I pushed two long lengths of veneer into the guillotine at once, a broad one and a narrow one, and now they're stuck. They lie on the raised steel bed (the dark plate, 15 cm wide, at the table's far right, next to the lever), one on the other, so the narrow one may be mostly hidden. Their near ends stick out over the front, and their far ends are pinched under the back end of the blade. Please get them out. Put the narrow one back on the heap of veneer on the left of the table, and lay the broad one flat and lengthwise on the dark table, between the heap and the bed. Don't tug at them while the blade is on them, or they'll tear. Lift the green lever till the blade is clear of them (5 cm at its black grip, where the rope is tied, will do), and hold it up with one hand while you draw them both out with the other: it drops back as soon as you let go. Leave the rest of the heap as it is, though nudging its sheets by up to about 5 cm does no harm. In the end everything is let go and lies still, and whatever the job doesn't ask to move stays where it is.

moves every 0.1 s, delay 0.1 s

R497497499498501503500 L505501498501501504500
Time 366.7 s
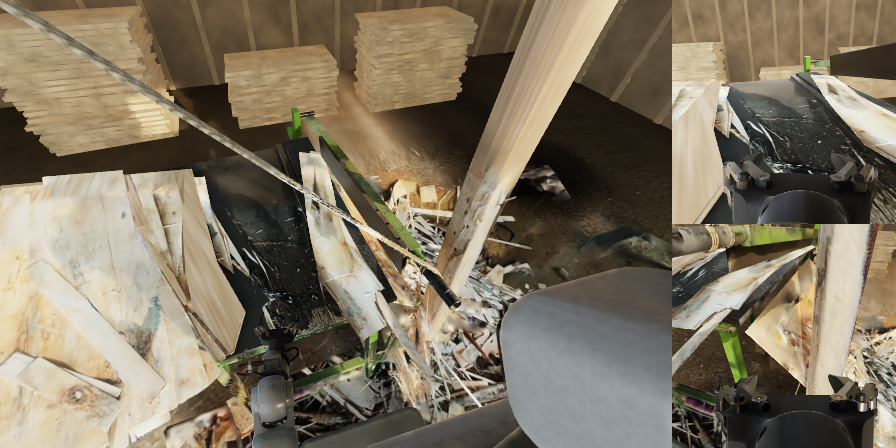C547 R629714358448557564577500563090e634699230 L455720369486529595599502513090e481711213

R493494499496502506500 L510502496501502507500
R487487498493503512500e514489496 L523507490501504514494
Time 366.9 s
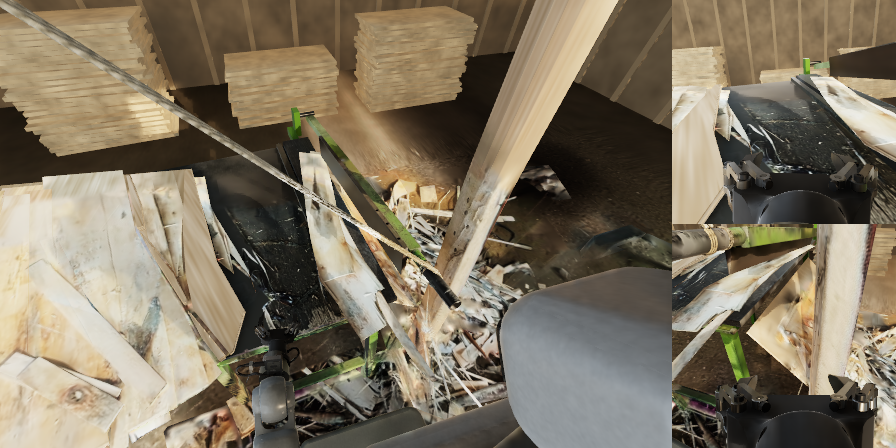C547 R629714357447557563578504562090e635699230 L456720369486528595599506513090e481711212

R482482497491504518500e543456477 L531507486503506520494e481486475
R480484494488505519500 L540511483502508522491e479484474
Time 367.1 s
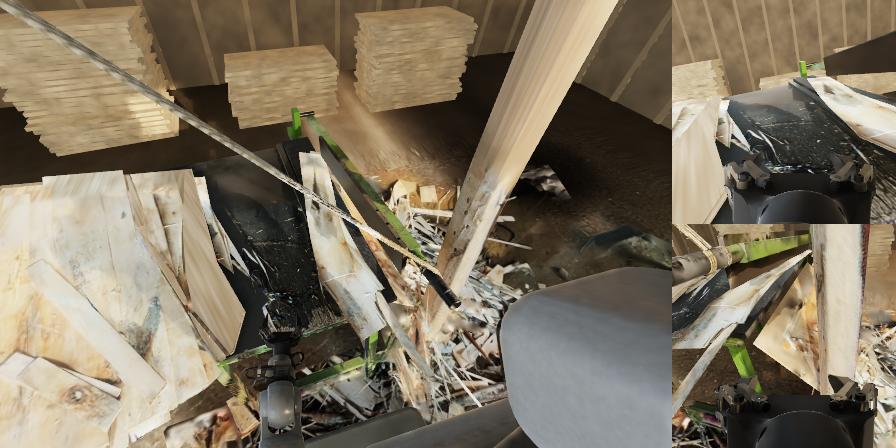C547 R625709358442552563579516559090e639695228 L461720367485524596598518510086e479709208

R479490488484504519500 L541511483502508523494
R476490486482504521500e552420486 L542510483503507523492
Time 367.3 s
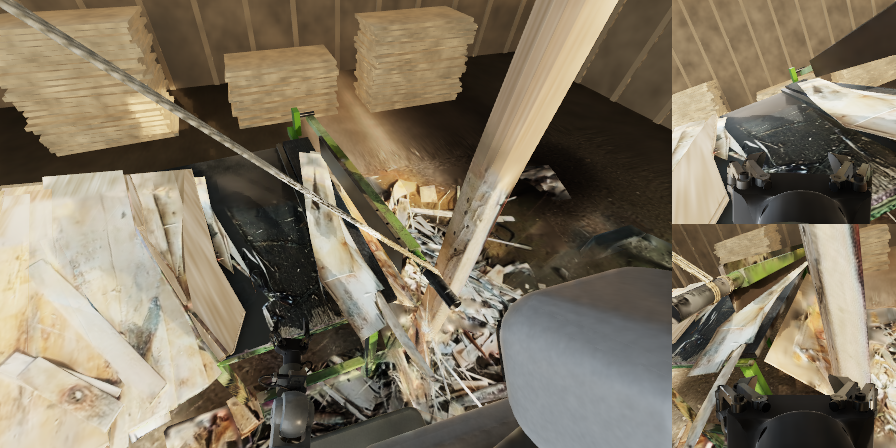C547 R621704358436546562577536553090e653677221 L470722363487519597592539505080e474706202

R475490487483504521500e538434495 L540511483503507523494
R476490489485503520500 L541512483502508523492
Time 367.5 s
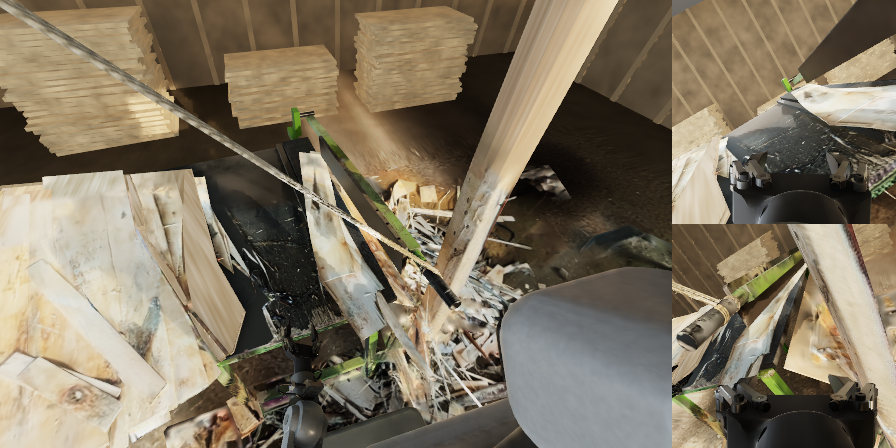C547 R617701356432543560573550547090e659667220 L476723361488515598586551503077e473704200

R477487491486504520500 L540512483502508524494
R477484493486505520500e515463501 L540512482503507523492
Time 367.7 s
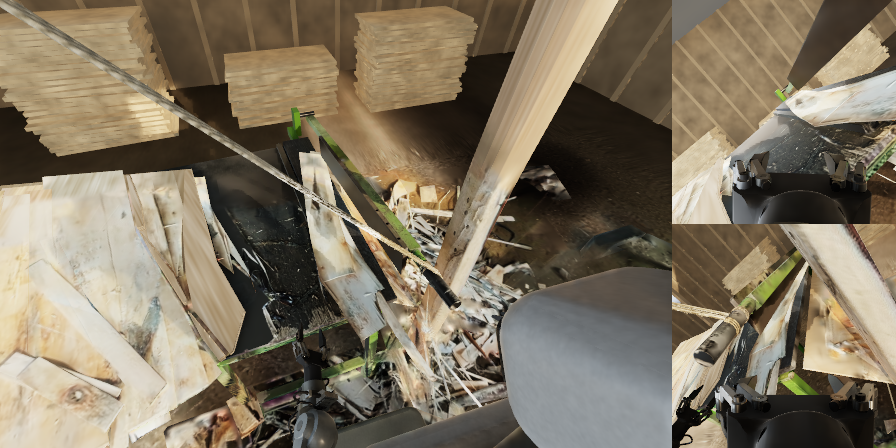C547 R611696355427536558563569536090e664657219 L486725357491510599572570499071e471702198

R476485491486504521500e513466501 L540513482503507523494
R476486491486504520500 L540513482502507524492
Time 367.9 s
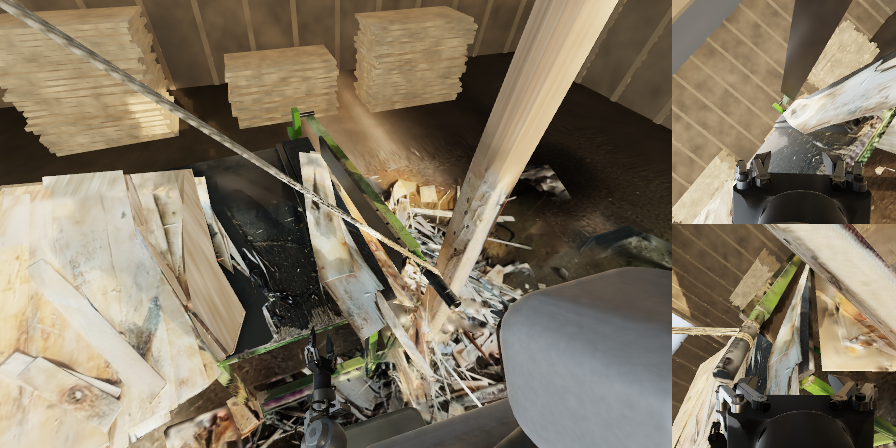C547 R608693354425532558555578529090e666653219 L492727354494506600562579499067e470701197

R477485492487505521500 L538512483502507524494
R476482493488505521500e505476499 L539512483502508523492
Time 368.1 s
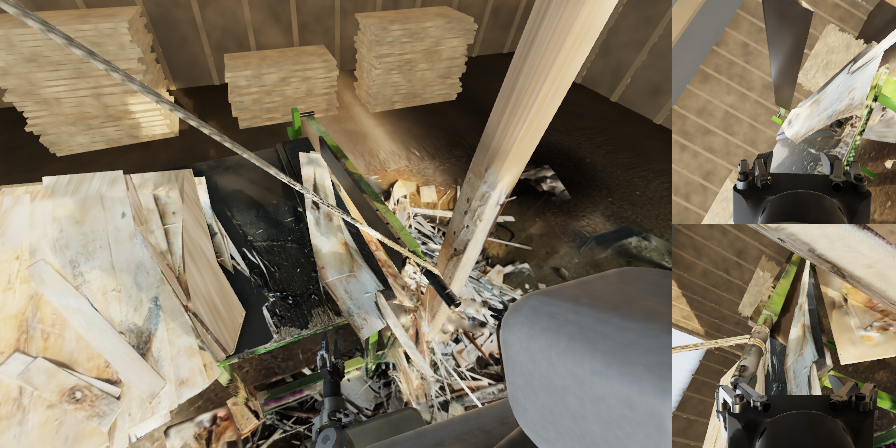C547 R603690353423526558543588519090e667648219 L500729350498504600546589498062e469701197

R477483493487506521500e508469502 L538512483503507523494
R476486491486504520500 L536510484503507523492
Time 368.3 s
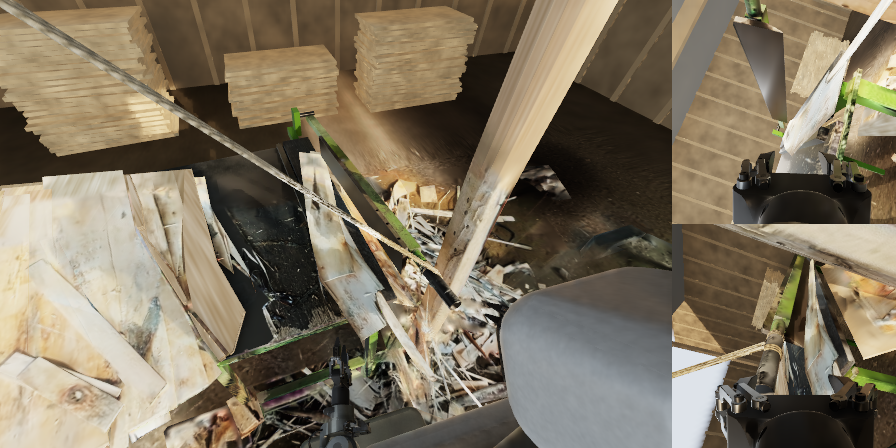C547 R599685352422517560529595510090e667645219 L507731347503502600530595498058e468701197

R477486491487504520500 L536510485502507522495
R483490494491503514500e508473509 L526507489502505516495
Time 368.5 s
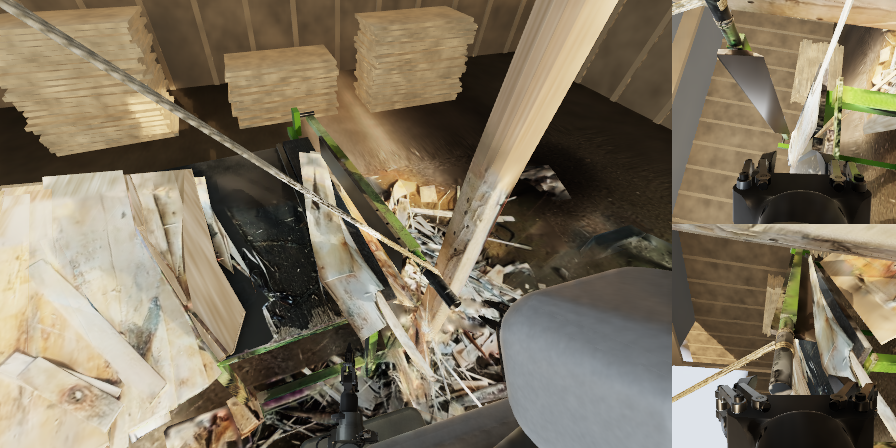C547 R595681351422512561515599500090e669640219 L515733344507500600513599499053e467701198

R488494495494502509500e511468513 L517505493501503509500e513501494
R492501495496500504500 L507503497500501504500e513501493
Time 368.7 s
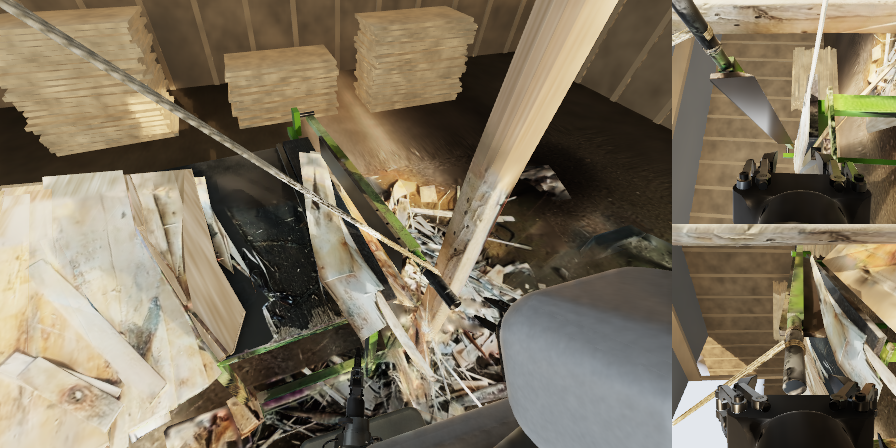C547 R592679351423507563505600495090e670636220 L520734342511500599502600500051e467701198

R496501497 L501503498
hold
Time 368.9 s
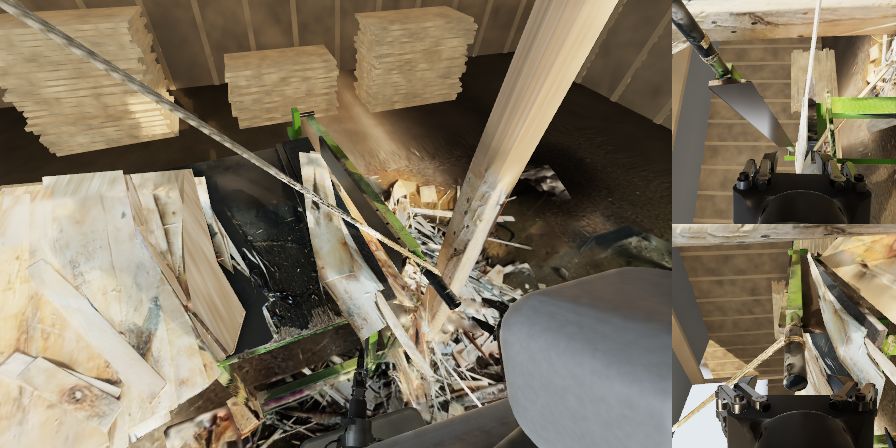C547 R591679350423507563503600492090e671632222 L521734341511500599501600500050e470701197

hold
hold
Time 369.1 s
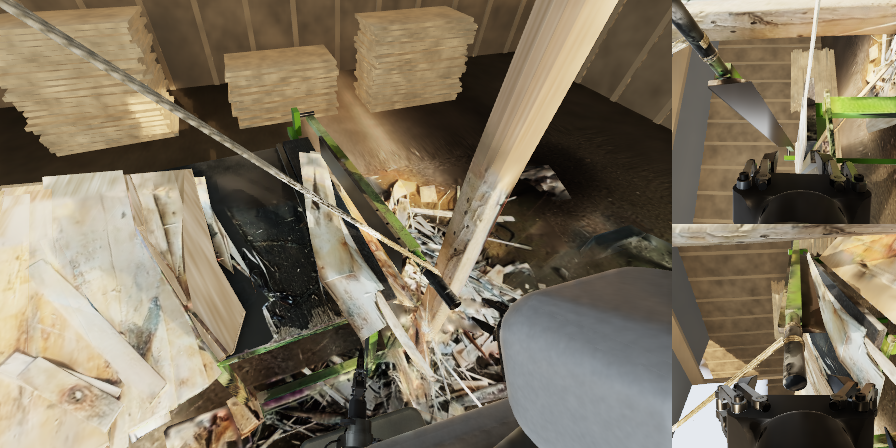C547 R591679350423507563503600492090e671632222 L521734341511500599501600500050e470701197

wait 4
R497501503 L501501504500500501500
R494501505 L501503508500499501500
R485501509500499500490e514491524 L503505517501498502500
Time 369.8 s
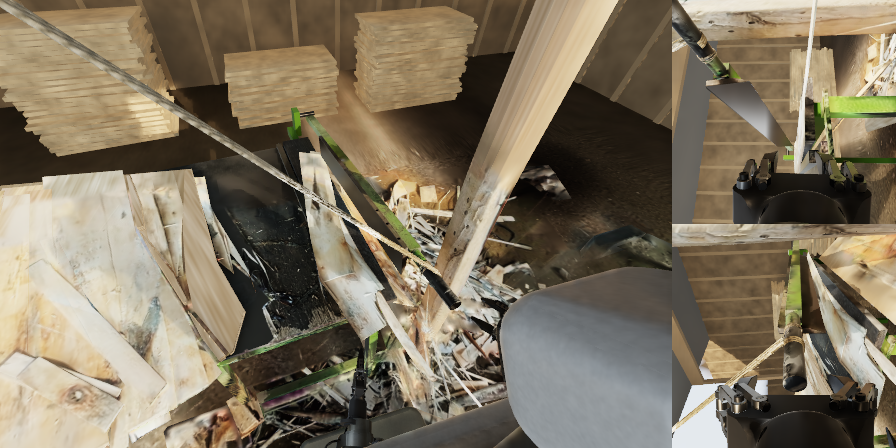C547 R590679350423507563503600492090e672632223 L521735342510501599500600499050e470702197

R480502513500499500490e517492532 L505508523500497503500e528514511
R473505512499498499486 L504508527500496503492e531514513
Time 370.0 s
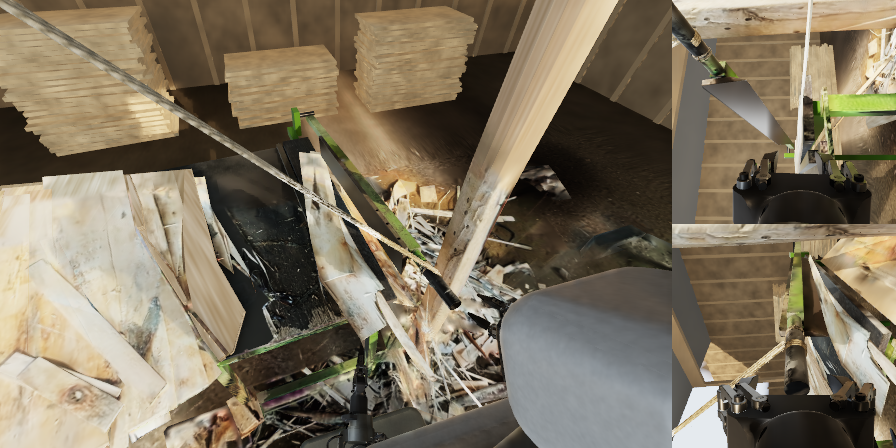C547 R588679353423507564503600493085e674631228 L521736345509500600498600500050e474704199

R472504514499498500491 L502507527500495502492
R472501514500498501488 L501504526500496502492
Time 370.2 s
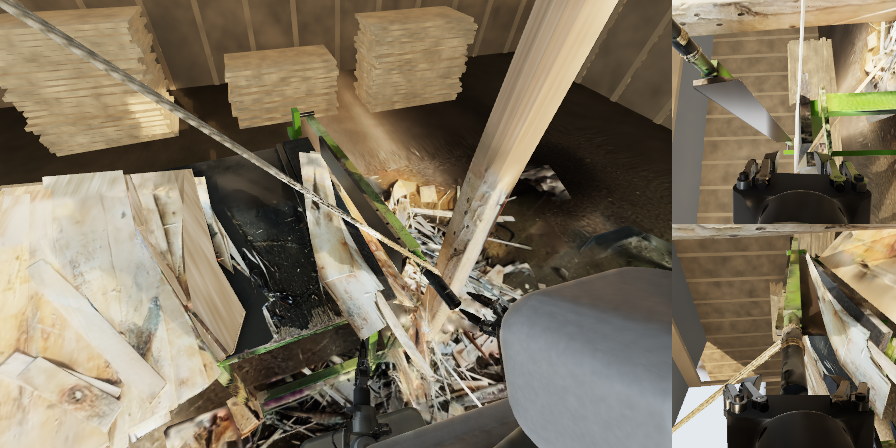C547 R582681357423508564503600492075e678632236 L522738352504501600496600499043e481707203

R474502514501498500492 L502501525500496501500
R480501509500499500492 L502500524500496500494
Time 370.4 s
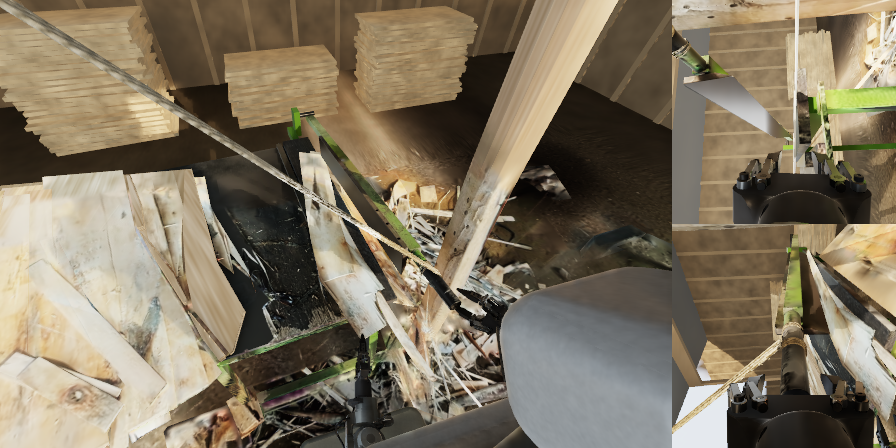C547 R577681360423508563504600492068e680634241 L522739357501501600495600499040e484710207

R486500505 L503499524501496500500
R493500502500499500460 L502499523501496500494
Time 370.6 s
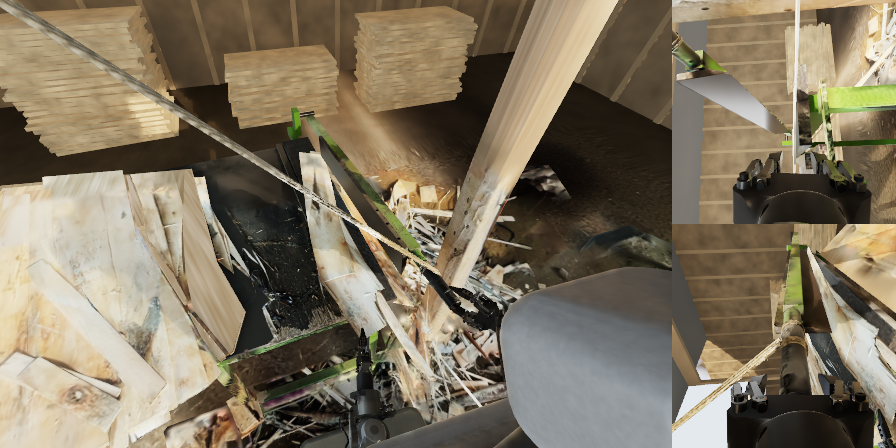C547 R575681361423508563504600492066e681635244 L523739361499501600496600499037e487711210

R497500501500499500460 L502500522500496500500
R499500501500500500460 L501499516
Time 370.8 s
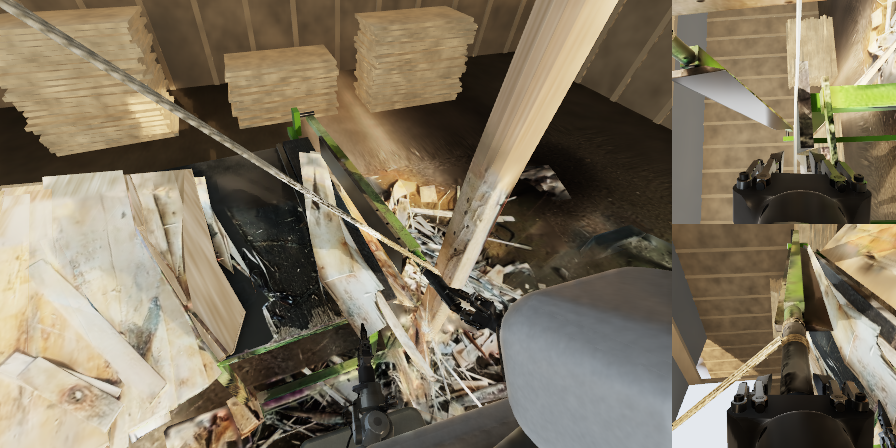C547 R574681361422508563504600492045e681635246 L523739365496501600496600499034e490713214

R500499501501500500464 L501499511500499500500
R500498501501500500464 L500500505
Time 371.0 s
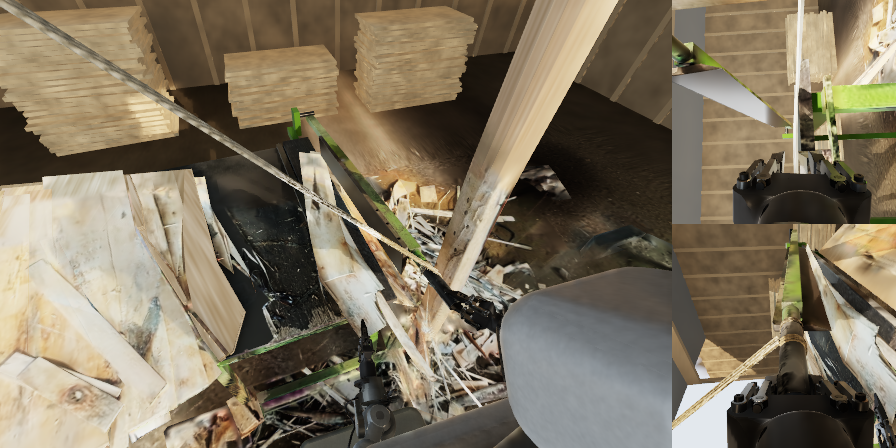C547 R574682361422508563504600492036e681635246 L523739368494501600496600499033e491713216

R500498501501500500464 L500499503
R500498501
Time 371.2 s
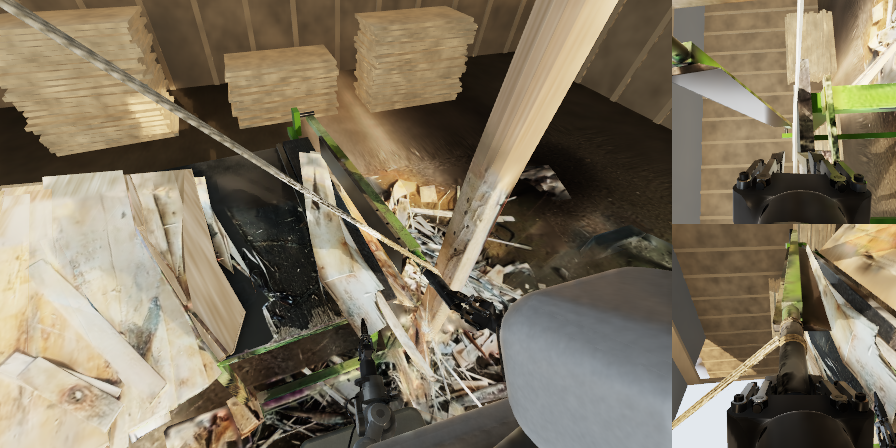C547 R574682361422508563504600492036e681635246 L523739368494501600496600499033e492714217

R500498501 L500498501
R500498501
R500498501 L500498501
R500498501
R500498501
R500498501
R499494501
R499490502
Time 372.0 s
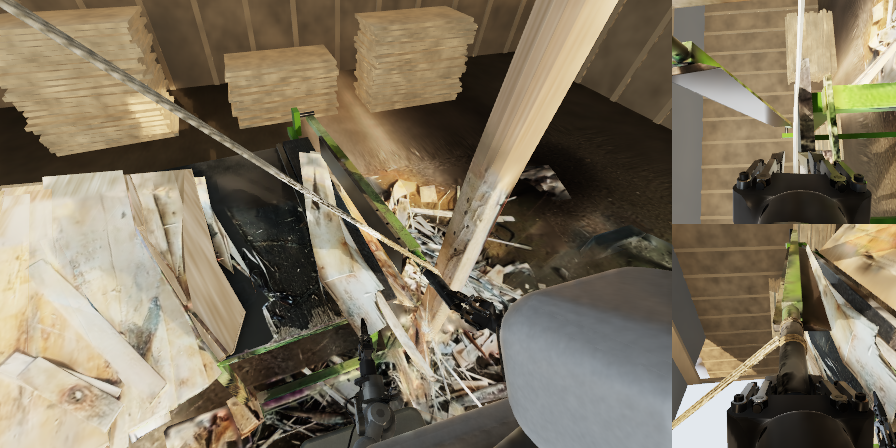C547 R574682361422508562504600492036e681635246 L523739369494501600496600499033e492714217

R498480503500500500490
R498471504
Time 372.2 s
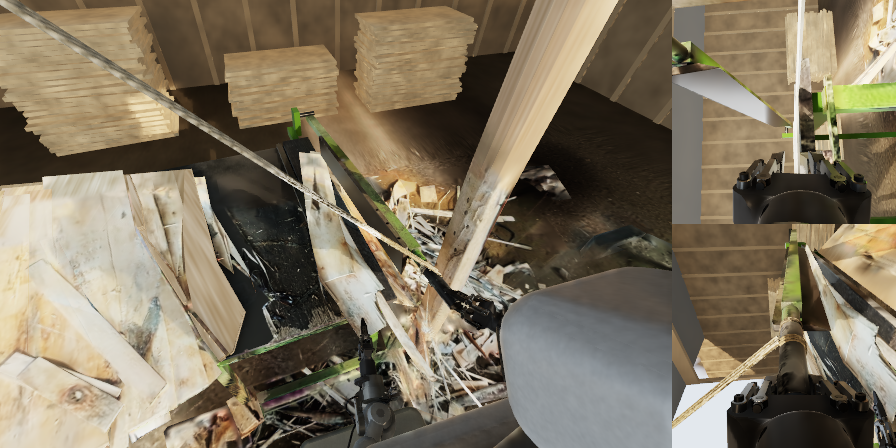C547 R574680362422510562505599490036e681635245 L523739369494501600496600499033e492714217

R497464505
R497461506501500501490
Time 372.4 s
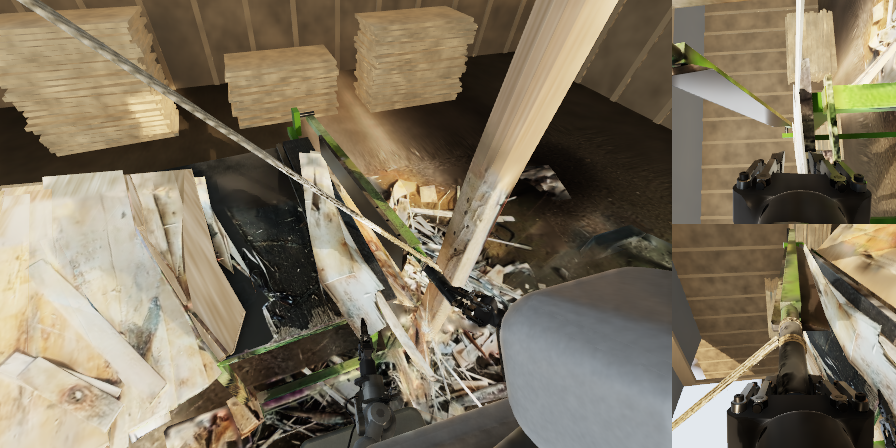C547 R573676362422511562505599489036e680635243 L523739369494501600496600499033e492714217

R497461506
R497462506e497508491
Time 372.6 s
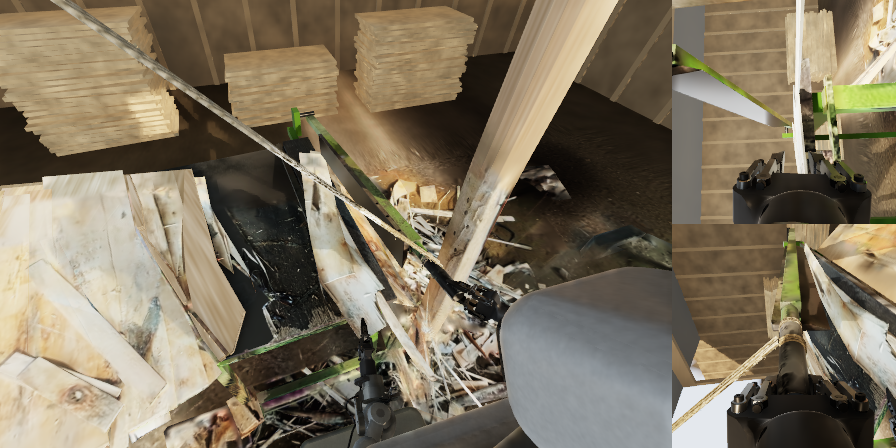C547 R573669363422512562505599488036e680635241 L523739369494501600496600499033e492714217

R498470505e497509493 L500500500500500500467
R499475504503501501490 L500500501500500500467
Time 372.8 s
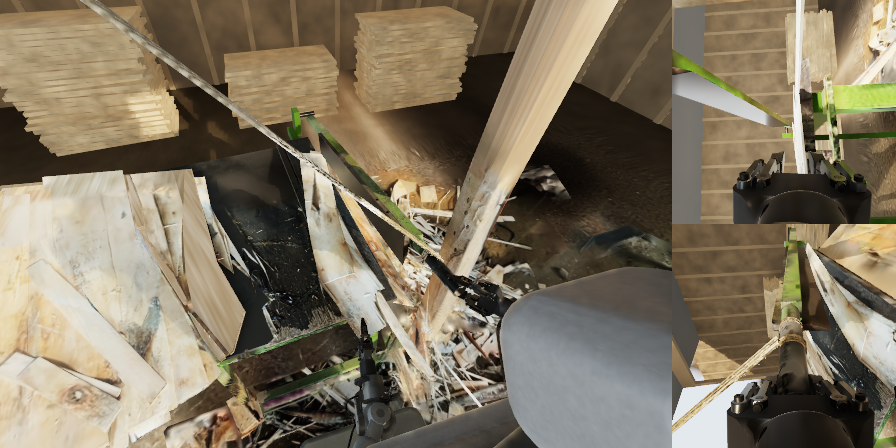C547 R572665364422512562505599487036e679636240 L523739369494501600496600499021e492714217

R499482503 L500500501500500500479
R499486502
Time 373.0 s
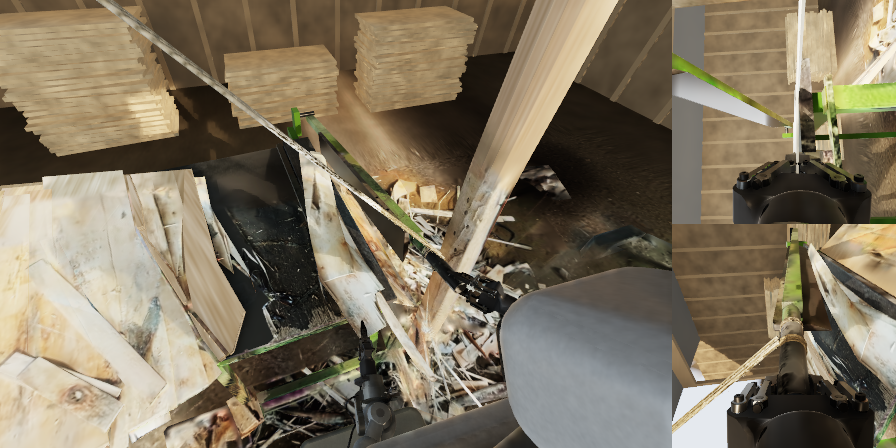C547 R572664364422512562505599487036e679637240 L523739369494501600496600499002e492714217

R500489502
R500490502
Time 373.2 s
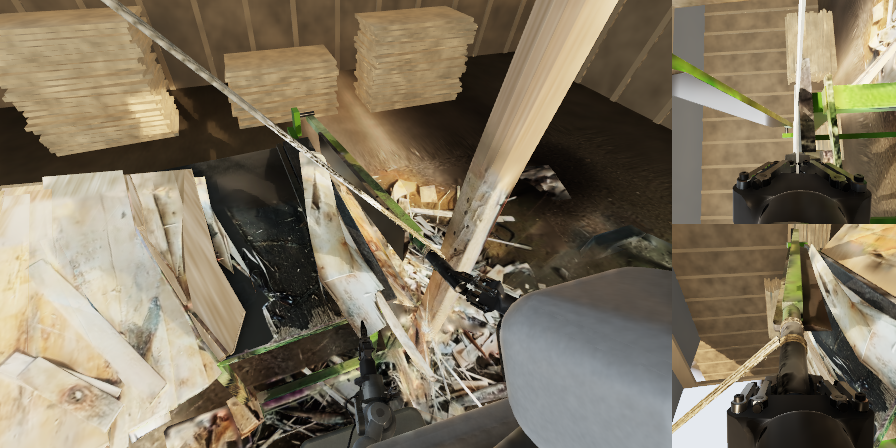C547 R572663364422512562505599487037e679637240 L523739369494501600496600499002e492714217

R500490502
R500490502
R500490502
R500490502
R500490502
R500490502
R500490502 L500499497
R500490502 L501497494
R500490502 L501494487
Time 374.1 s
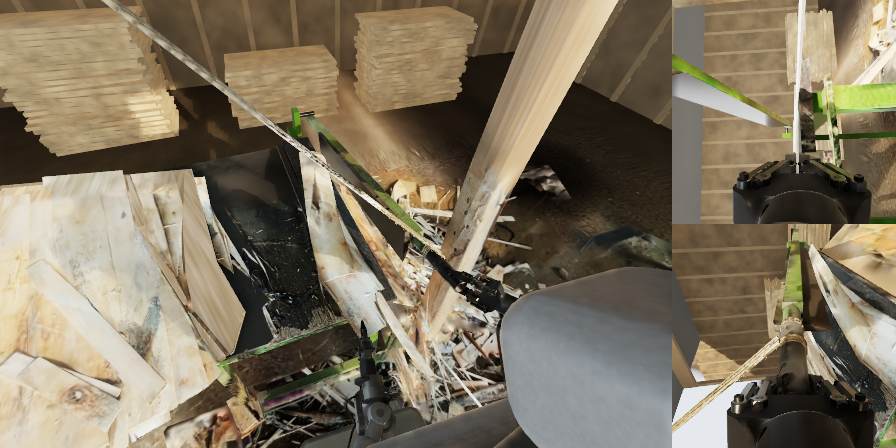C547 R572663364423512562505599487037e679637240 L523738369494501600496600499002e492713217

R500490502 L500492482
R500490502 L491492483501499500498
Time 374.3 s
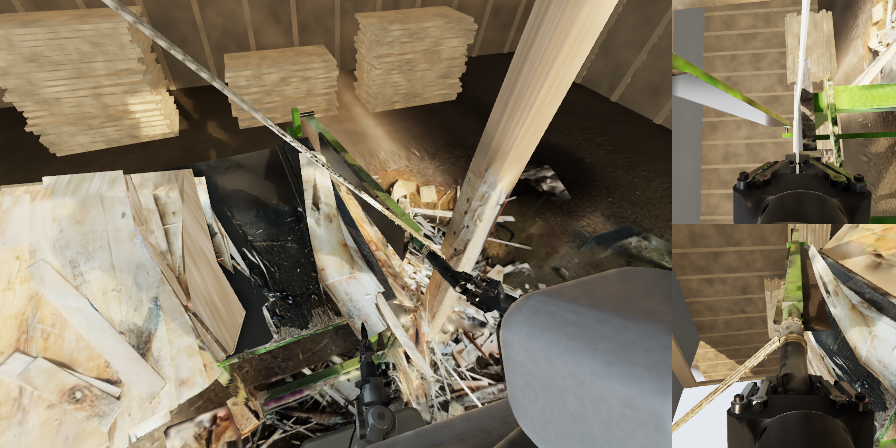C547 R572663364423512562505599487037e679637240 L523738366494501600496600499002e491713215

R500490502 L483492487
R500490502 L470493492501497500498
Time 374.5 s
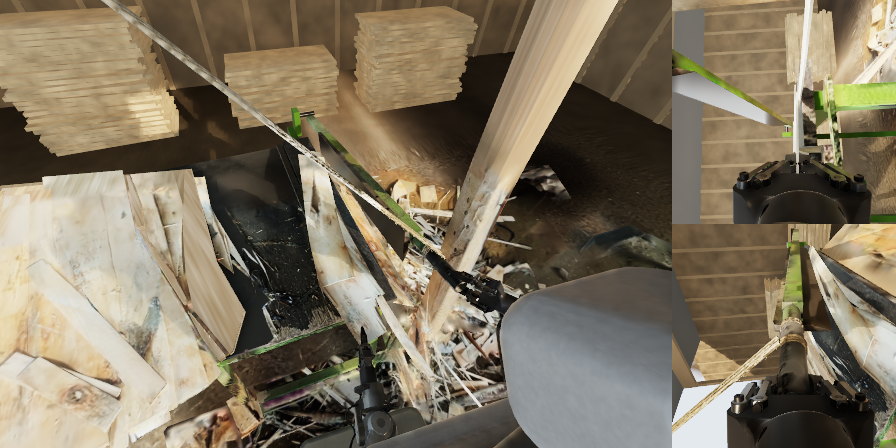C547 R572663364423512562505599487037e679637240 L522737362494501600496600498002e489712211

R500490502 L464493495502496499498e494494487
R500490502 L461493496502496499498e494494487
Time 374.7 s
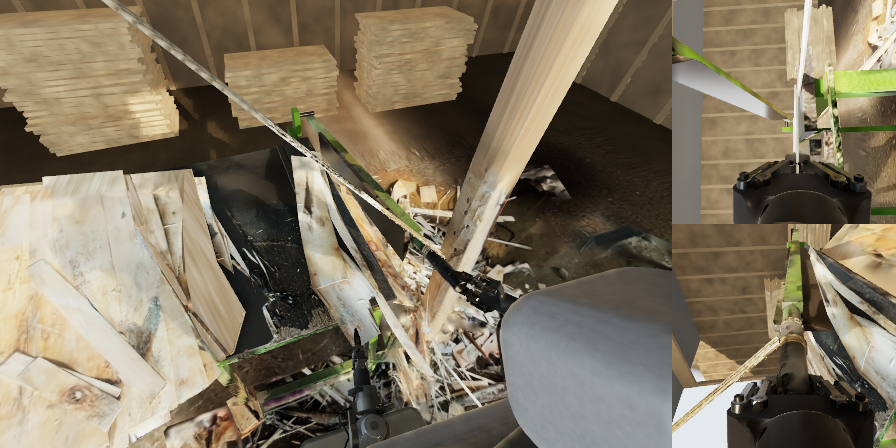C547 R572663364423512562505599487037e679637240 L515736361492501600497600499002e487711209

R500490502 L460495495501497499498
R500490502 L460494495501497499498
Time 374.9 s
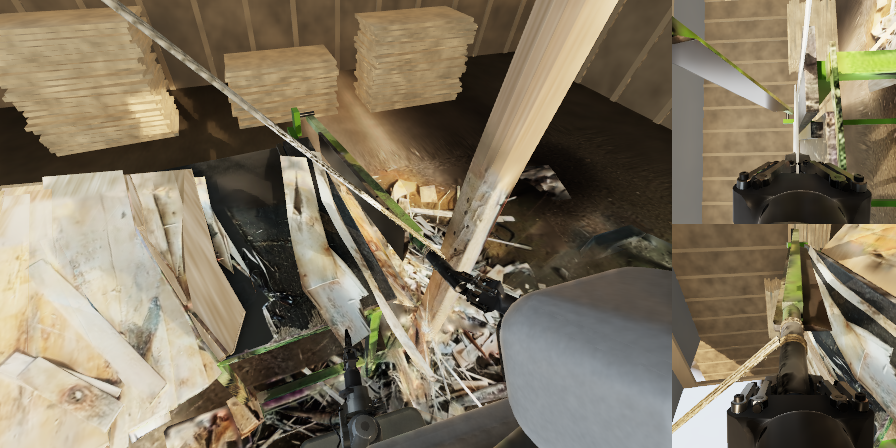C547 R572663364423512562505599487037e679637240 L508736360489501599498600499002e486710207

R500490502 L461493496502497499498
R500490502 L461494496502497499498
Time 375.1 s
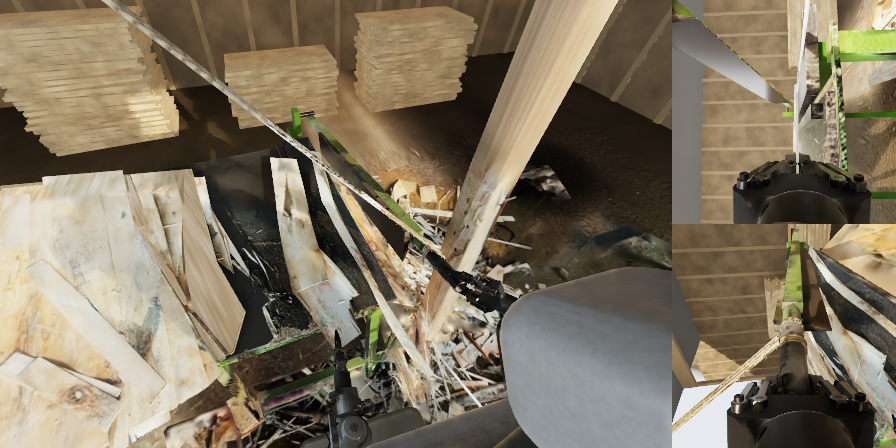C547 R572663364423512562505599487037e679637240 L500736359487501599499600499002e483709205

R500490502 L461495496501497500498
R500490502 L461495496501497500498
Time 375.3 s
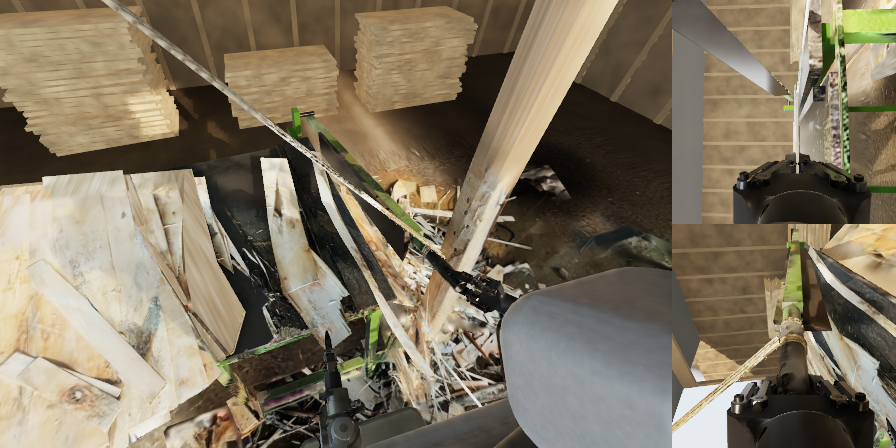C547 R572663364423512562505599488037e679637240 L492736359485500599500600500002e480708204

R500490502 L462494496502497499498
R500490502 L470500496e497497495
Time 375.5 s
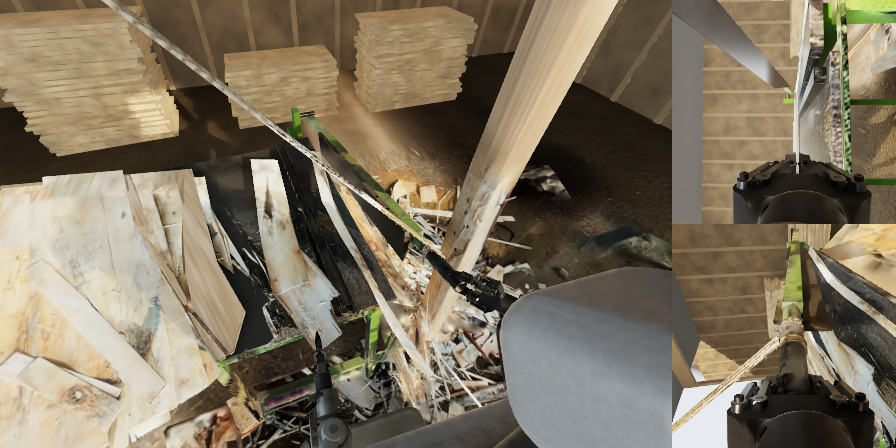C547 R572663364423512562505599488037e679637240 L484735358483500599501600500002e478707202

R500490502 L478506497
R500490502 L488516498
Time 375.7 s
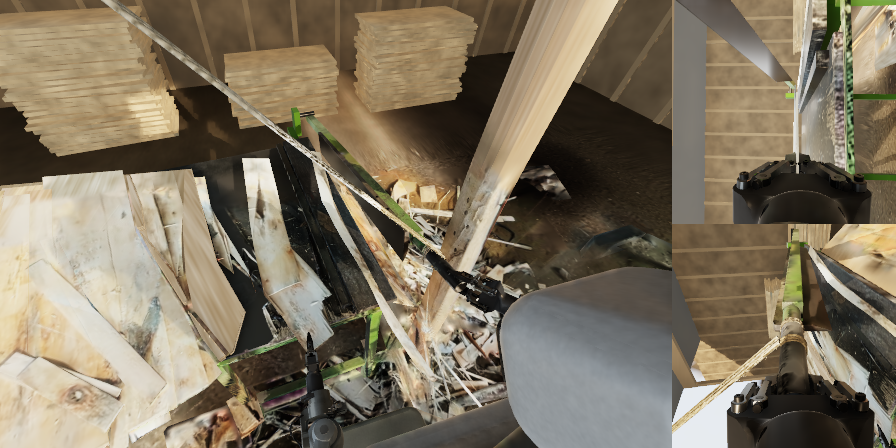C547 R572663364423512562505599488037e679637240 L479736357482499598501600501002e477706202

R500490502 L494522499
R500490502 L499523500
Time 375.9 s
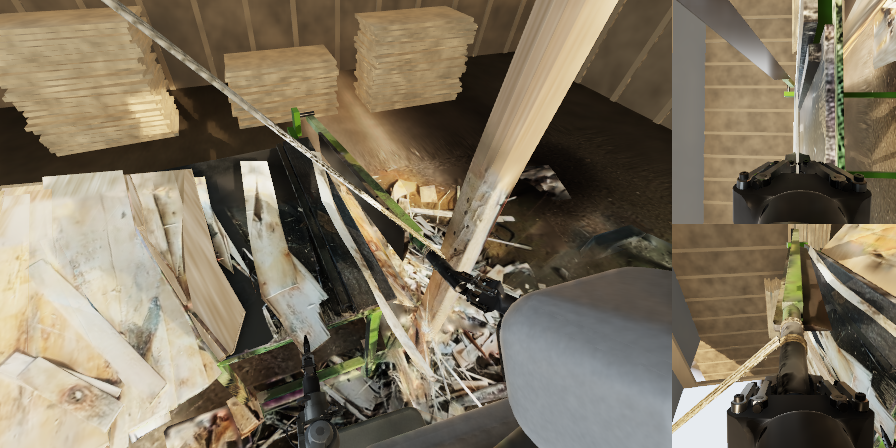C547 R572663364423512562505599488037e679637240 L477740357482499598501600501002e478706202

R500490502 L499521501
R500490502 L500516501
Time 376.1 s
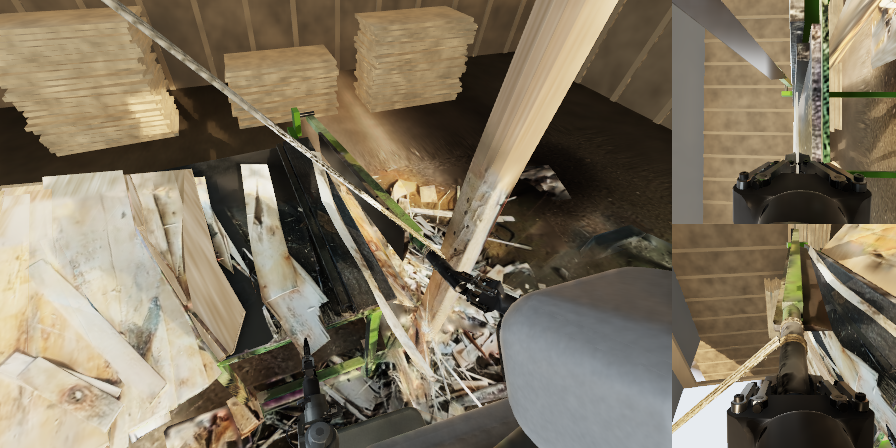C547 R572663364423512562505599488037e679637240 L476745357482499598501600501002e479707203

R500490502 L500511501
R500490502 L500506501
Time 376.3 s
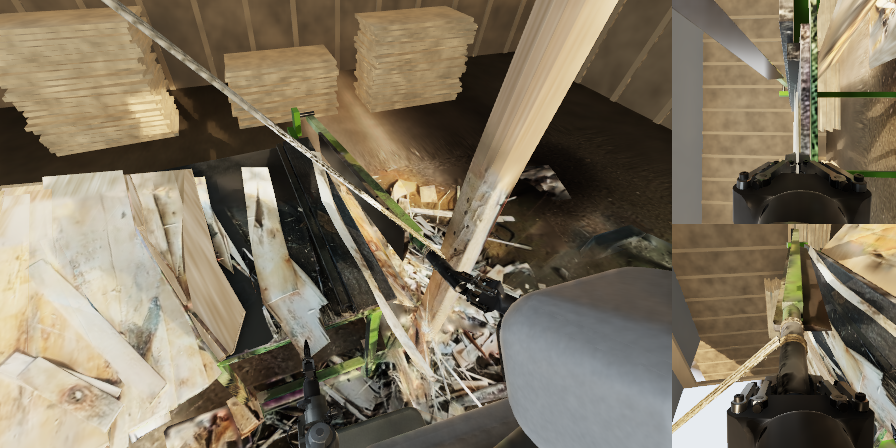C547 R572663364423512562505599488037e679637240 L476748357482499598501600501002e479708205

R500490502 L500503501e493501505
R500490502 Le493500503
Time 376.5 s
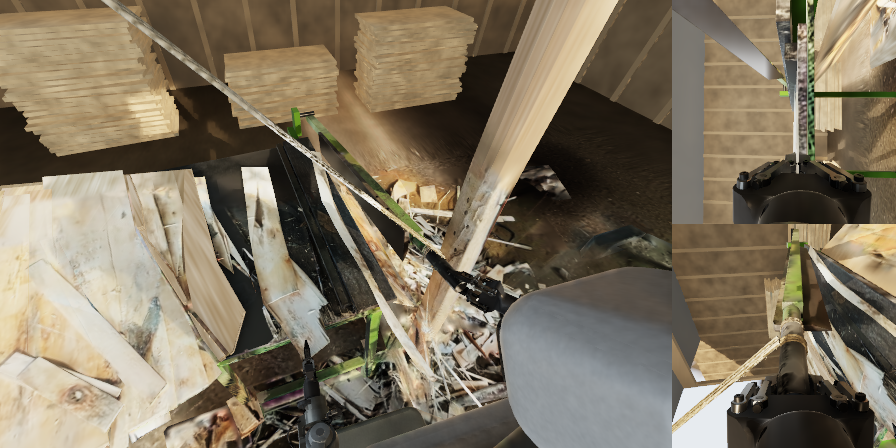C547 R572663364423512562505599488037e679637240 L476749357482499598501600502002e479708205

R500490502
R500490502
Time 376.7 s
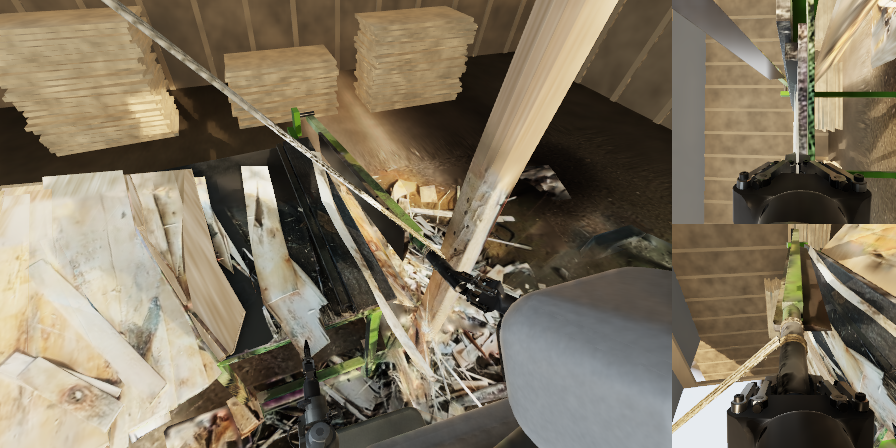C547 R572663364423512562505599488037e679637240 L476749357482498598501600502002e478708206

R500490502
R500490502
R500490502
R500490502
R500490502
R500490502 L500501500499499500534
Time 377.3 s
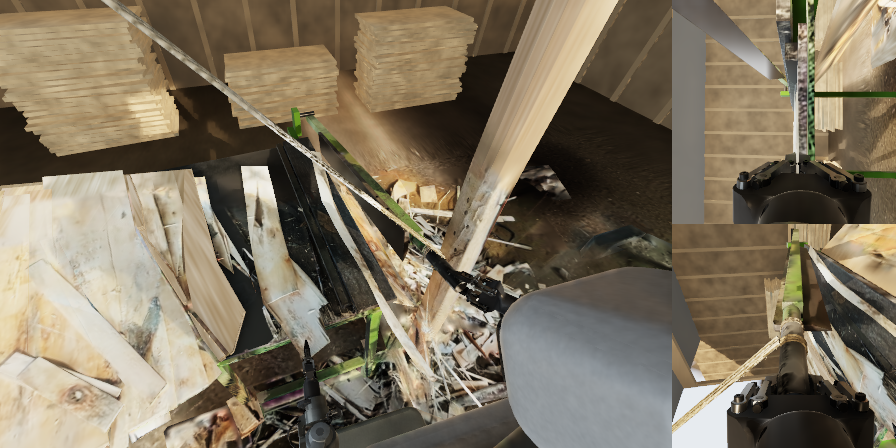C547 R572663364423512562505599488037e679637240 L476749357482498598501600502002e478708206

R500490502 L500501499499499500534
R500490502 L501501499500500500526
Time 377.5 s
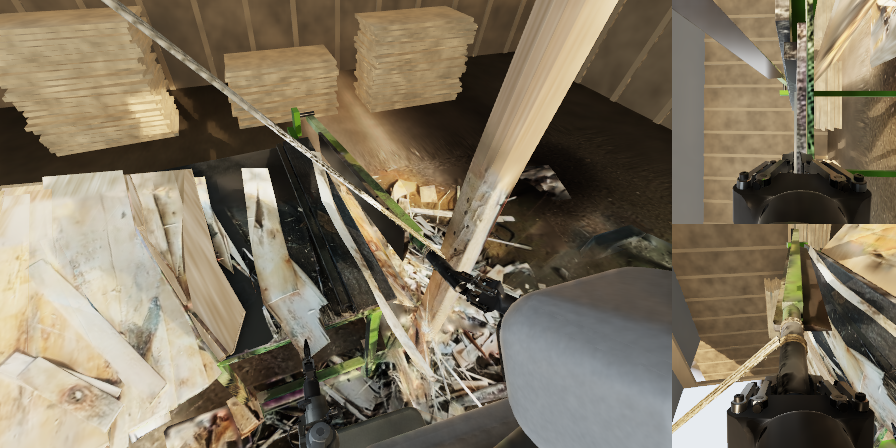C547 R572663364423512562505599488037e679637240 L476750357481499598501600501028e478708206

R500490502 L501499499500500500508
R500490502 L501500493
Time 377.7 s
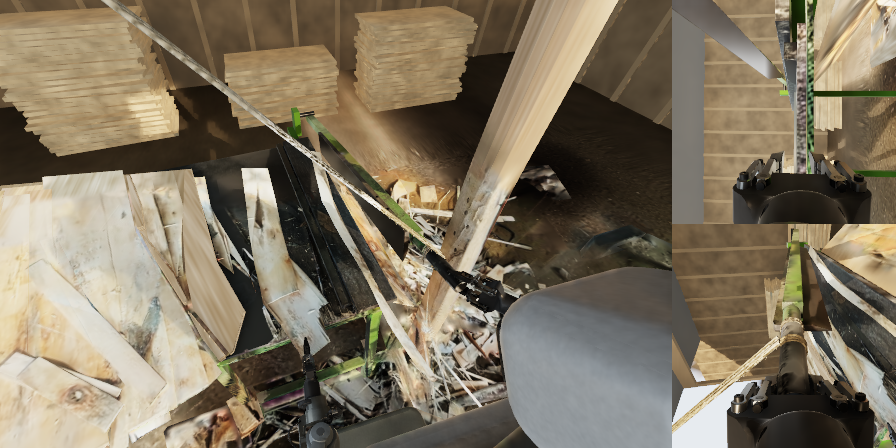C547 R572663364423512562505599488037e679637240 L476749357481499598501600501034e478708206

R500490502 L502500487
R500490502 L504501473
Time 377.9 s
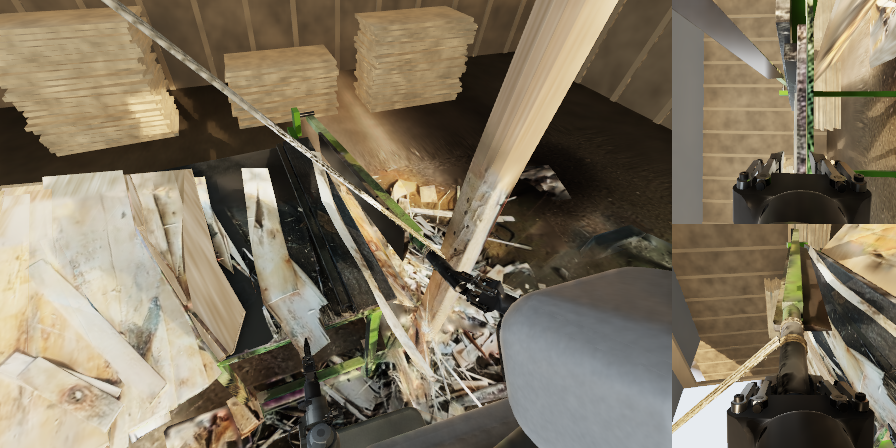C547 R572663364423512562505599488037e679637240 L477750355481499598501600501035e478707204

R500490502 L506499464
R500490502 L510500460
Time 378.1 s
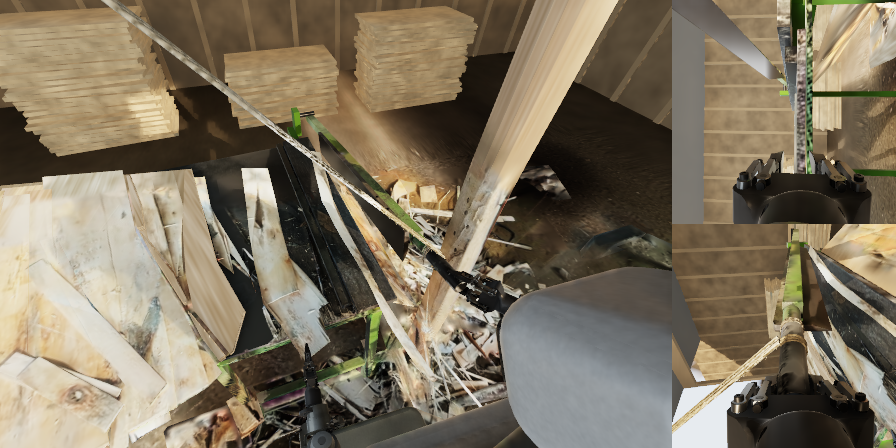C547 R572663364423512562505599488037e679637240 L478749350481499598501600501035e478705200

R500490502 L512499461500501500500
R500490502 L526497473500506500500e495486481
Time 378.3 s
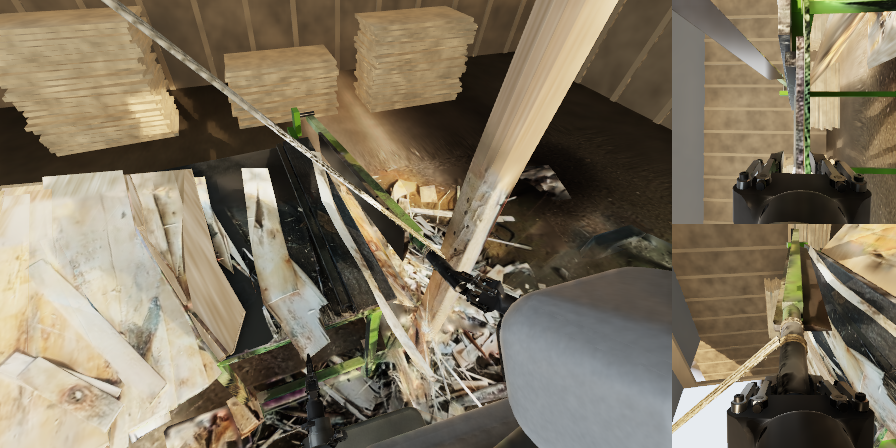C547 R572663364422512562505599488037e679637240 L480749342481499598501600501035e478702195

R500490502 L539496484499510501500
R500490502 L553490497500514501500
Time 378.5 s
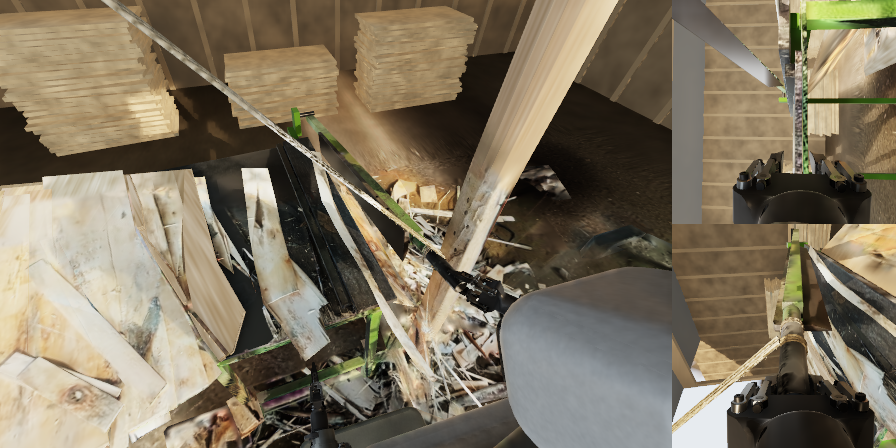C547 R572663364423512562505599488037e679637240 L486749337487499599500600501035e477700191

R500490502 L560490504499516501500
R500490502 L561487509500516501500
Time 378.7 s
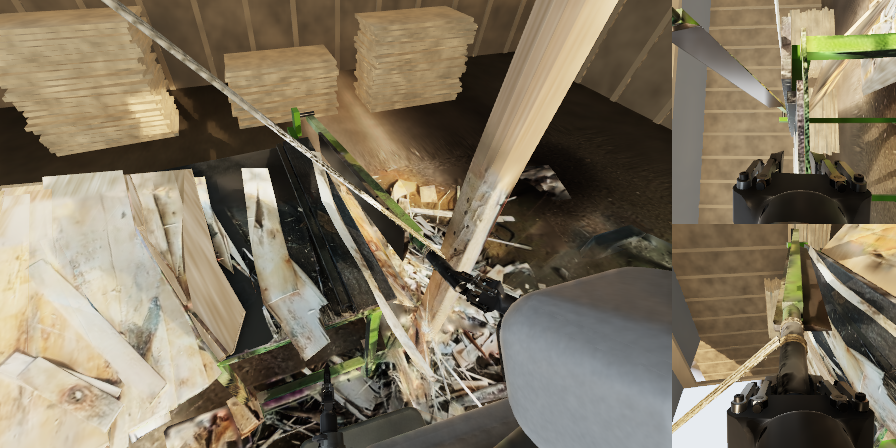C547 R572663364423512562505599488037e679637240 L498748336497500600499600500035e476699191

R500490502 L560485510500516501500
R500490502 L560485510500517501506
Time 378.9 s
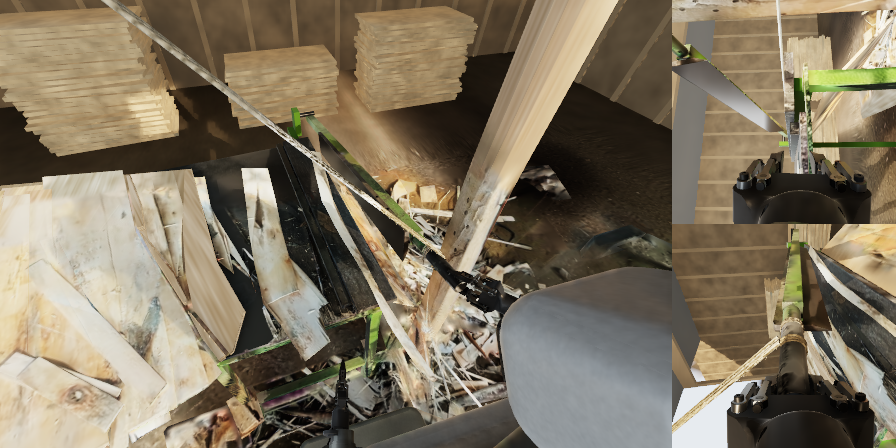C547 R572663364422512562505599488037e679637240 L510746338509501600499600499035e474700193

R500490502 L560484510500517501506
R500490502 L557485510500515501507
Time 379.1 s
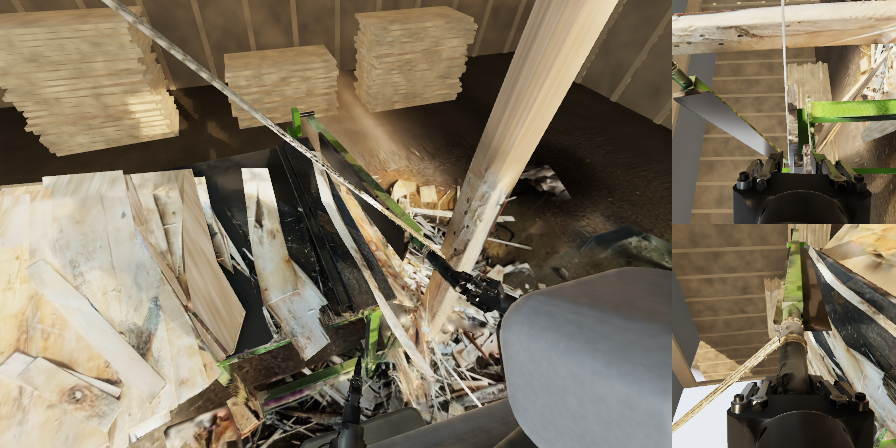C547 R572663364422512562505599488037e679637240 L526743340524502597497600498040e472702196

R500490502 L556485509500515501500
R500490502 L541488507500511500500
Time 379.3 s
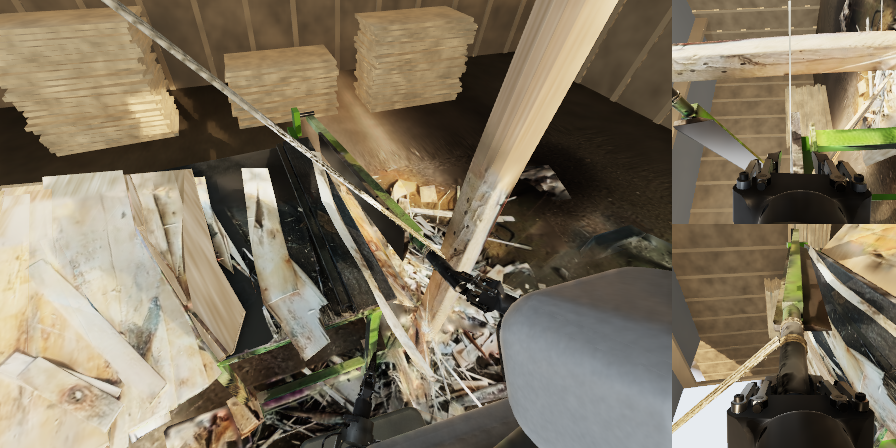C547 R572663364422512562505599488037e679637240 L535741341532503595496600498042e471703199

R500490502 L526490506500507500500
R500490502 L512496503500503500500
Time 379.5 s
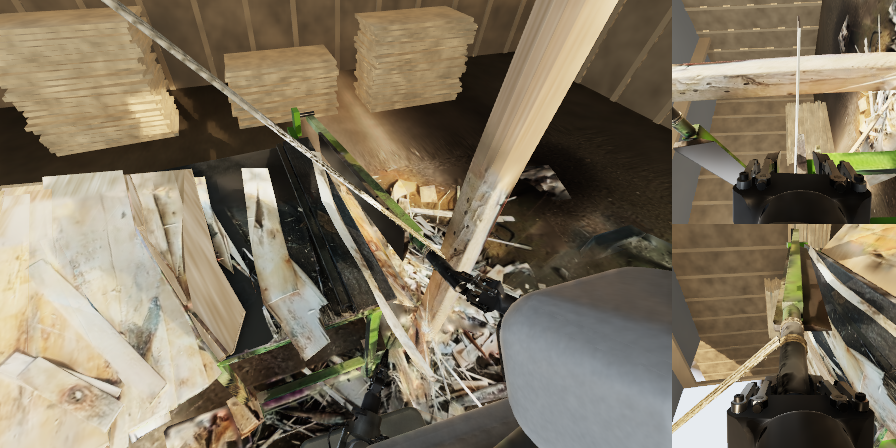C547 R572663364422512562505599488037e679637240 L542739343539503592496600498043e471705202

R500490502 L503496502
R500490502
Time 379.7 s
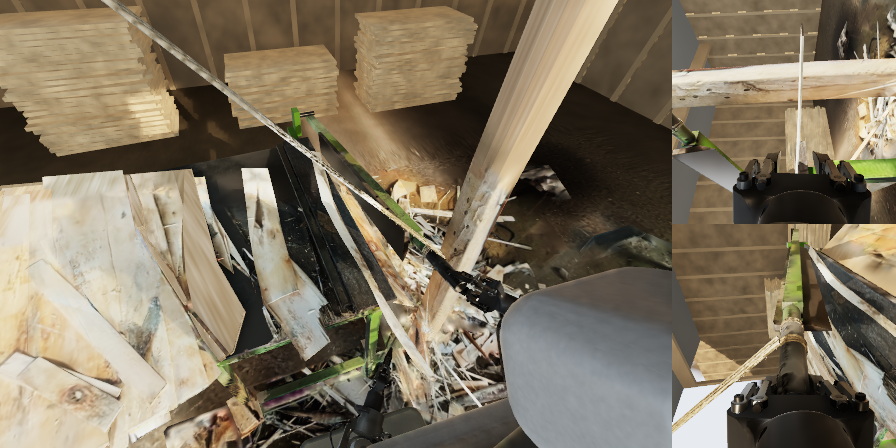C547 R572663364422512562505599488037e679637240 L544738343540503591496600498043e471705203

R500490502
R500490502
R500490502
R500490502
R500490502
R500490502 L503500504
R500490502 L506501508
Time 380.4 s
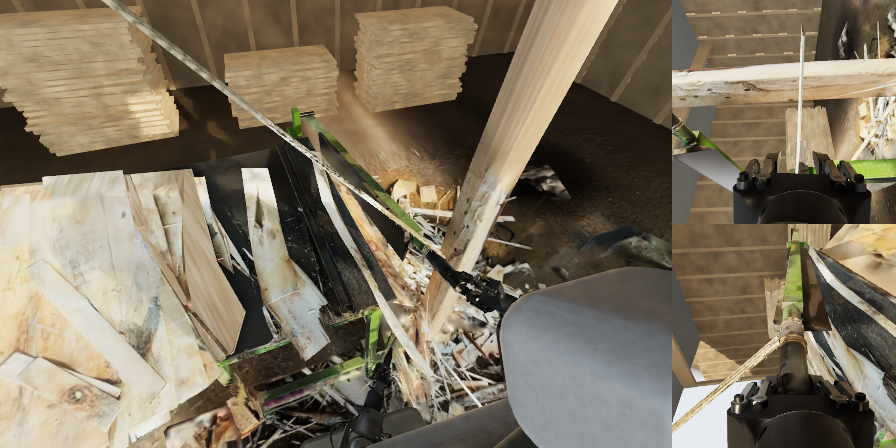C547 R572663364422512562505599488037e679637240 L544738343540503591497600498043e472705203

R500490502 L511503516501499500492
R500490502 L515505522501499501492
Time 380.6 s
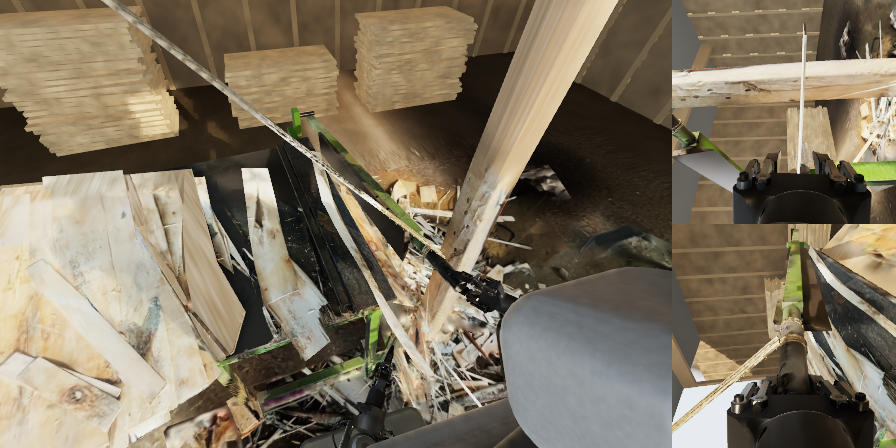C547 R572663364422512562505599488037e679637240 L546738346540502592497600499043e473707205

R500490502 L516505524500498501490
R500490502 L513504525500498500494
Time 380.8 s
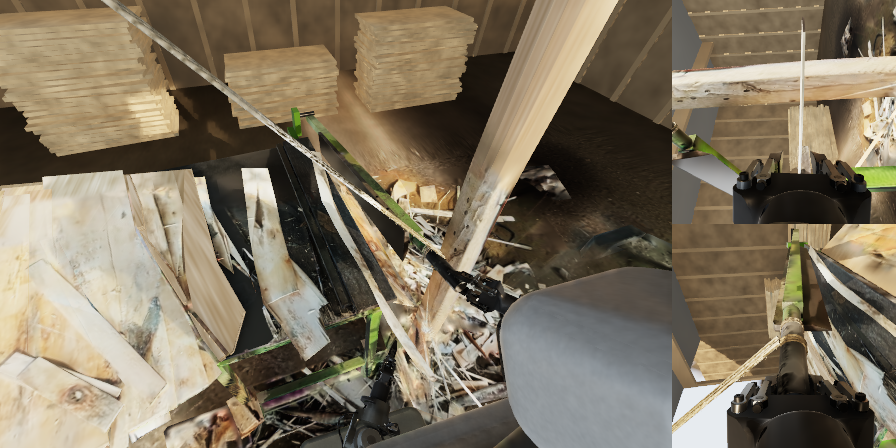C547 R572663364422512562505599488037e679637240 L549738350539502592496600500036e477709209

R500490502 L513502523500499500492e508510525
R500490502 L512503523499498501495e504508526
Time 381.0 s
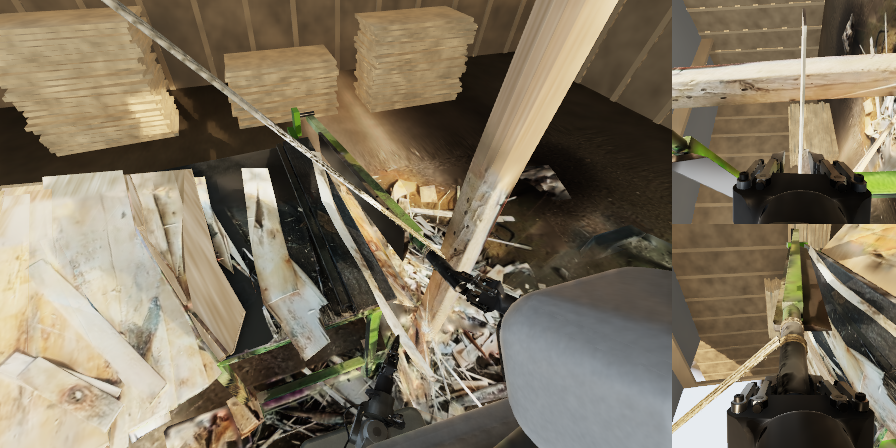C547 R572663364422512562505599488037e679637240 L552739355538501593496600500031e480711213

R500490502 L510502517
R500490502 L507501511
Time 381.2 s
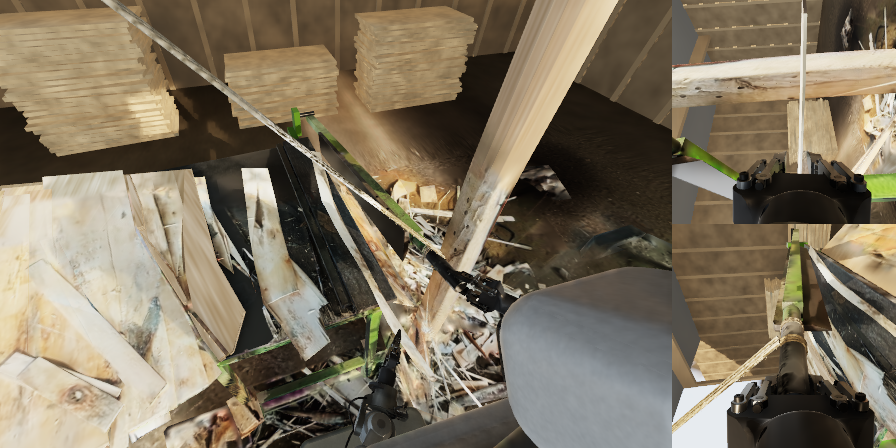C547 R572663364422512562505599488037e679637240 L554739360536502593496600500028e481713218

R500490502 L502503505500500500472
R500490502 L501502502500500500472e492501509
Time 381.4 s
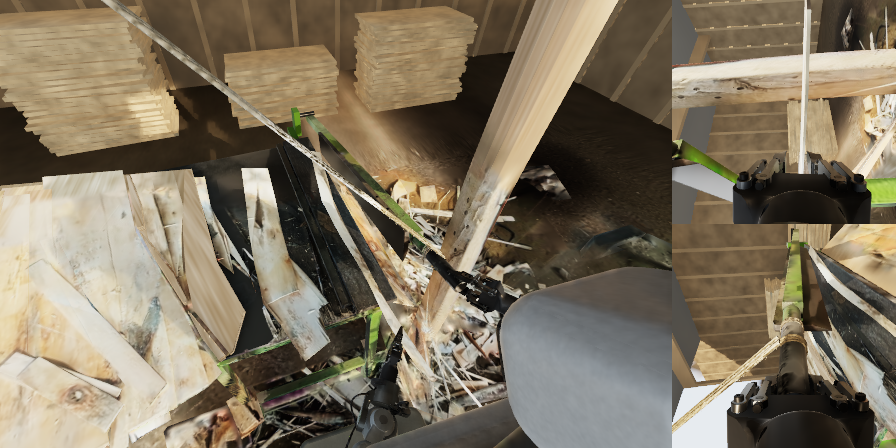C547 R572663364422512562505599488037e679637240 L555739362536502593496600500022e482713220

R500490502 L500502500499500500483e490500507
R500490502
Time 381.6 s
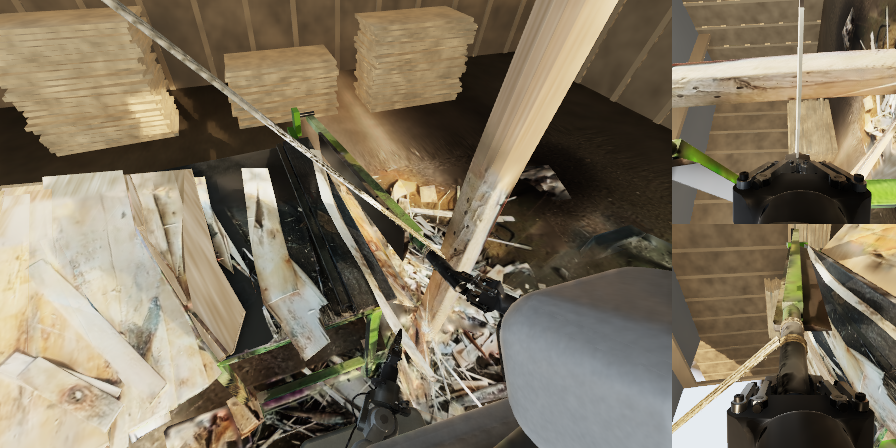C547 R572663364422512562505599488037e679637240 L555739362536502593496600499002e481714221

R500490502
R500490502
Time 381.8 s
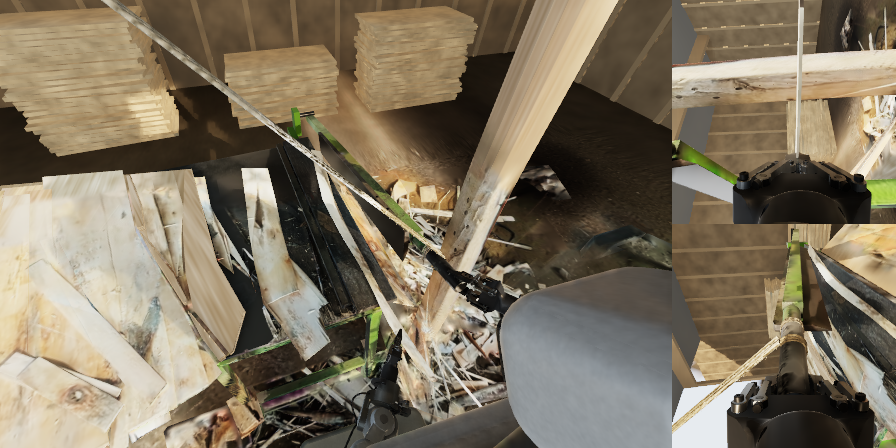C547 R572663364422512562505599488037e679637240 L555739362536502593496600499002e480713222

R500490502
R500490502
R500490502
R500490502
R500490502
R500490502
R500490502
R500490502 L500499497
R500490502 L500498493
R500490502 L494498487
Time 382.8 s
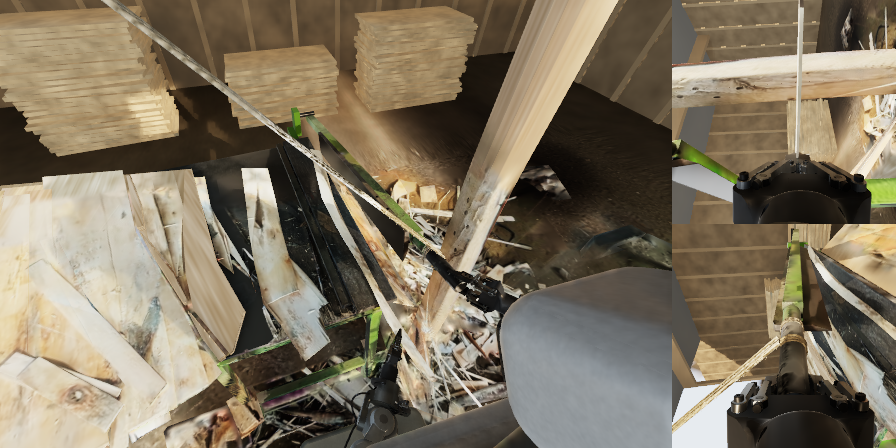C547 R572663364422512562505599488037e679637240 L555739361536502593496600499002e479713221

R500490502 L489497482500499500498
R500490502 L474496483e475491486
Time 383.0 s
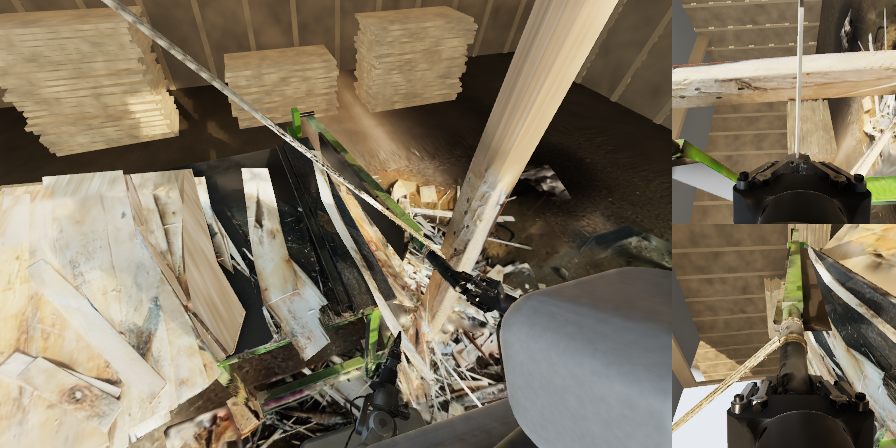C547 R572663364422512562505599488037e679637240 L553738359536502593496600499002e477712219

R500490502 L463495486500498499498e470488486
R500490502 L455493487500497500498
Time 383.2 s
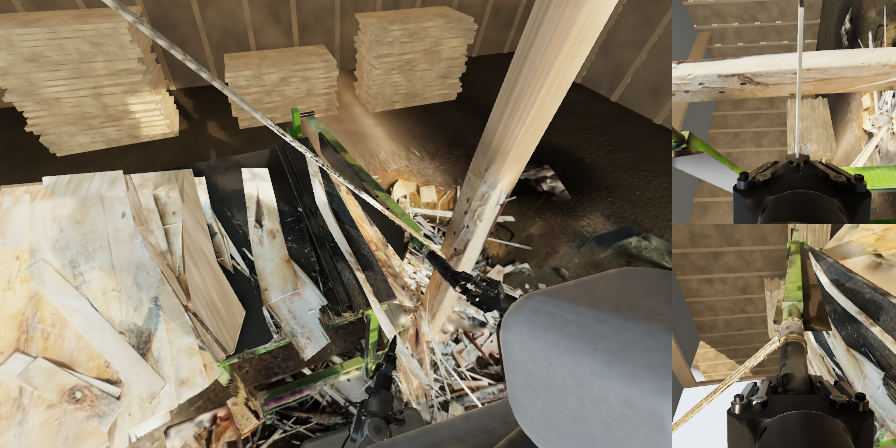C547 R572663364422512562505599488037e679637240 L545738355535503594496600499002e471710215

R500490502 L455489486500496500498
R500490502 L451484484501496500498
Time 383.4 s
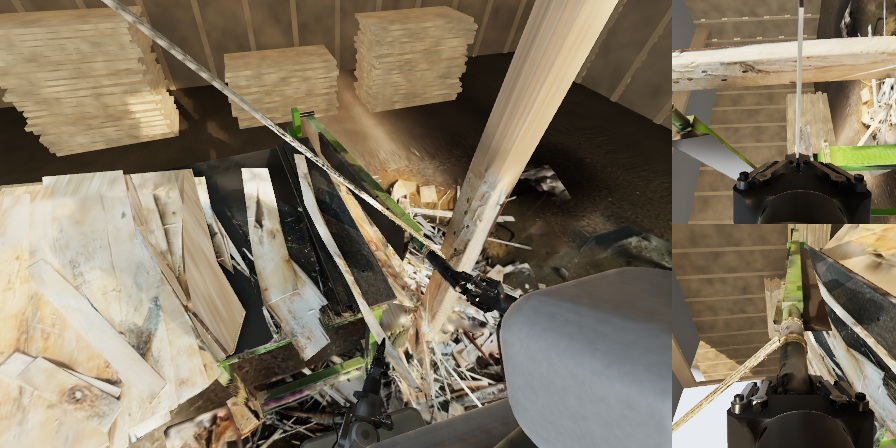C547 R572663364422512562505599488037e679637240 L536736352532503595496600498002e465706211

R500490502 L448479483501497500498
R500490502 L445482481500497500498
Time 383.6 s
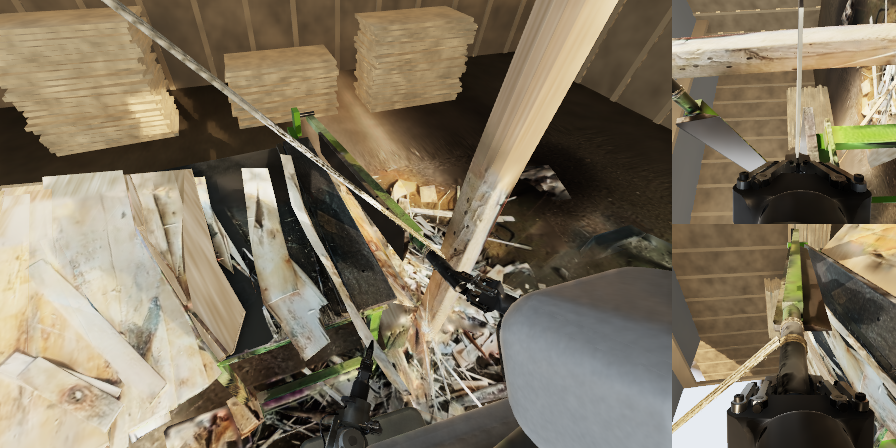C547 R572663364422512562505599488037e679637240 L528733349530503595496600499002e460703207

R500490502 L444485481501496500498
R500490502 L442492480501496500498
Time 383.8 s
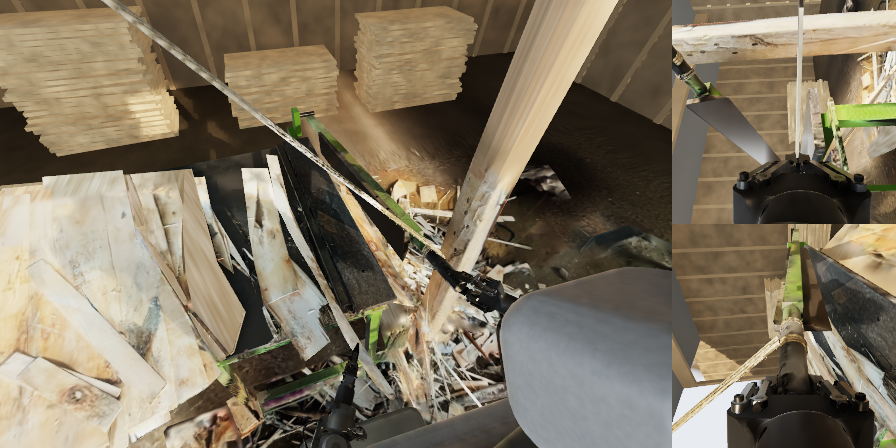C547 R572663364422512562505599488037e679637240 L516730346528502596496600499002e453696203

R500490502 L440498479500496499498
R500490502 L439501479500496500498
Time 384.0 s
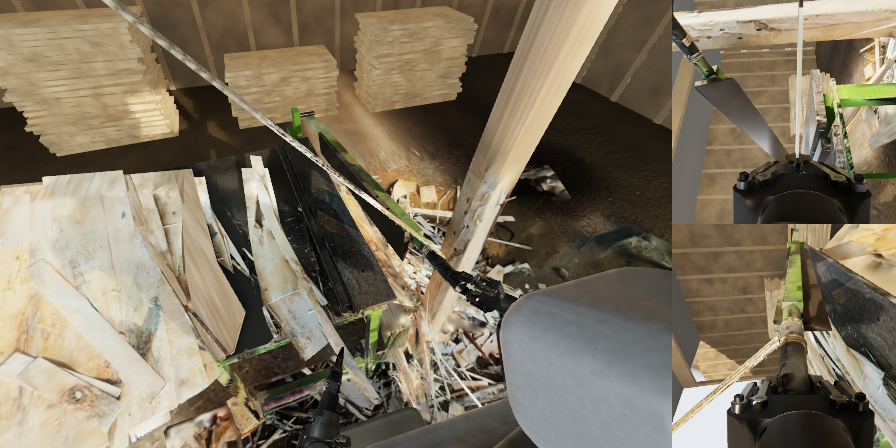C547 R572663364422512562505599488037e679637240 L504728342525501597497600499002e447690198

R500490502 L440501479500496500498
R500490502 L439502479500496500498
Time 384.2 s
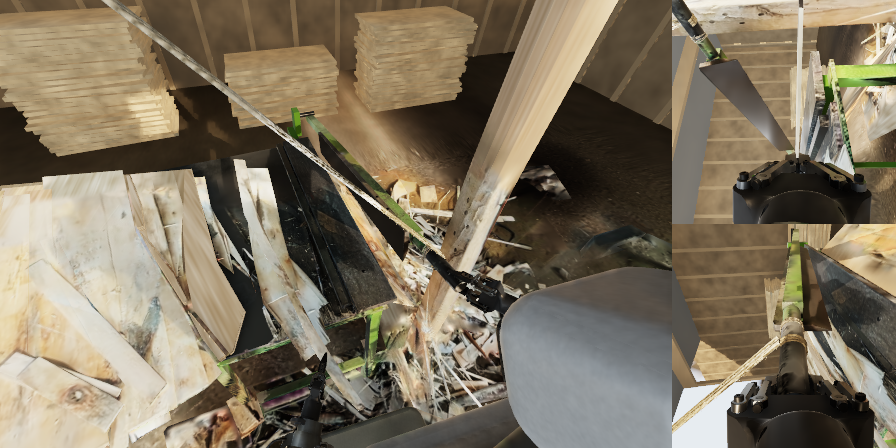C547 R572663364422512562505599488037e679637240 L491728337522501598498600500002e442683195

R500490502 L438503478500496501498
R500490502 L438503478499495501498
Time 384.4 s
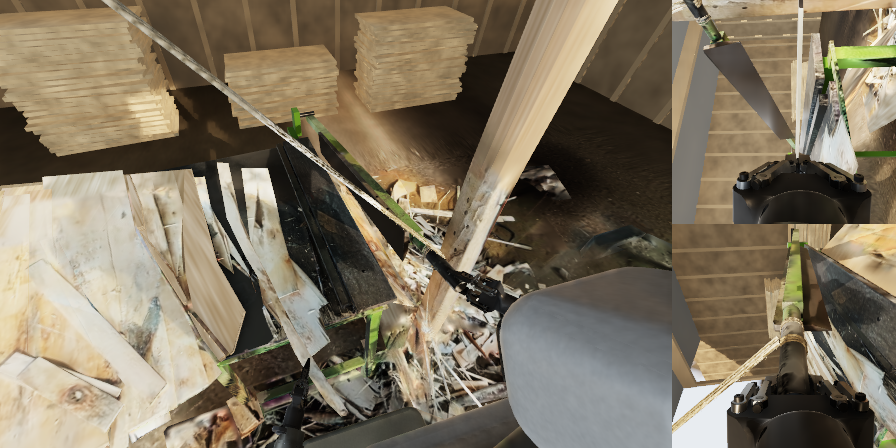C547 R572663364422512562505599488037e679637240 L479728333519500598498600500002e437675193

R500490502 L438503478499495500498
R500490502 L439503478500496500498
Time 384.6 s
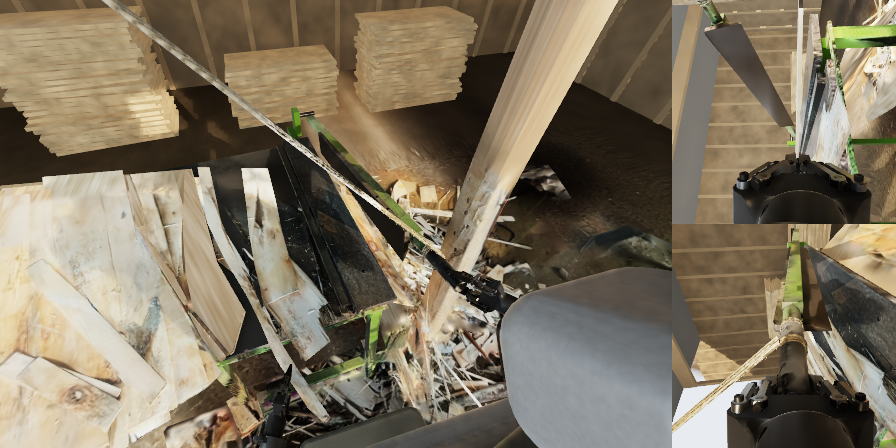C547 R572663364422512562505599488037e679637240 L466728329516500599499600500002e433669191

R500490502 L437504478500496501498
R500490502 L436504478499496501498
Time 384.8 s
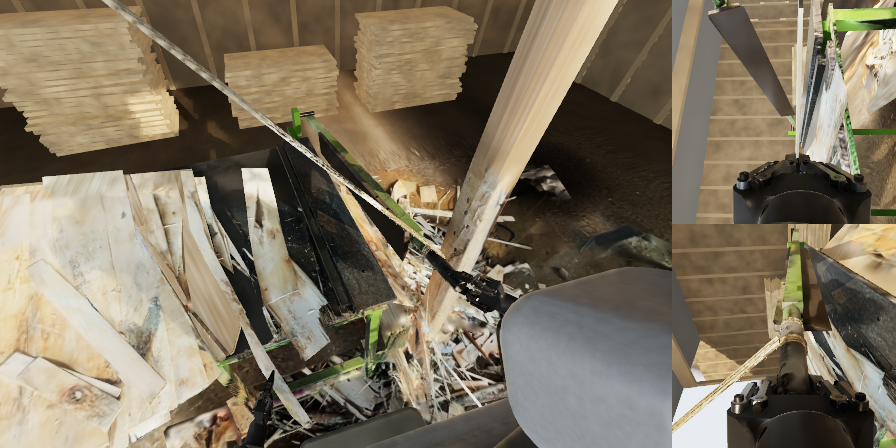C547 R572663364422512562505599488037e679637240 L454728325513500599499600500002e430663191

R500490502 L436504478499495500498
R500490502 L437503478500495500498
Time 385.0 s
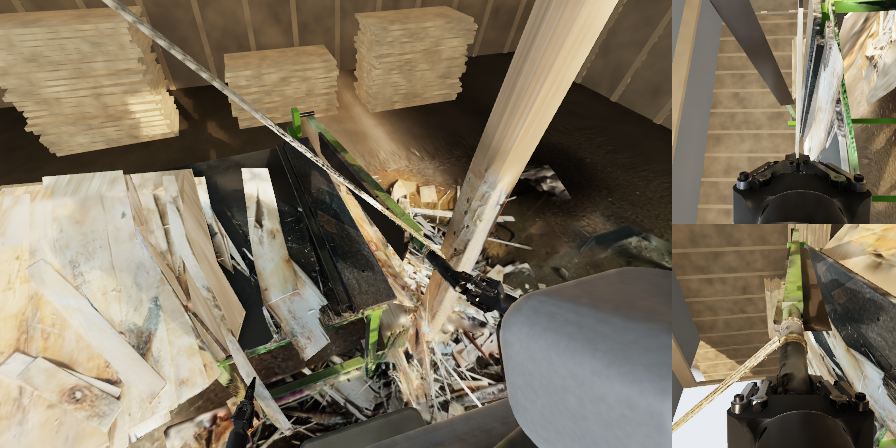C547 R572663364422512562505599488037e679637240 L441728321510500600500600500002e428658191

R500490502 L438504478500496501498e491483504
R500490502 L442508480499497501498e493491505
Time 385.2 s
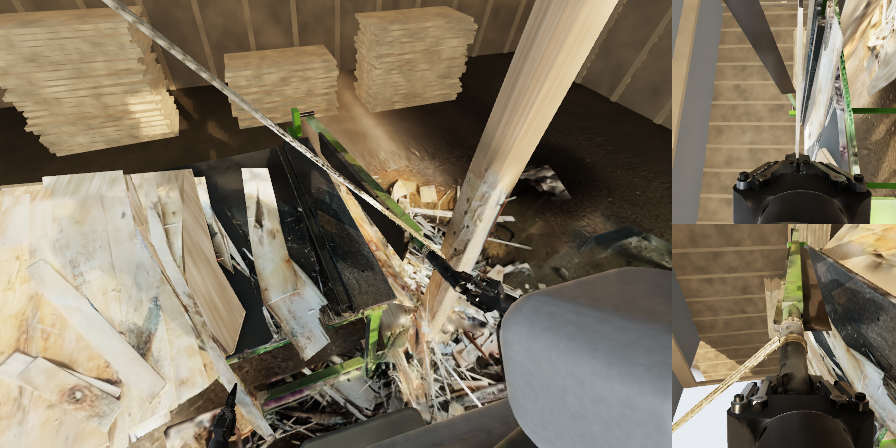C547 R572663364422512562505599488037e679637240 L429728316507499600500600501002e426654191

R500490502 L448512482499498501498
R500490502 L454516484
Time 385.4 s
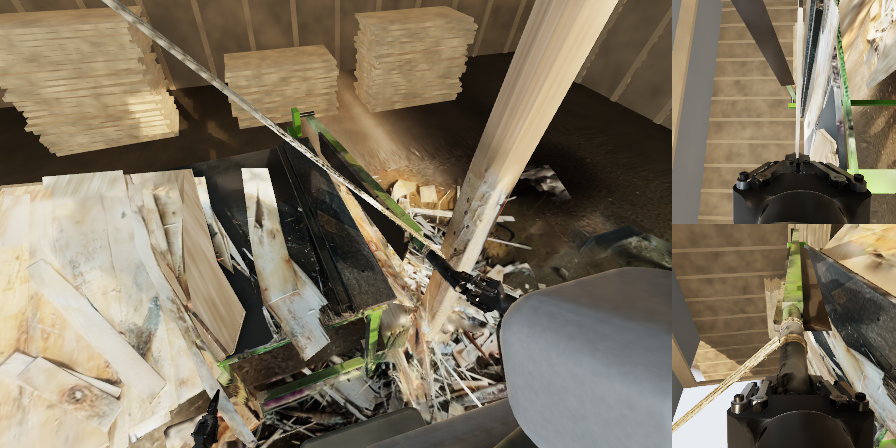C547 R572663364422512562505599488037e679637240 L418730313506500600500600500002e425653192

R500490502 L457518486
R500490502 L466520489
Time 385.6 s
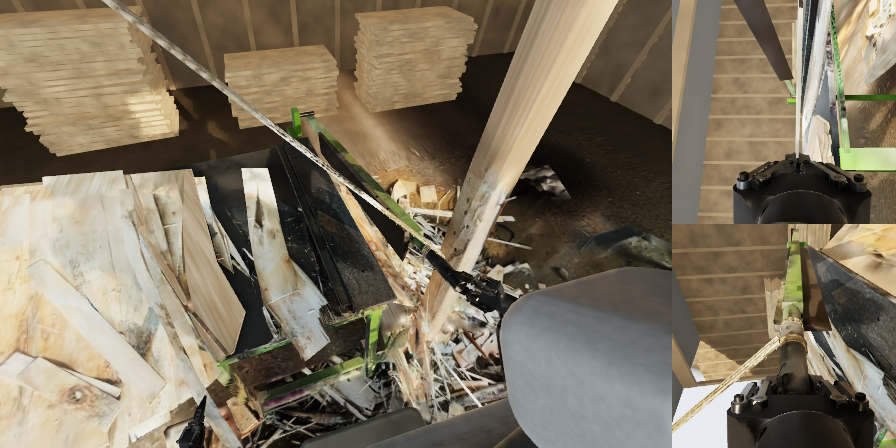C547 R572663364422512562505599488037e679637240 L410733310505500600500600500002e425655193

R500490502 L473519491
R500490502 L484516494
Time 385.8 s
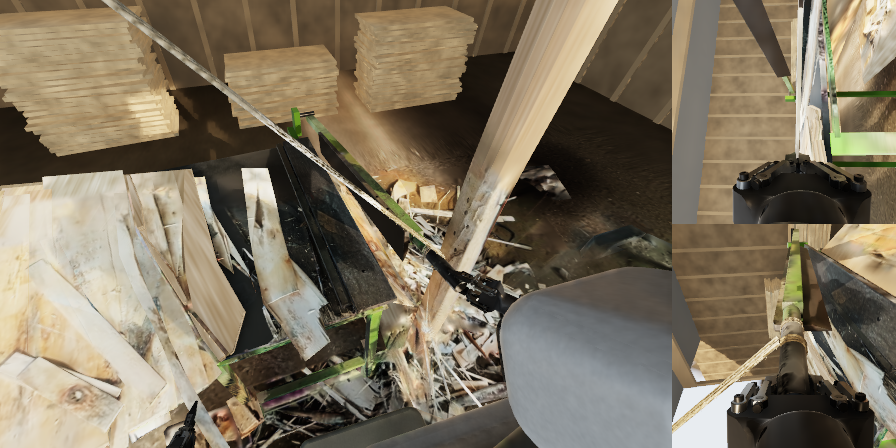C547 R572663364422512562505599488037e679637240 L404737308505500600500600500002e426659193

R500490502 L492515497
R500490502 L497510499
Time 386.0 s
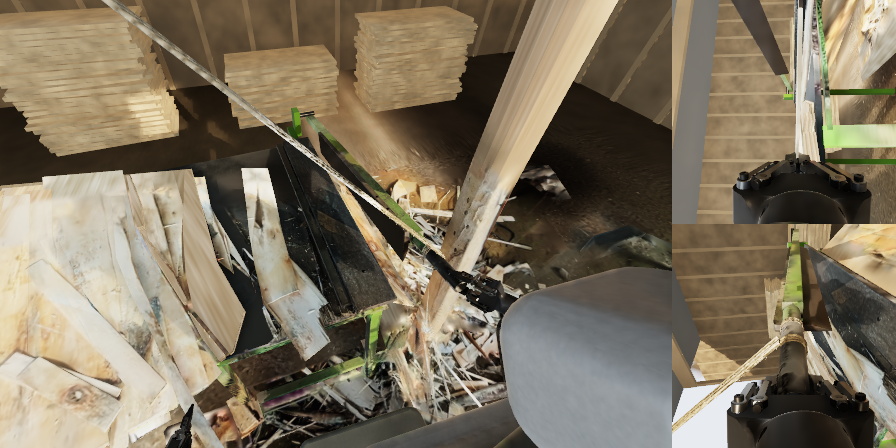C547 R572663364422512562505599488037e679637240 L401739307505500600499600500002e427662194

R500490502 L498508499
R500490502 L499507498
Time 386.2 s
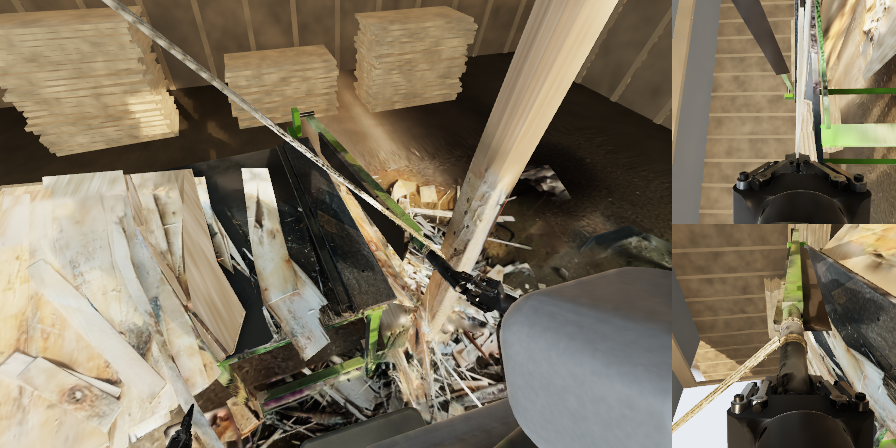C547 R572663364422512562505599488037e679637240 L401740308505499600499600501002e428664195

R500490502 L500506497
R500490502 L500506497
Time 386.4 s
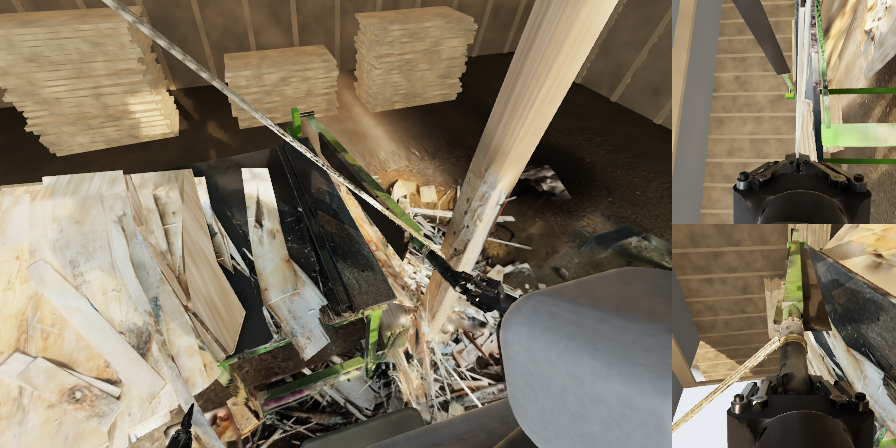C547 R572663364422512562505599488037e679637240 L401740308505498600499600502002e428665195

R500490502 L500506497
R500490502 L500506497
R500490502 L500506497
R500490502 L500506497
R500490502 L500506497
R500496501 L500506496498499500534
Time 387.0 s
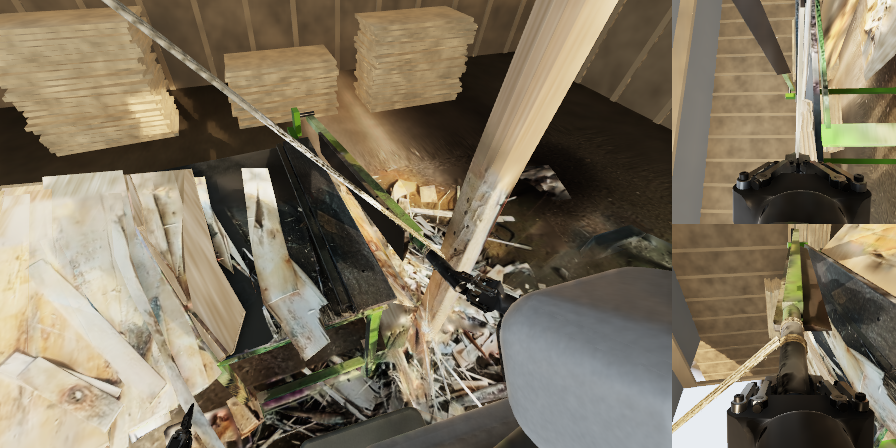C547 R572663364422512562505599488037e679637240 L401740308505498600499600502002e428665195

R501501500 L500506496498499500534
R502514499503500501490 L500503497499500500527
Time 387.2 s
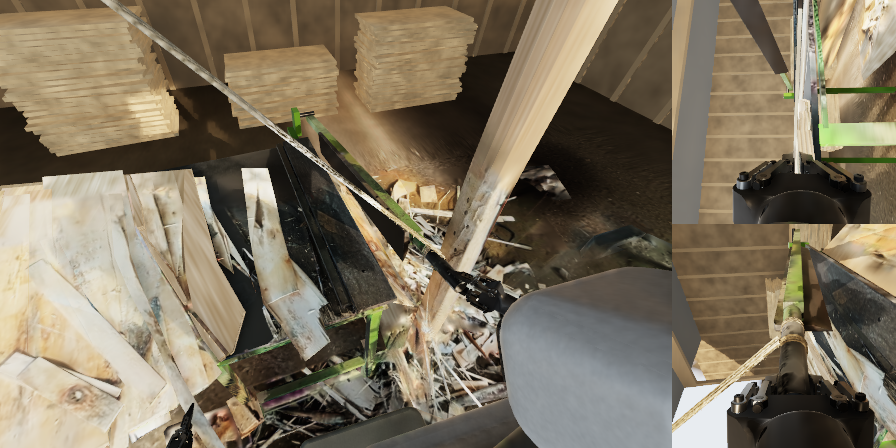C547 R572664364423511562505599489037e679637240 L401742307504500600499600500028e428665195

R502525498503500502490 L500501498500500500508
R503533497 L500500494
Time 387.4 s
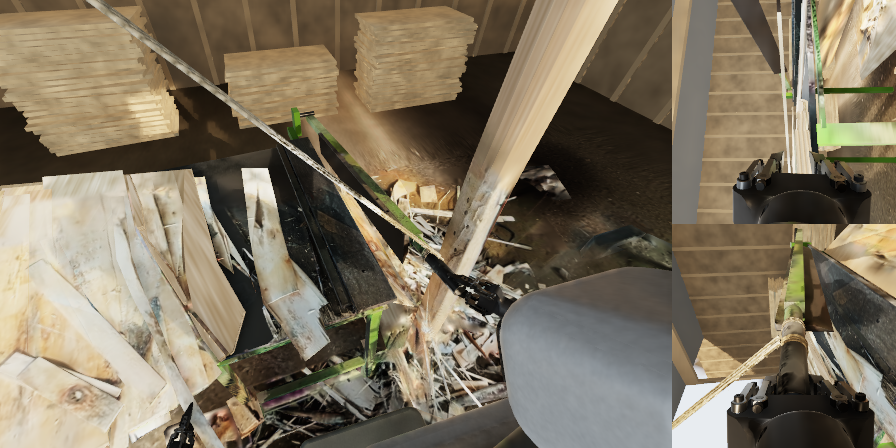C547 R573669363422509562505599491037e679637241 L401742307504500600499600500035e429665194

R503535497502501502490e502508508 L500500489
R503536497e502510510 L499500478
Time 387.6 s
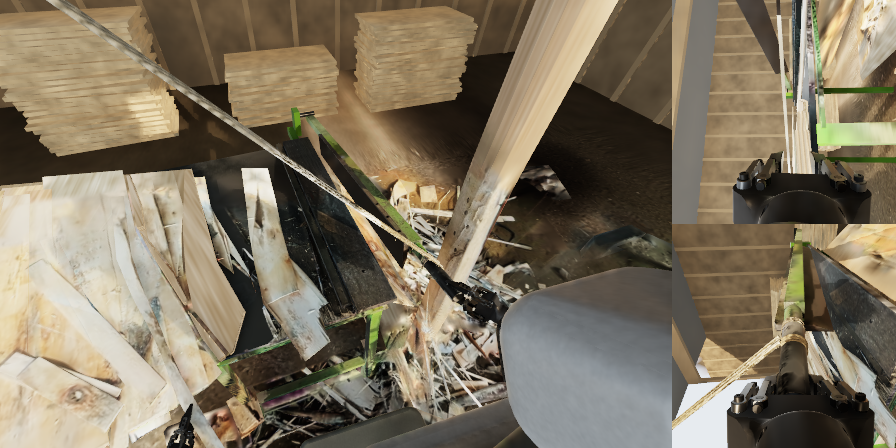C547 R573675362422508562504600492037e680637242 L401742306504500600499600500035e429664194

R503535497501500501490 L497500469
R503526498 L497501462
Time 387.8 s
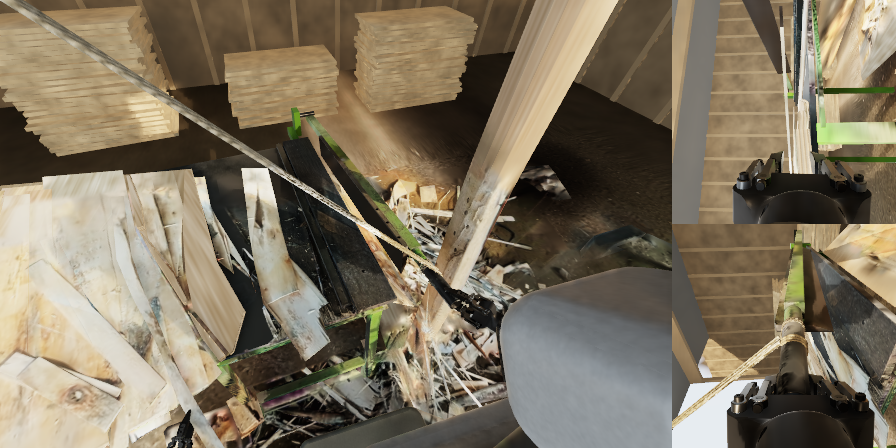C547 R574683361422506563503600494037e680639244 L401742299504499600499600501035e429662192

R502519498500500501490 L497501460
R501509499501500501540 L497502461
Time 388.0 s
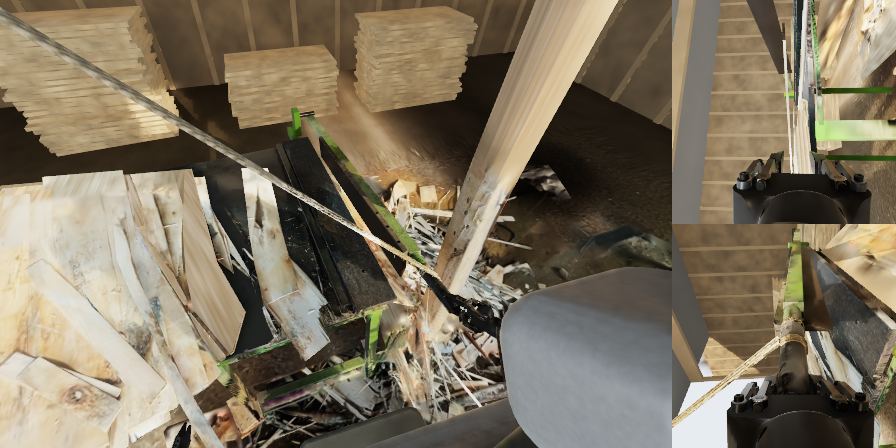C547 R574687361422506563503600494037e681640246 L400742291504499600499600501035e429660191

R501504500500500500540 L497502464e510497486
R501502500499500500539 L497501474e511501487
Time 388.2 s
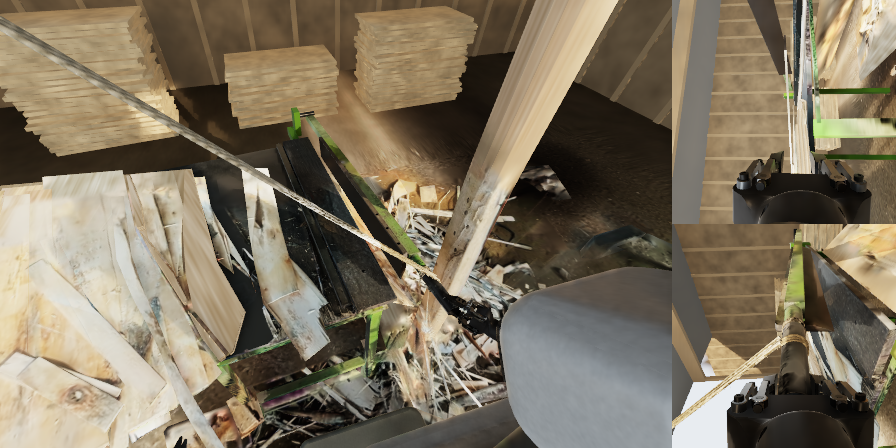C547 R574687361422505563502600495050e681640247 L400742286504500600499600501035e430660189

R501501499500500500520 L496500482
R505501495500500500506 L498498492
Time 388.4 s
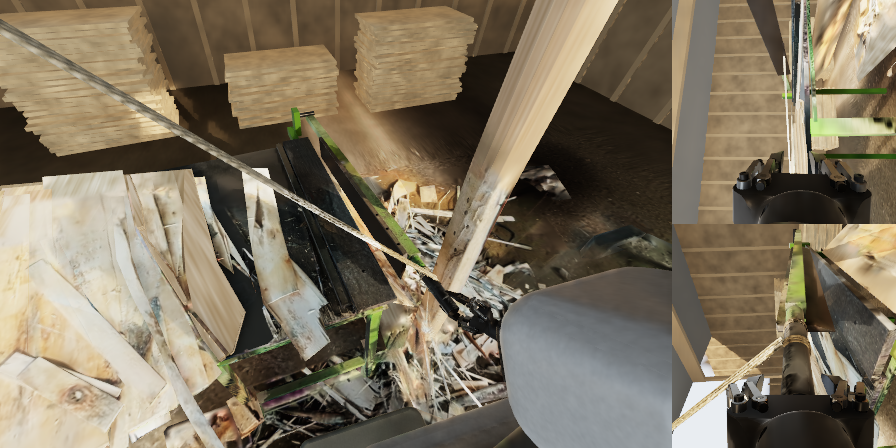C547 R574687361422505563502600495076e681640247 L400742281504500600499600500035e432660187

R510502491 L500500497
R522500484 Le508504493
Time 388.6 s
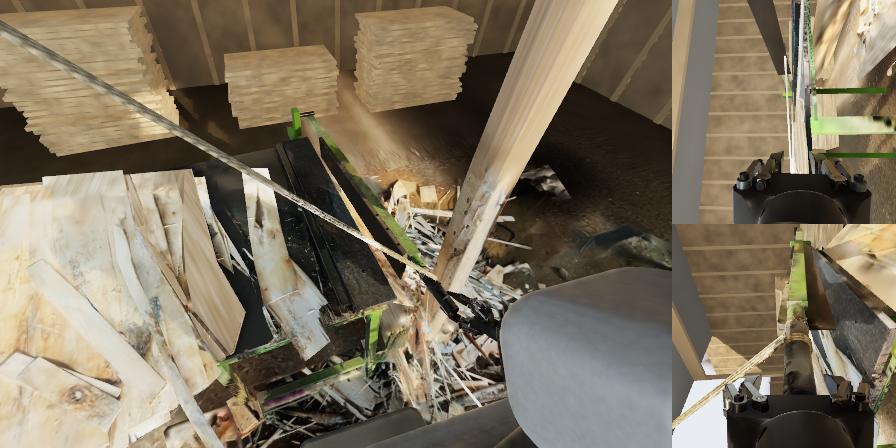C547 R575687360422504562502600495079e681640245 L399742279504500600499600500035e432660186

R531500478 Le510506492
R536501477 L498498499
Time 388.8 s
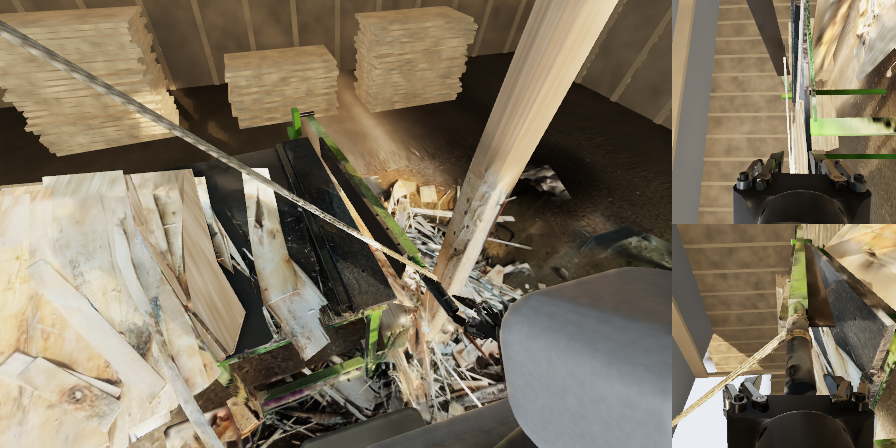C547 R579686356421504561502600496079e679638240 L400742280504500600499600500035e434661185

R537502476
R529502482
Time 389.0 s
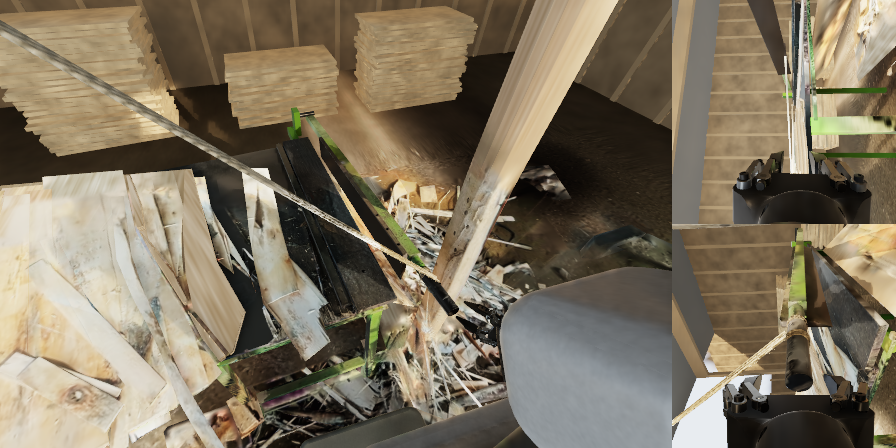C547 R585686351421504561501600496079e676634232 L399742279504500600499600500035e434661185

R521503489e497476493 Le510506493
R510501494e501482502 Le510506493
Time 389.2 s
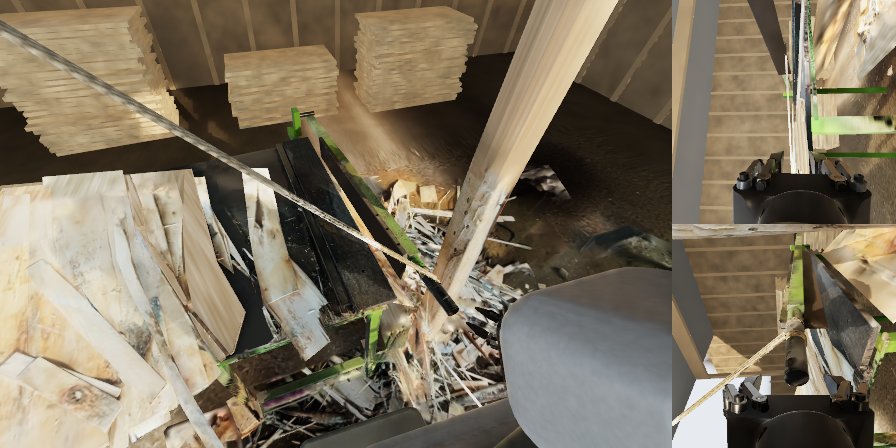C547 R590686348422504563501600496079e675631228 L400742279504500600499600500035e435661184

R503505496
R500502499
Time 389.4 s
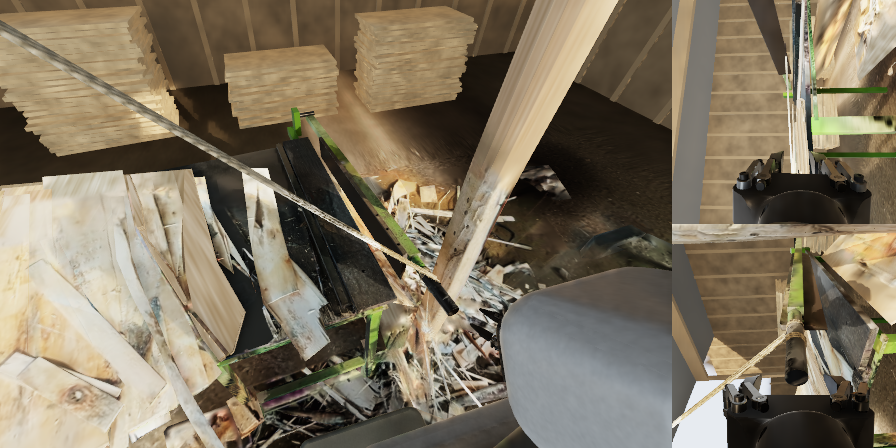C547 R592686347422504563502600495079e675628229 L399742279504500600499600500035e436662183

hold
hold
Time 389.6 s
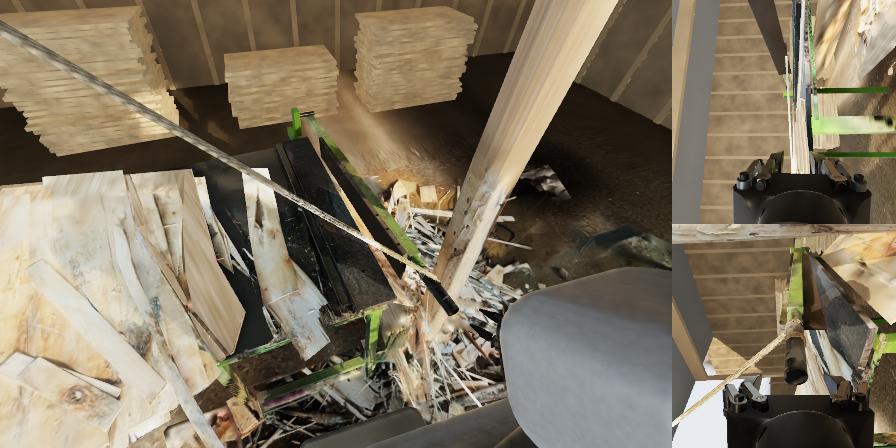C547 R592686347422505563502600495079e675628229 L399742279504500600499600500035e436662183

hold
hold
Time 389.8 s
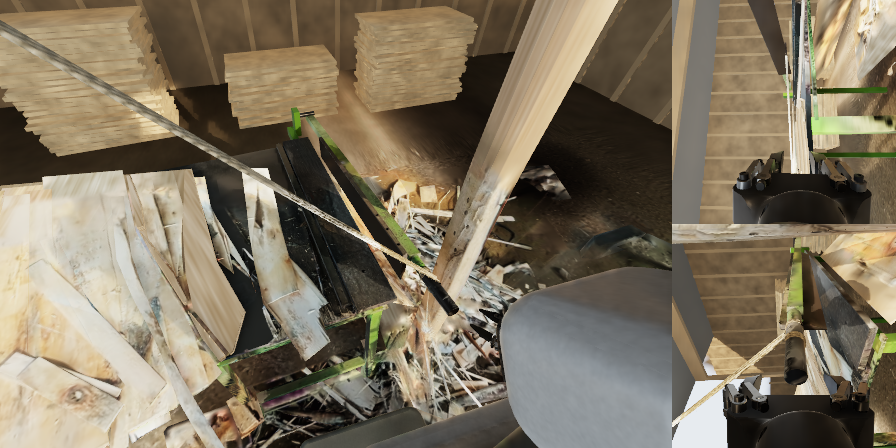C547 R592686347422505563502600495079e675628229 L399742279504500600499600500035e436662183

hold
hold
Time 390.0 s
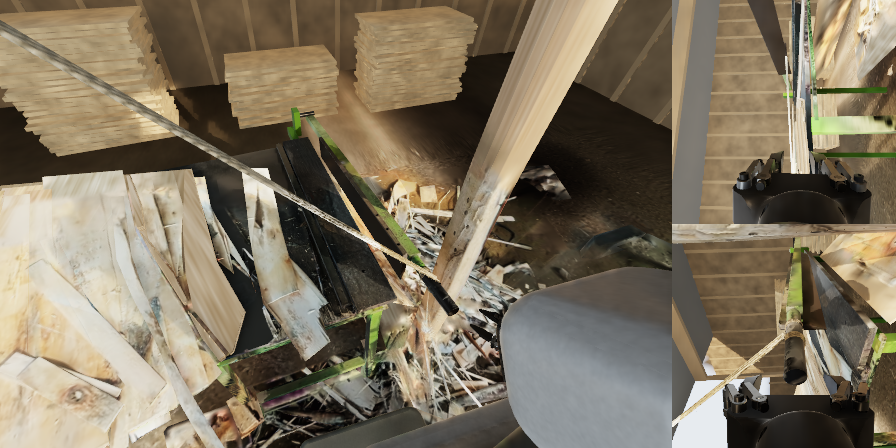C547 R592686347422505563502600495079e675628229 L399742279504500600499600500035e436662183

hold
hold
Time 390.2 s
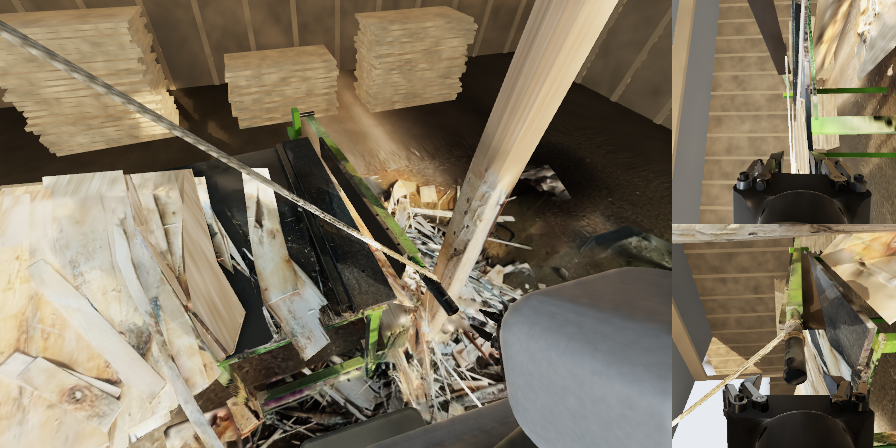C547 R592686347422505563502600495079e675628229 L399742279504500600499600500035e437662183

hold
hold
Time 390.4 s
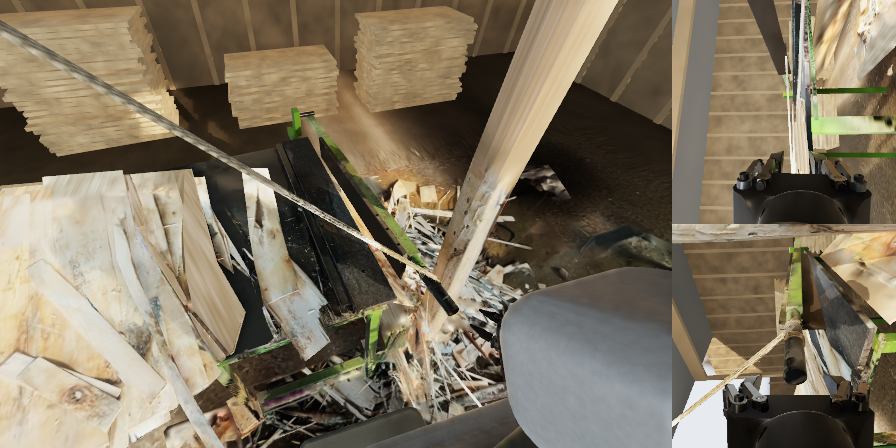C547 R592686347422505563502600495079e675628229 L399742279504500600499600500035e437662183

hold
hold
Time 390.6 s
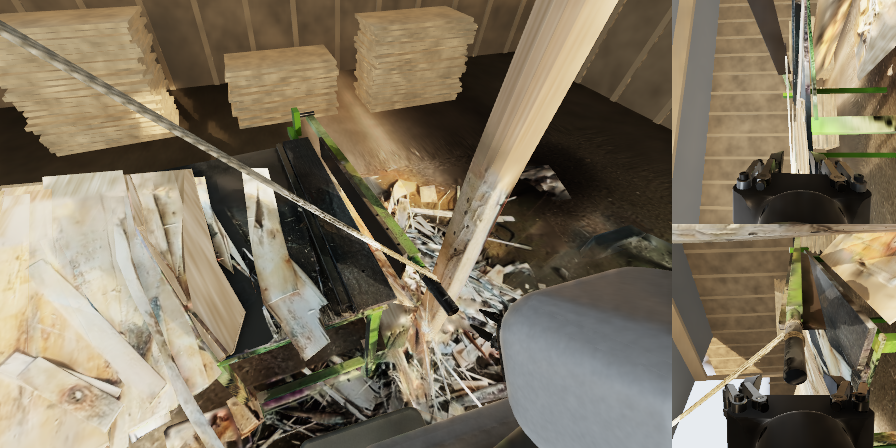C547 R592686347422505563502600495079e675628229 L399742279504500600499600500035e437662183

hold
hold
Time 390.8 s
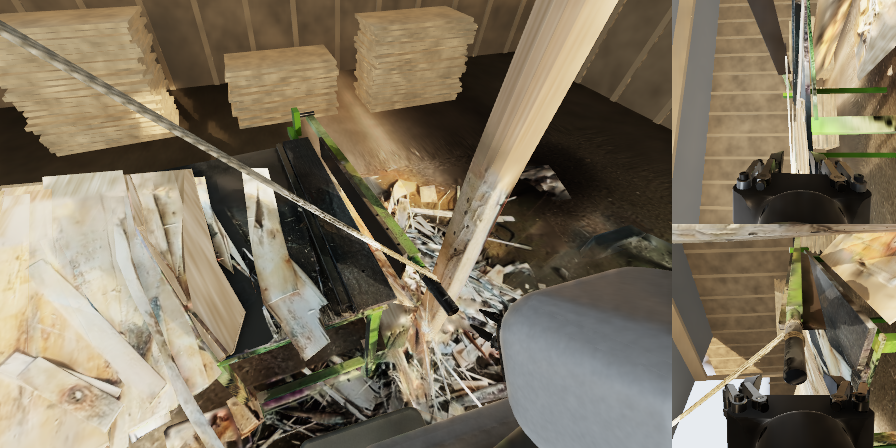C547 R592686347422505563502600495079e675628229 L399742279504500600499600500035e437662183

hold
hold
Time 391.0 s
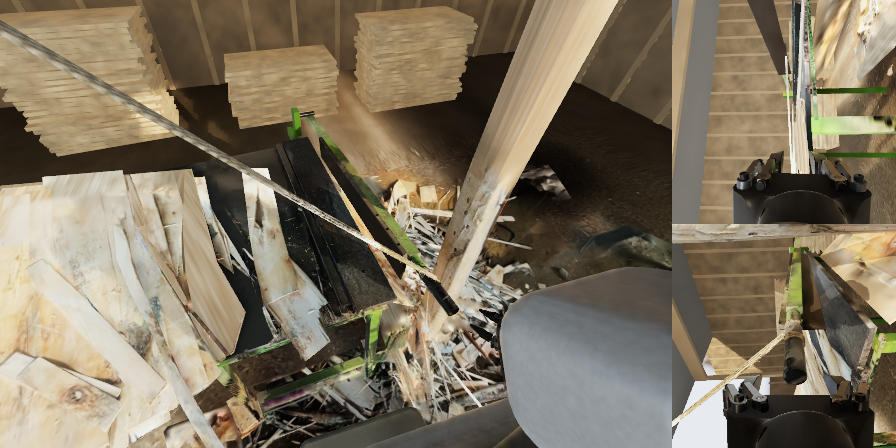C547 R592686347422505563502600495079e675628229 L399742279504500600499600500035e437662183

done
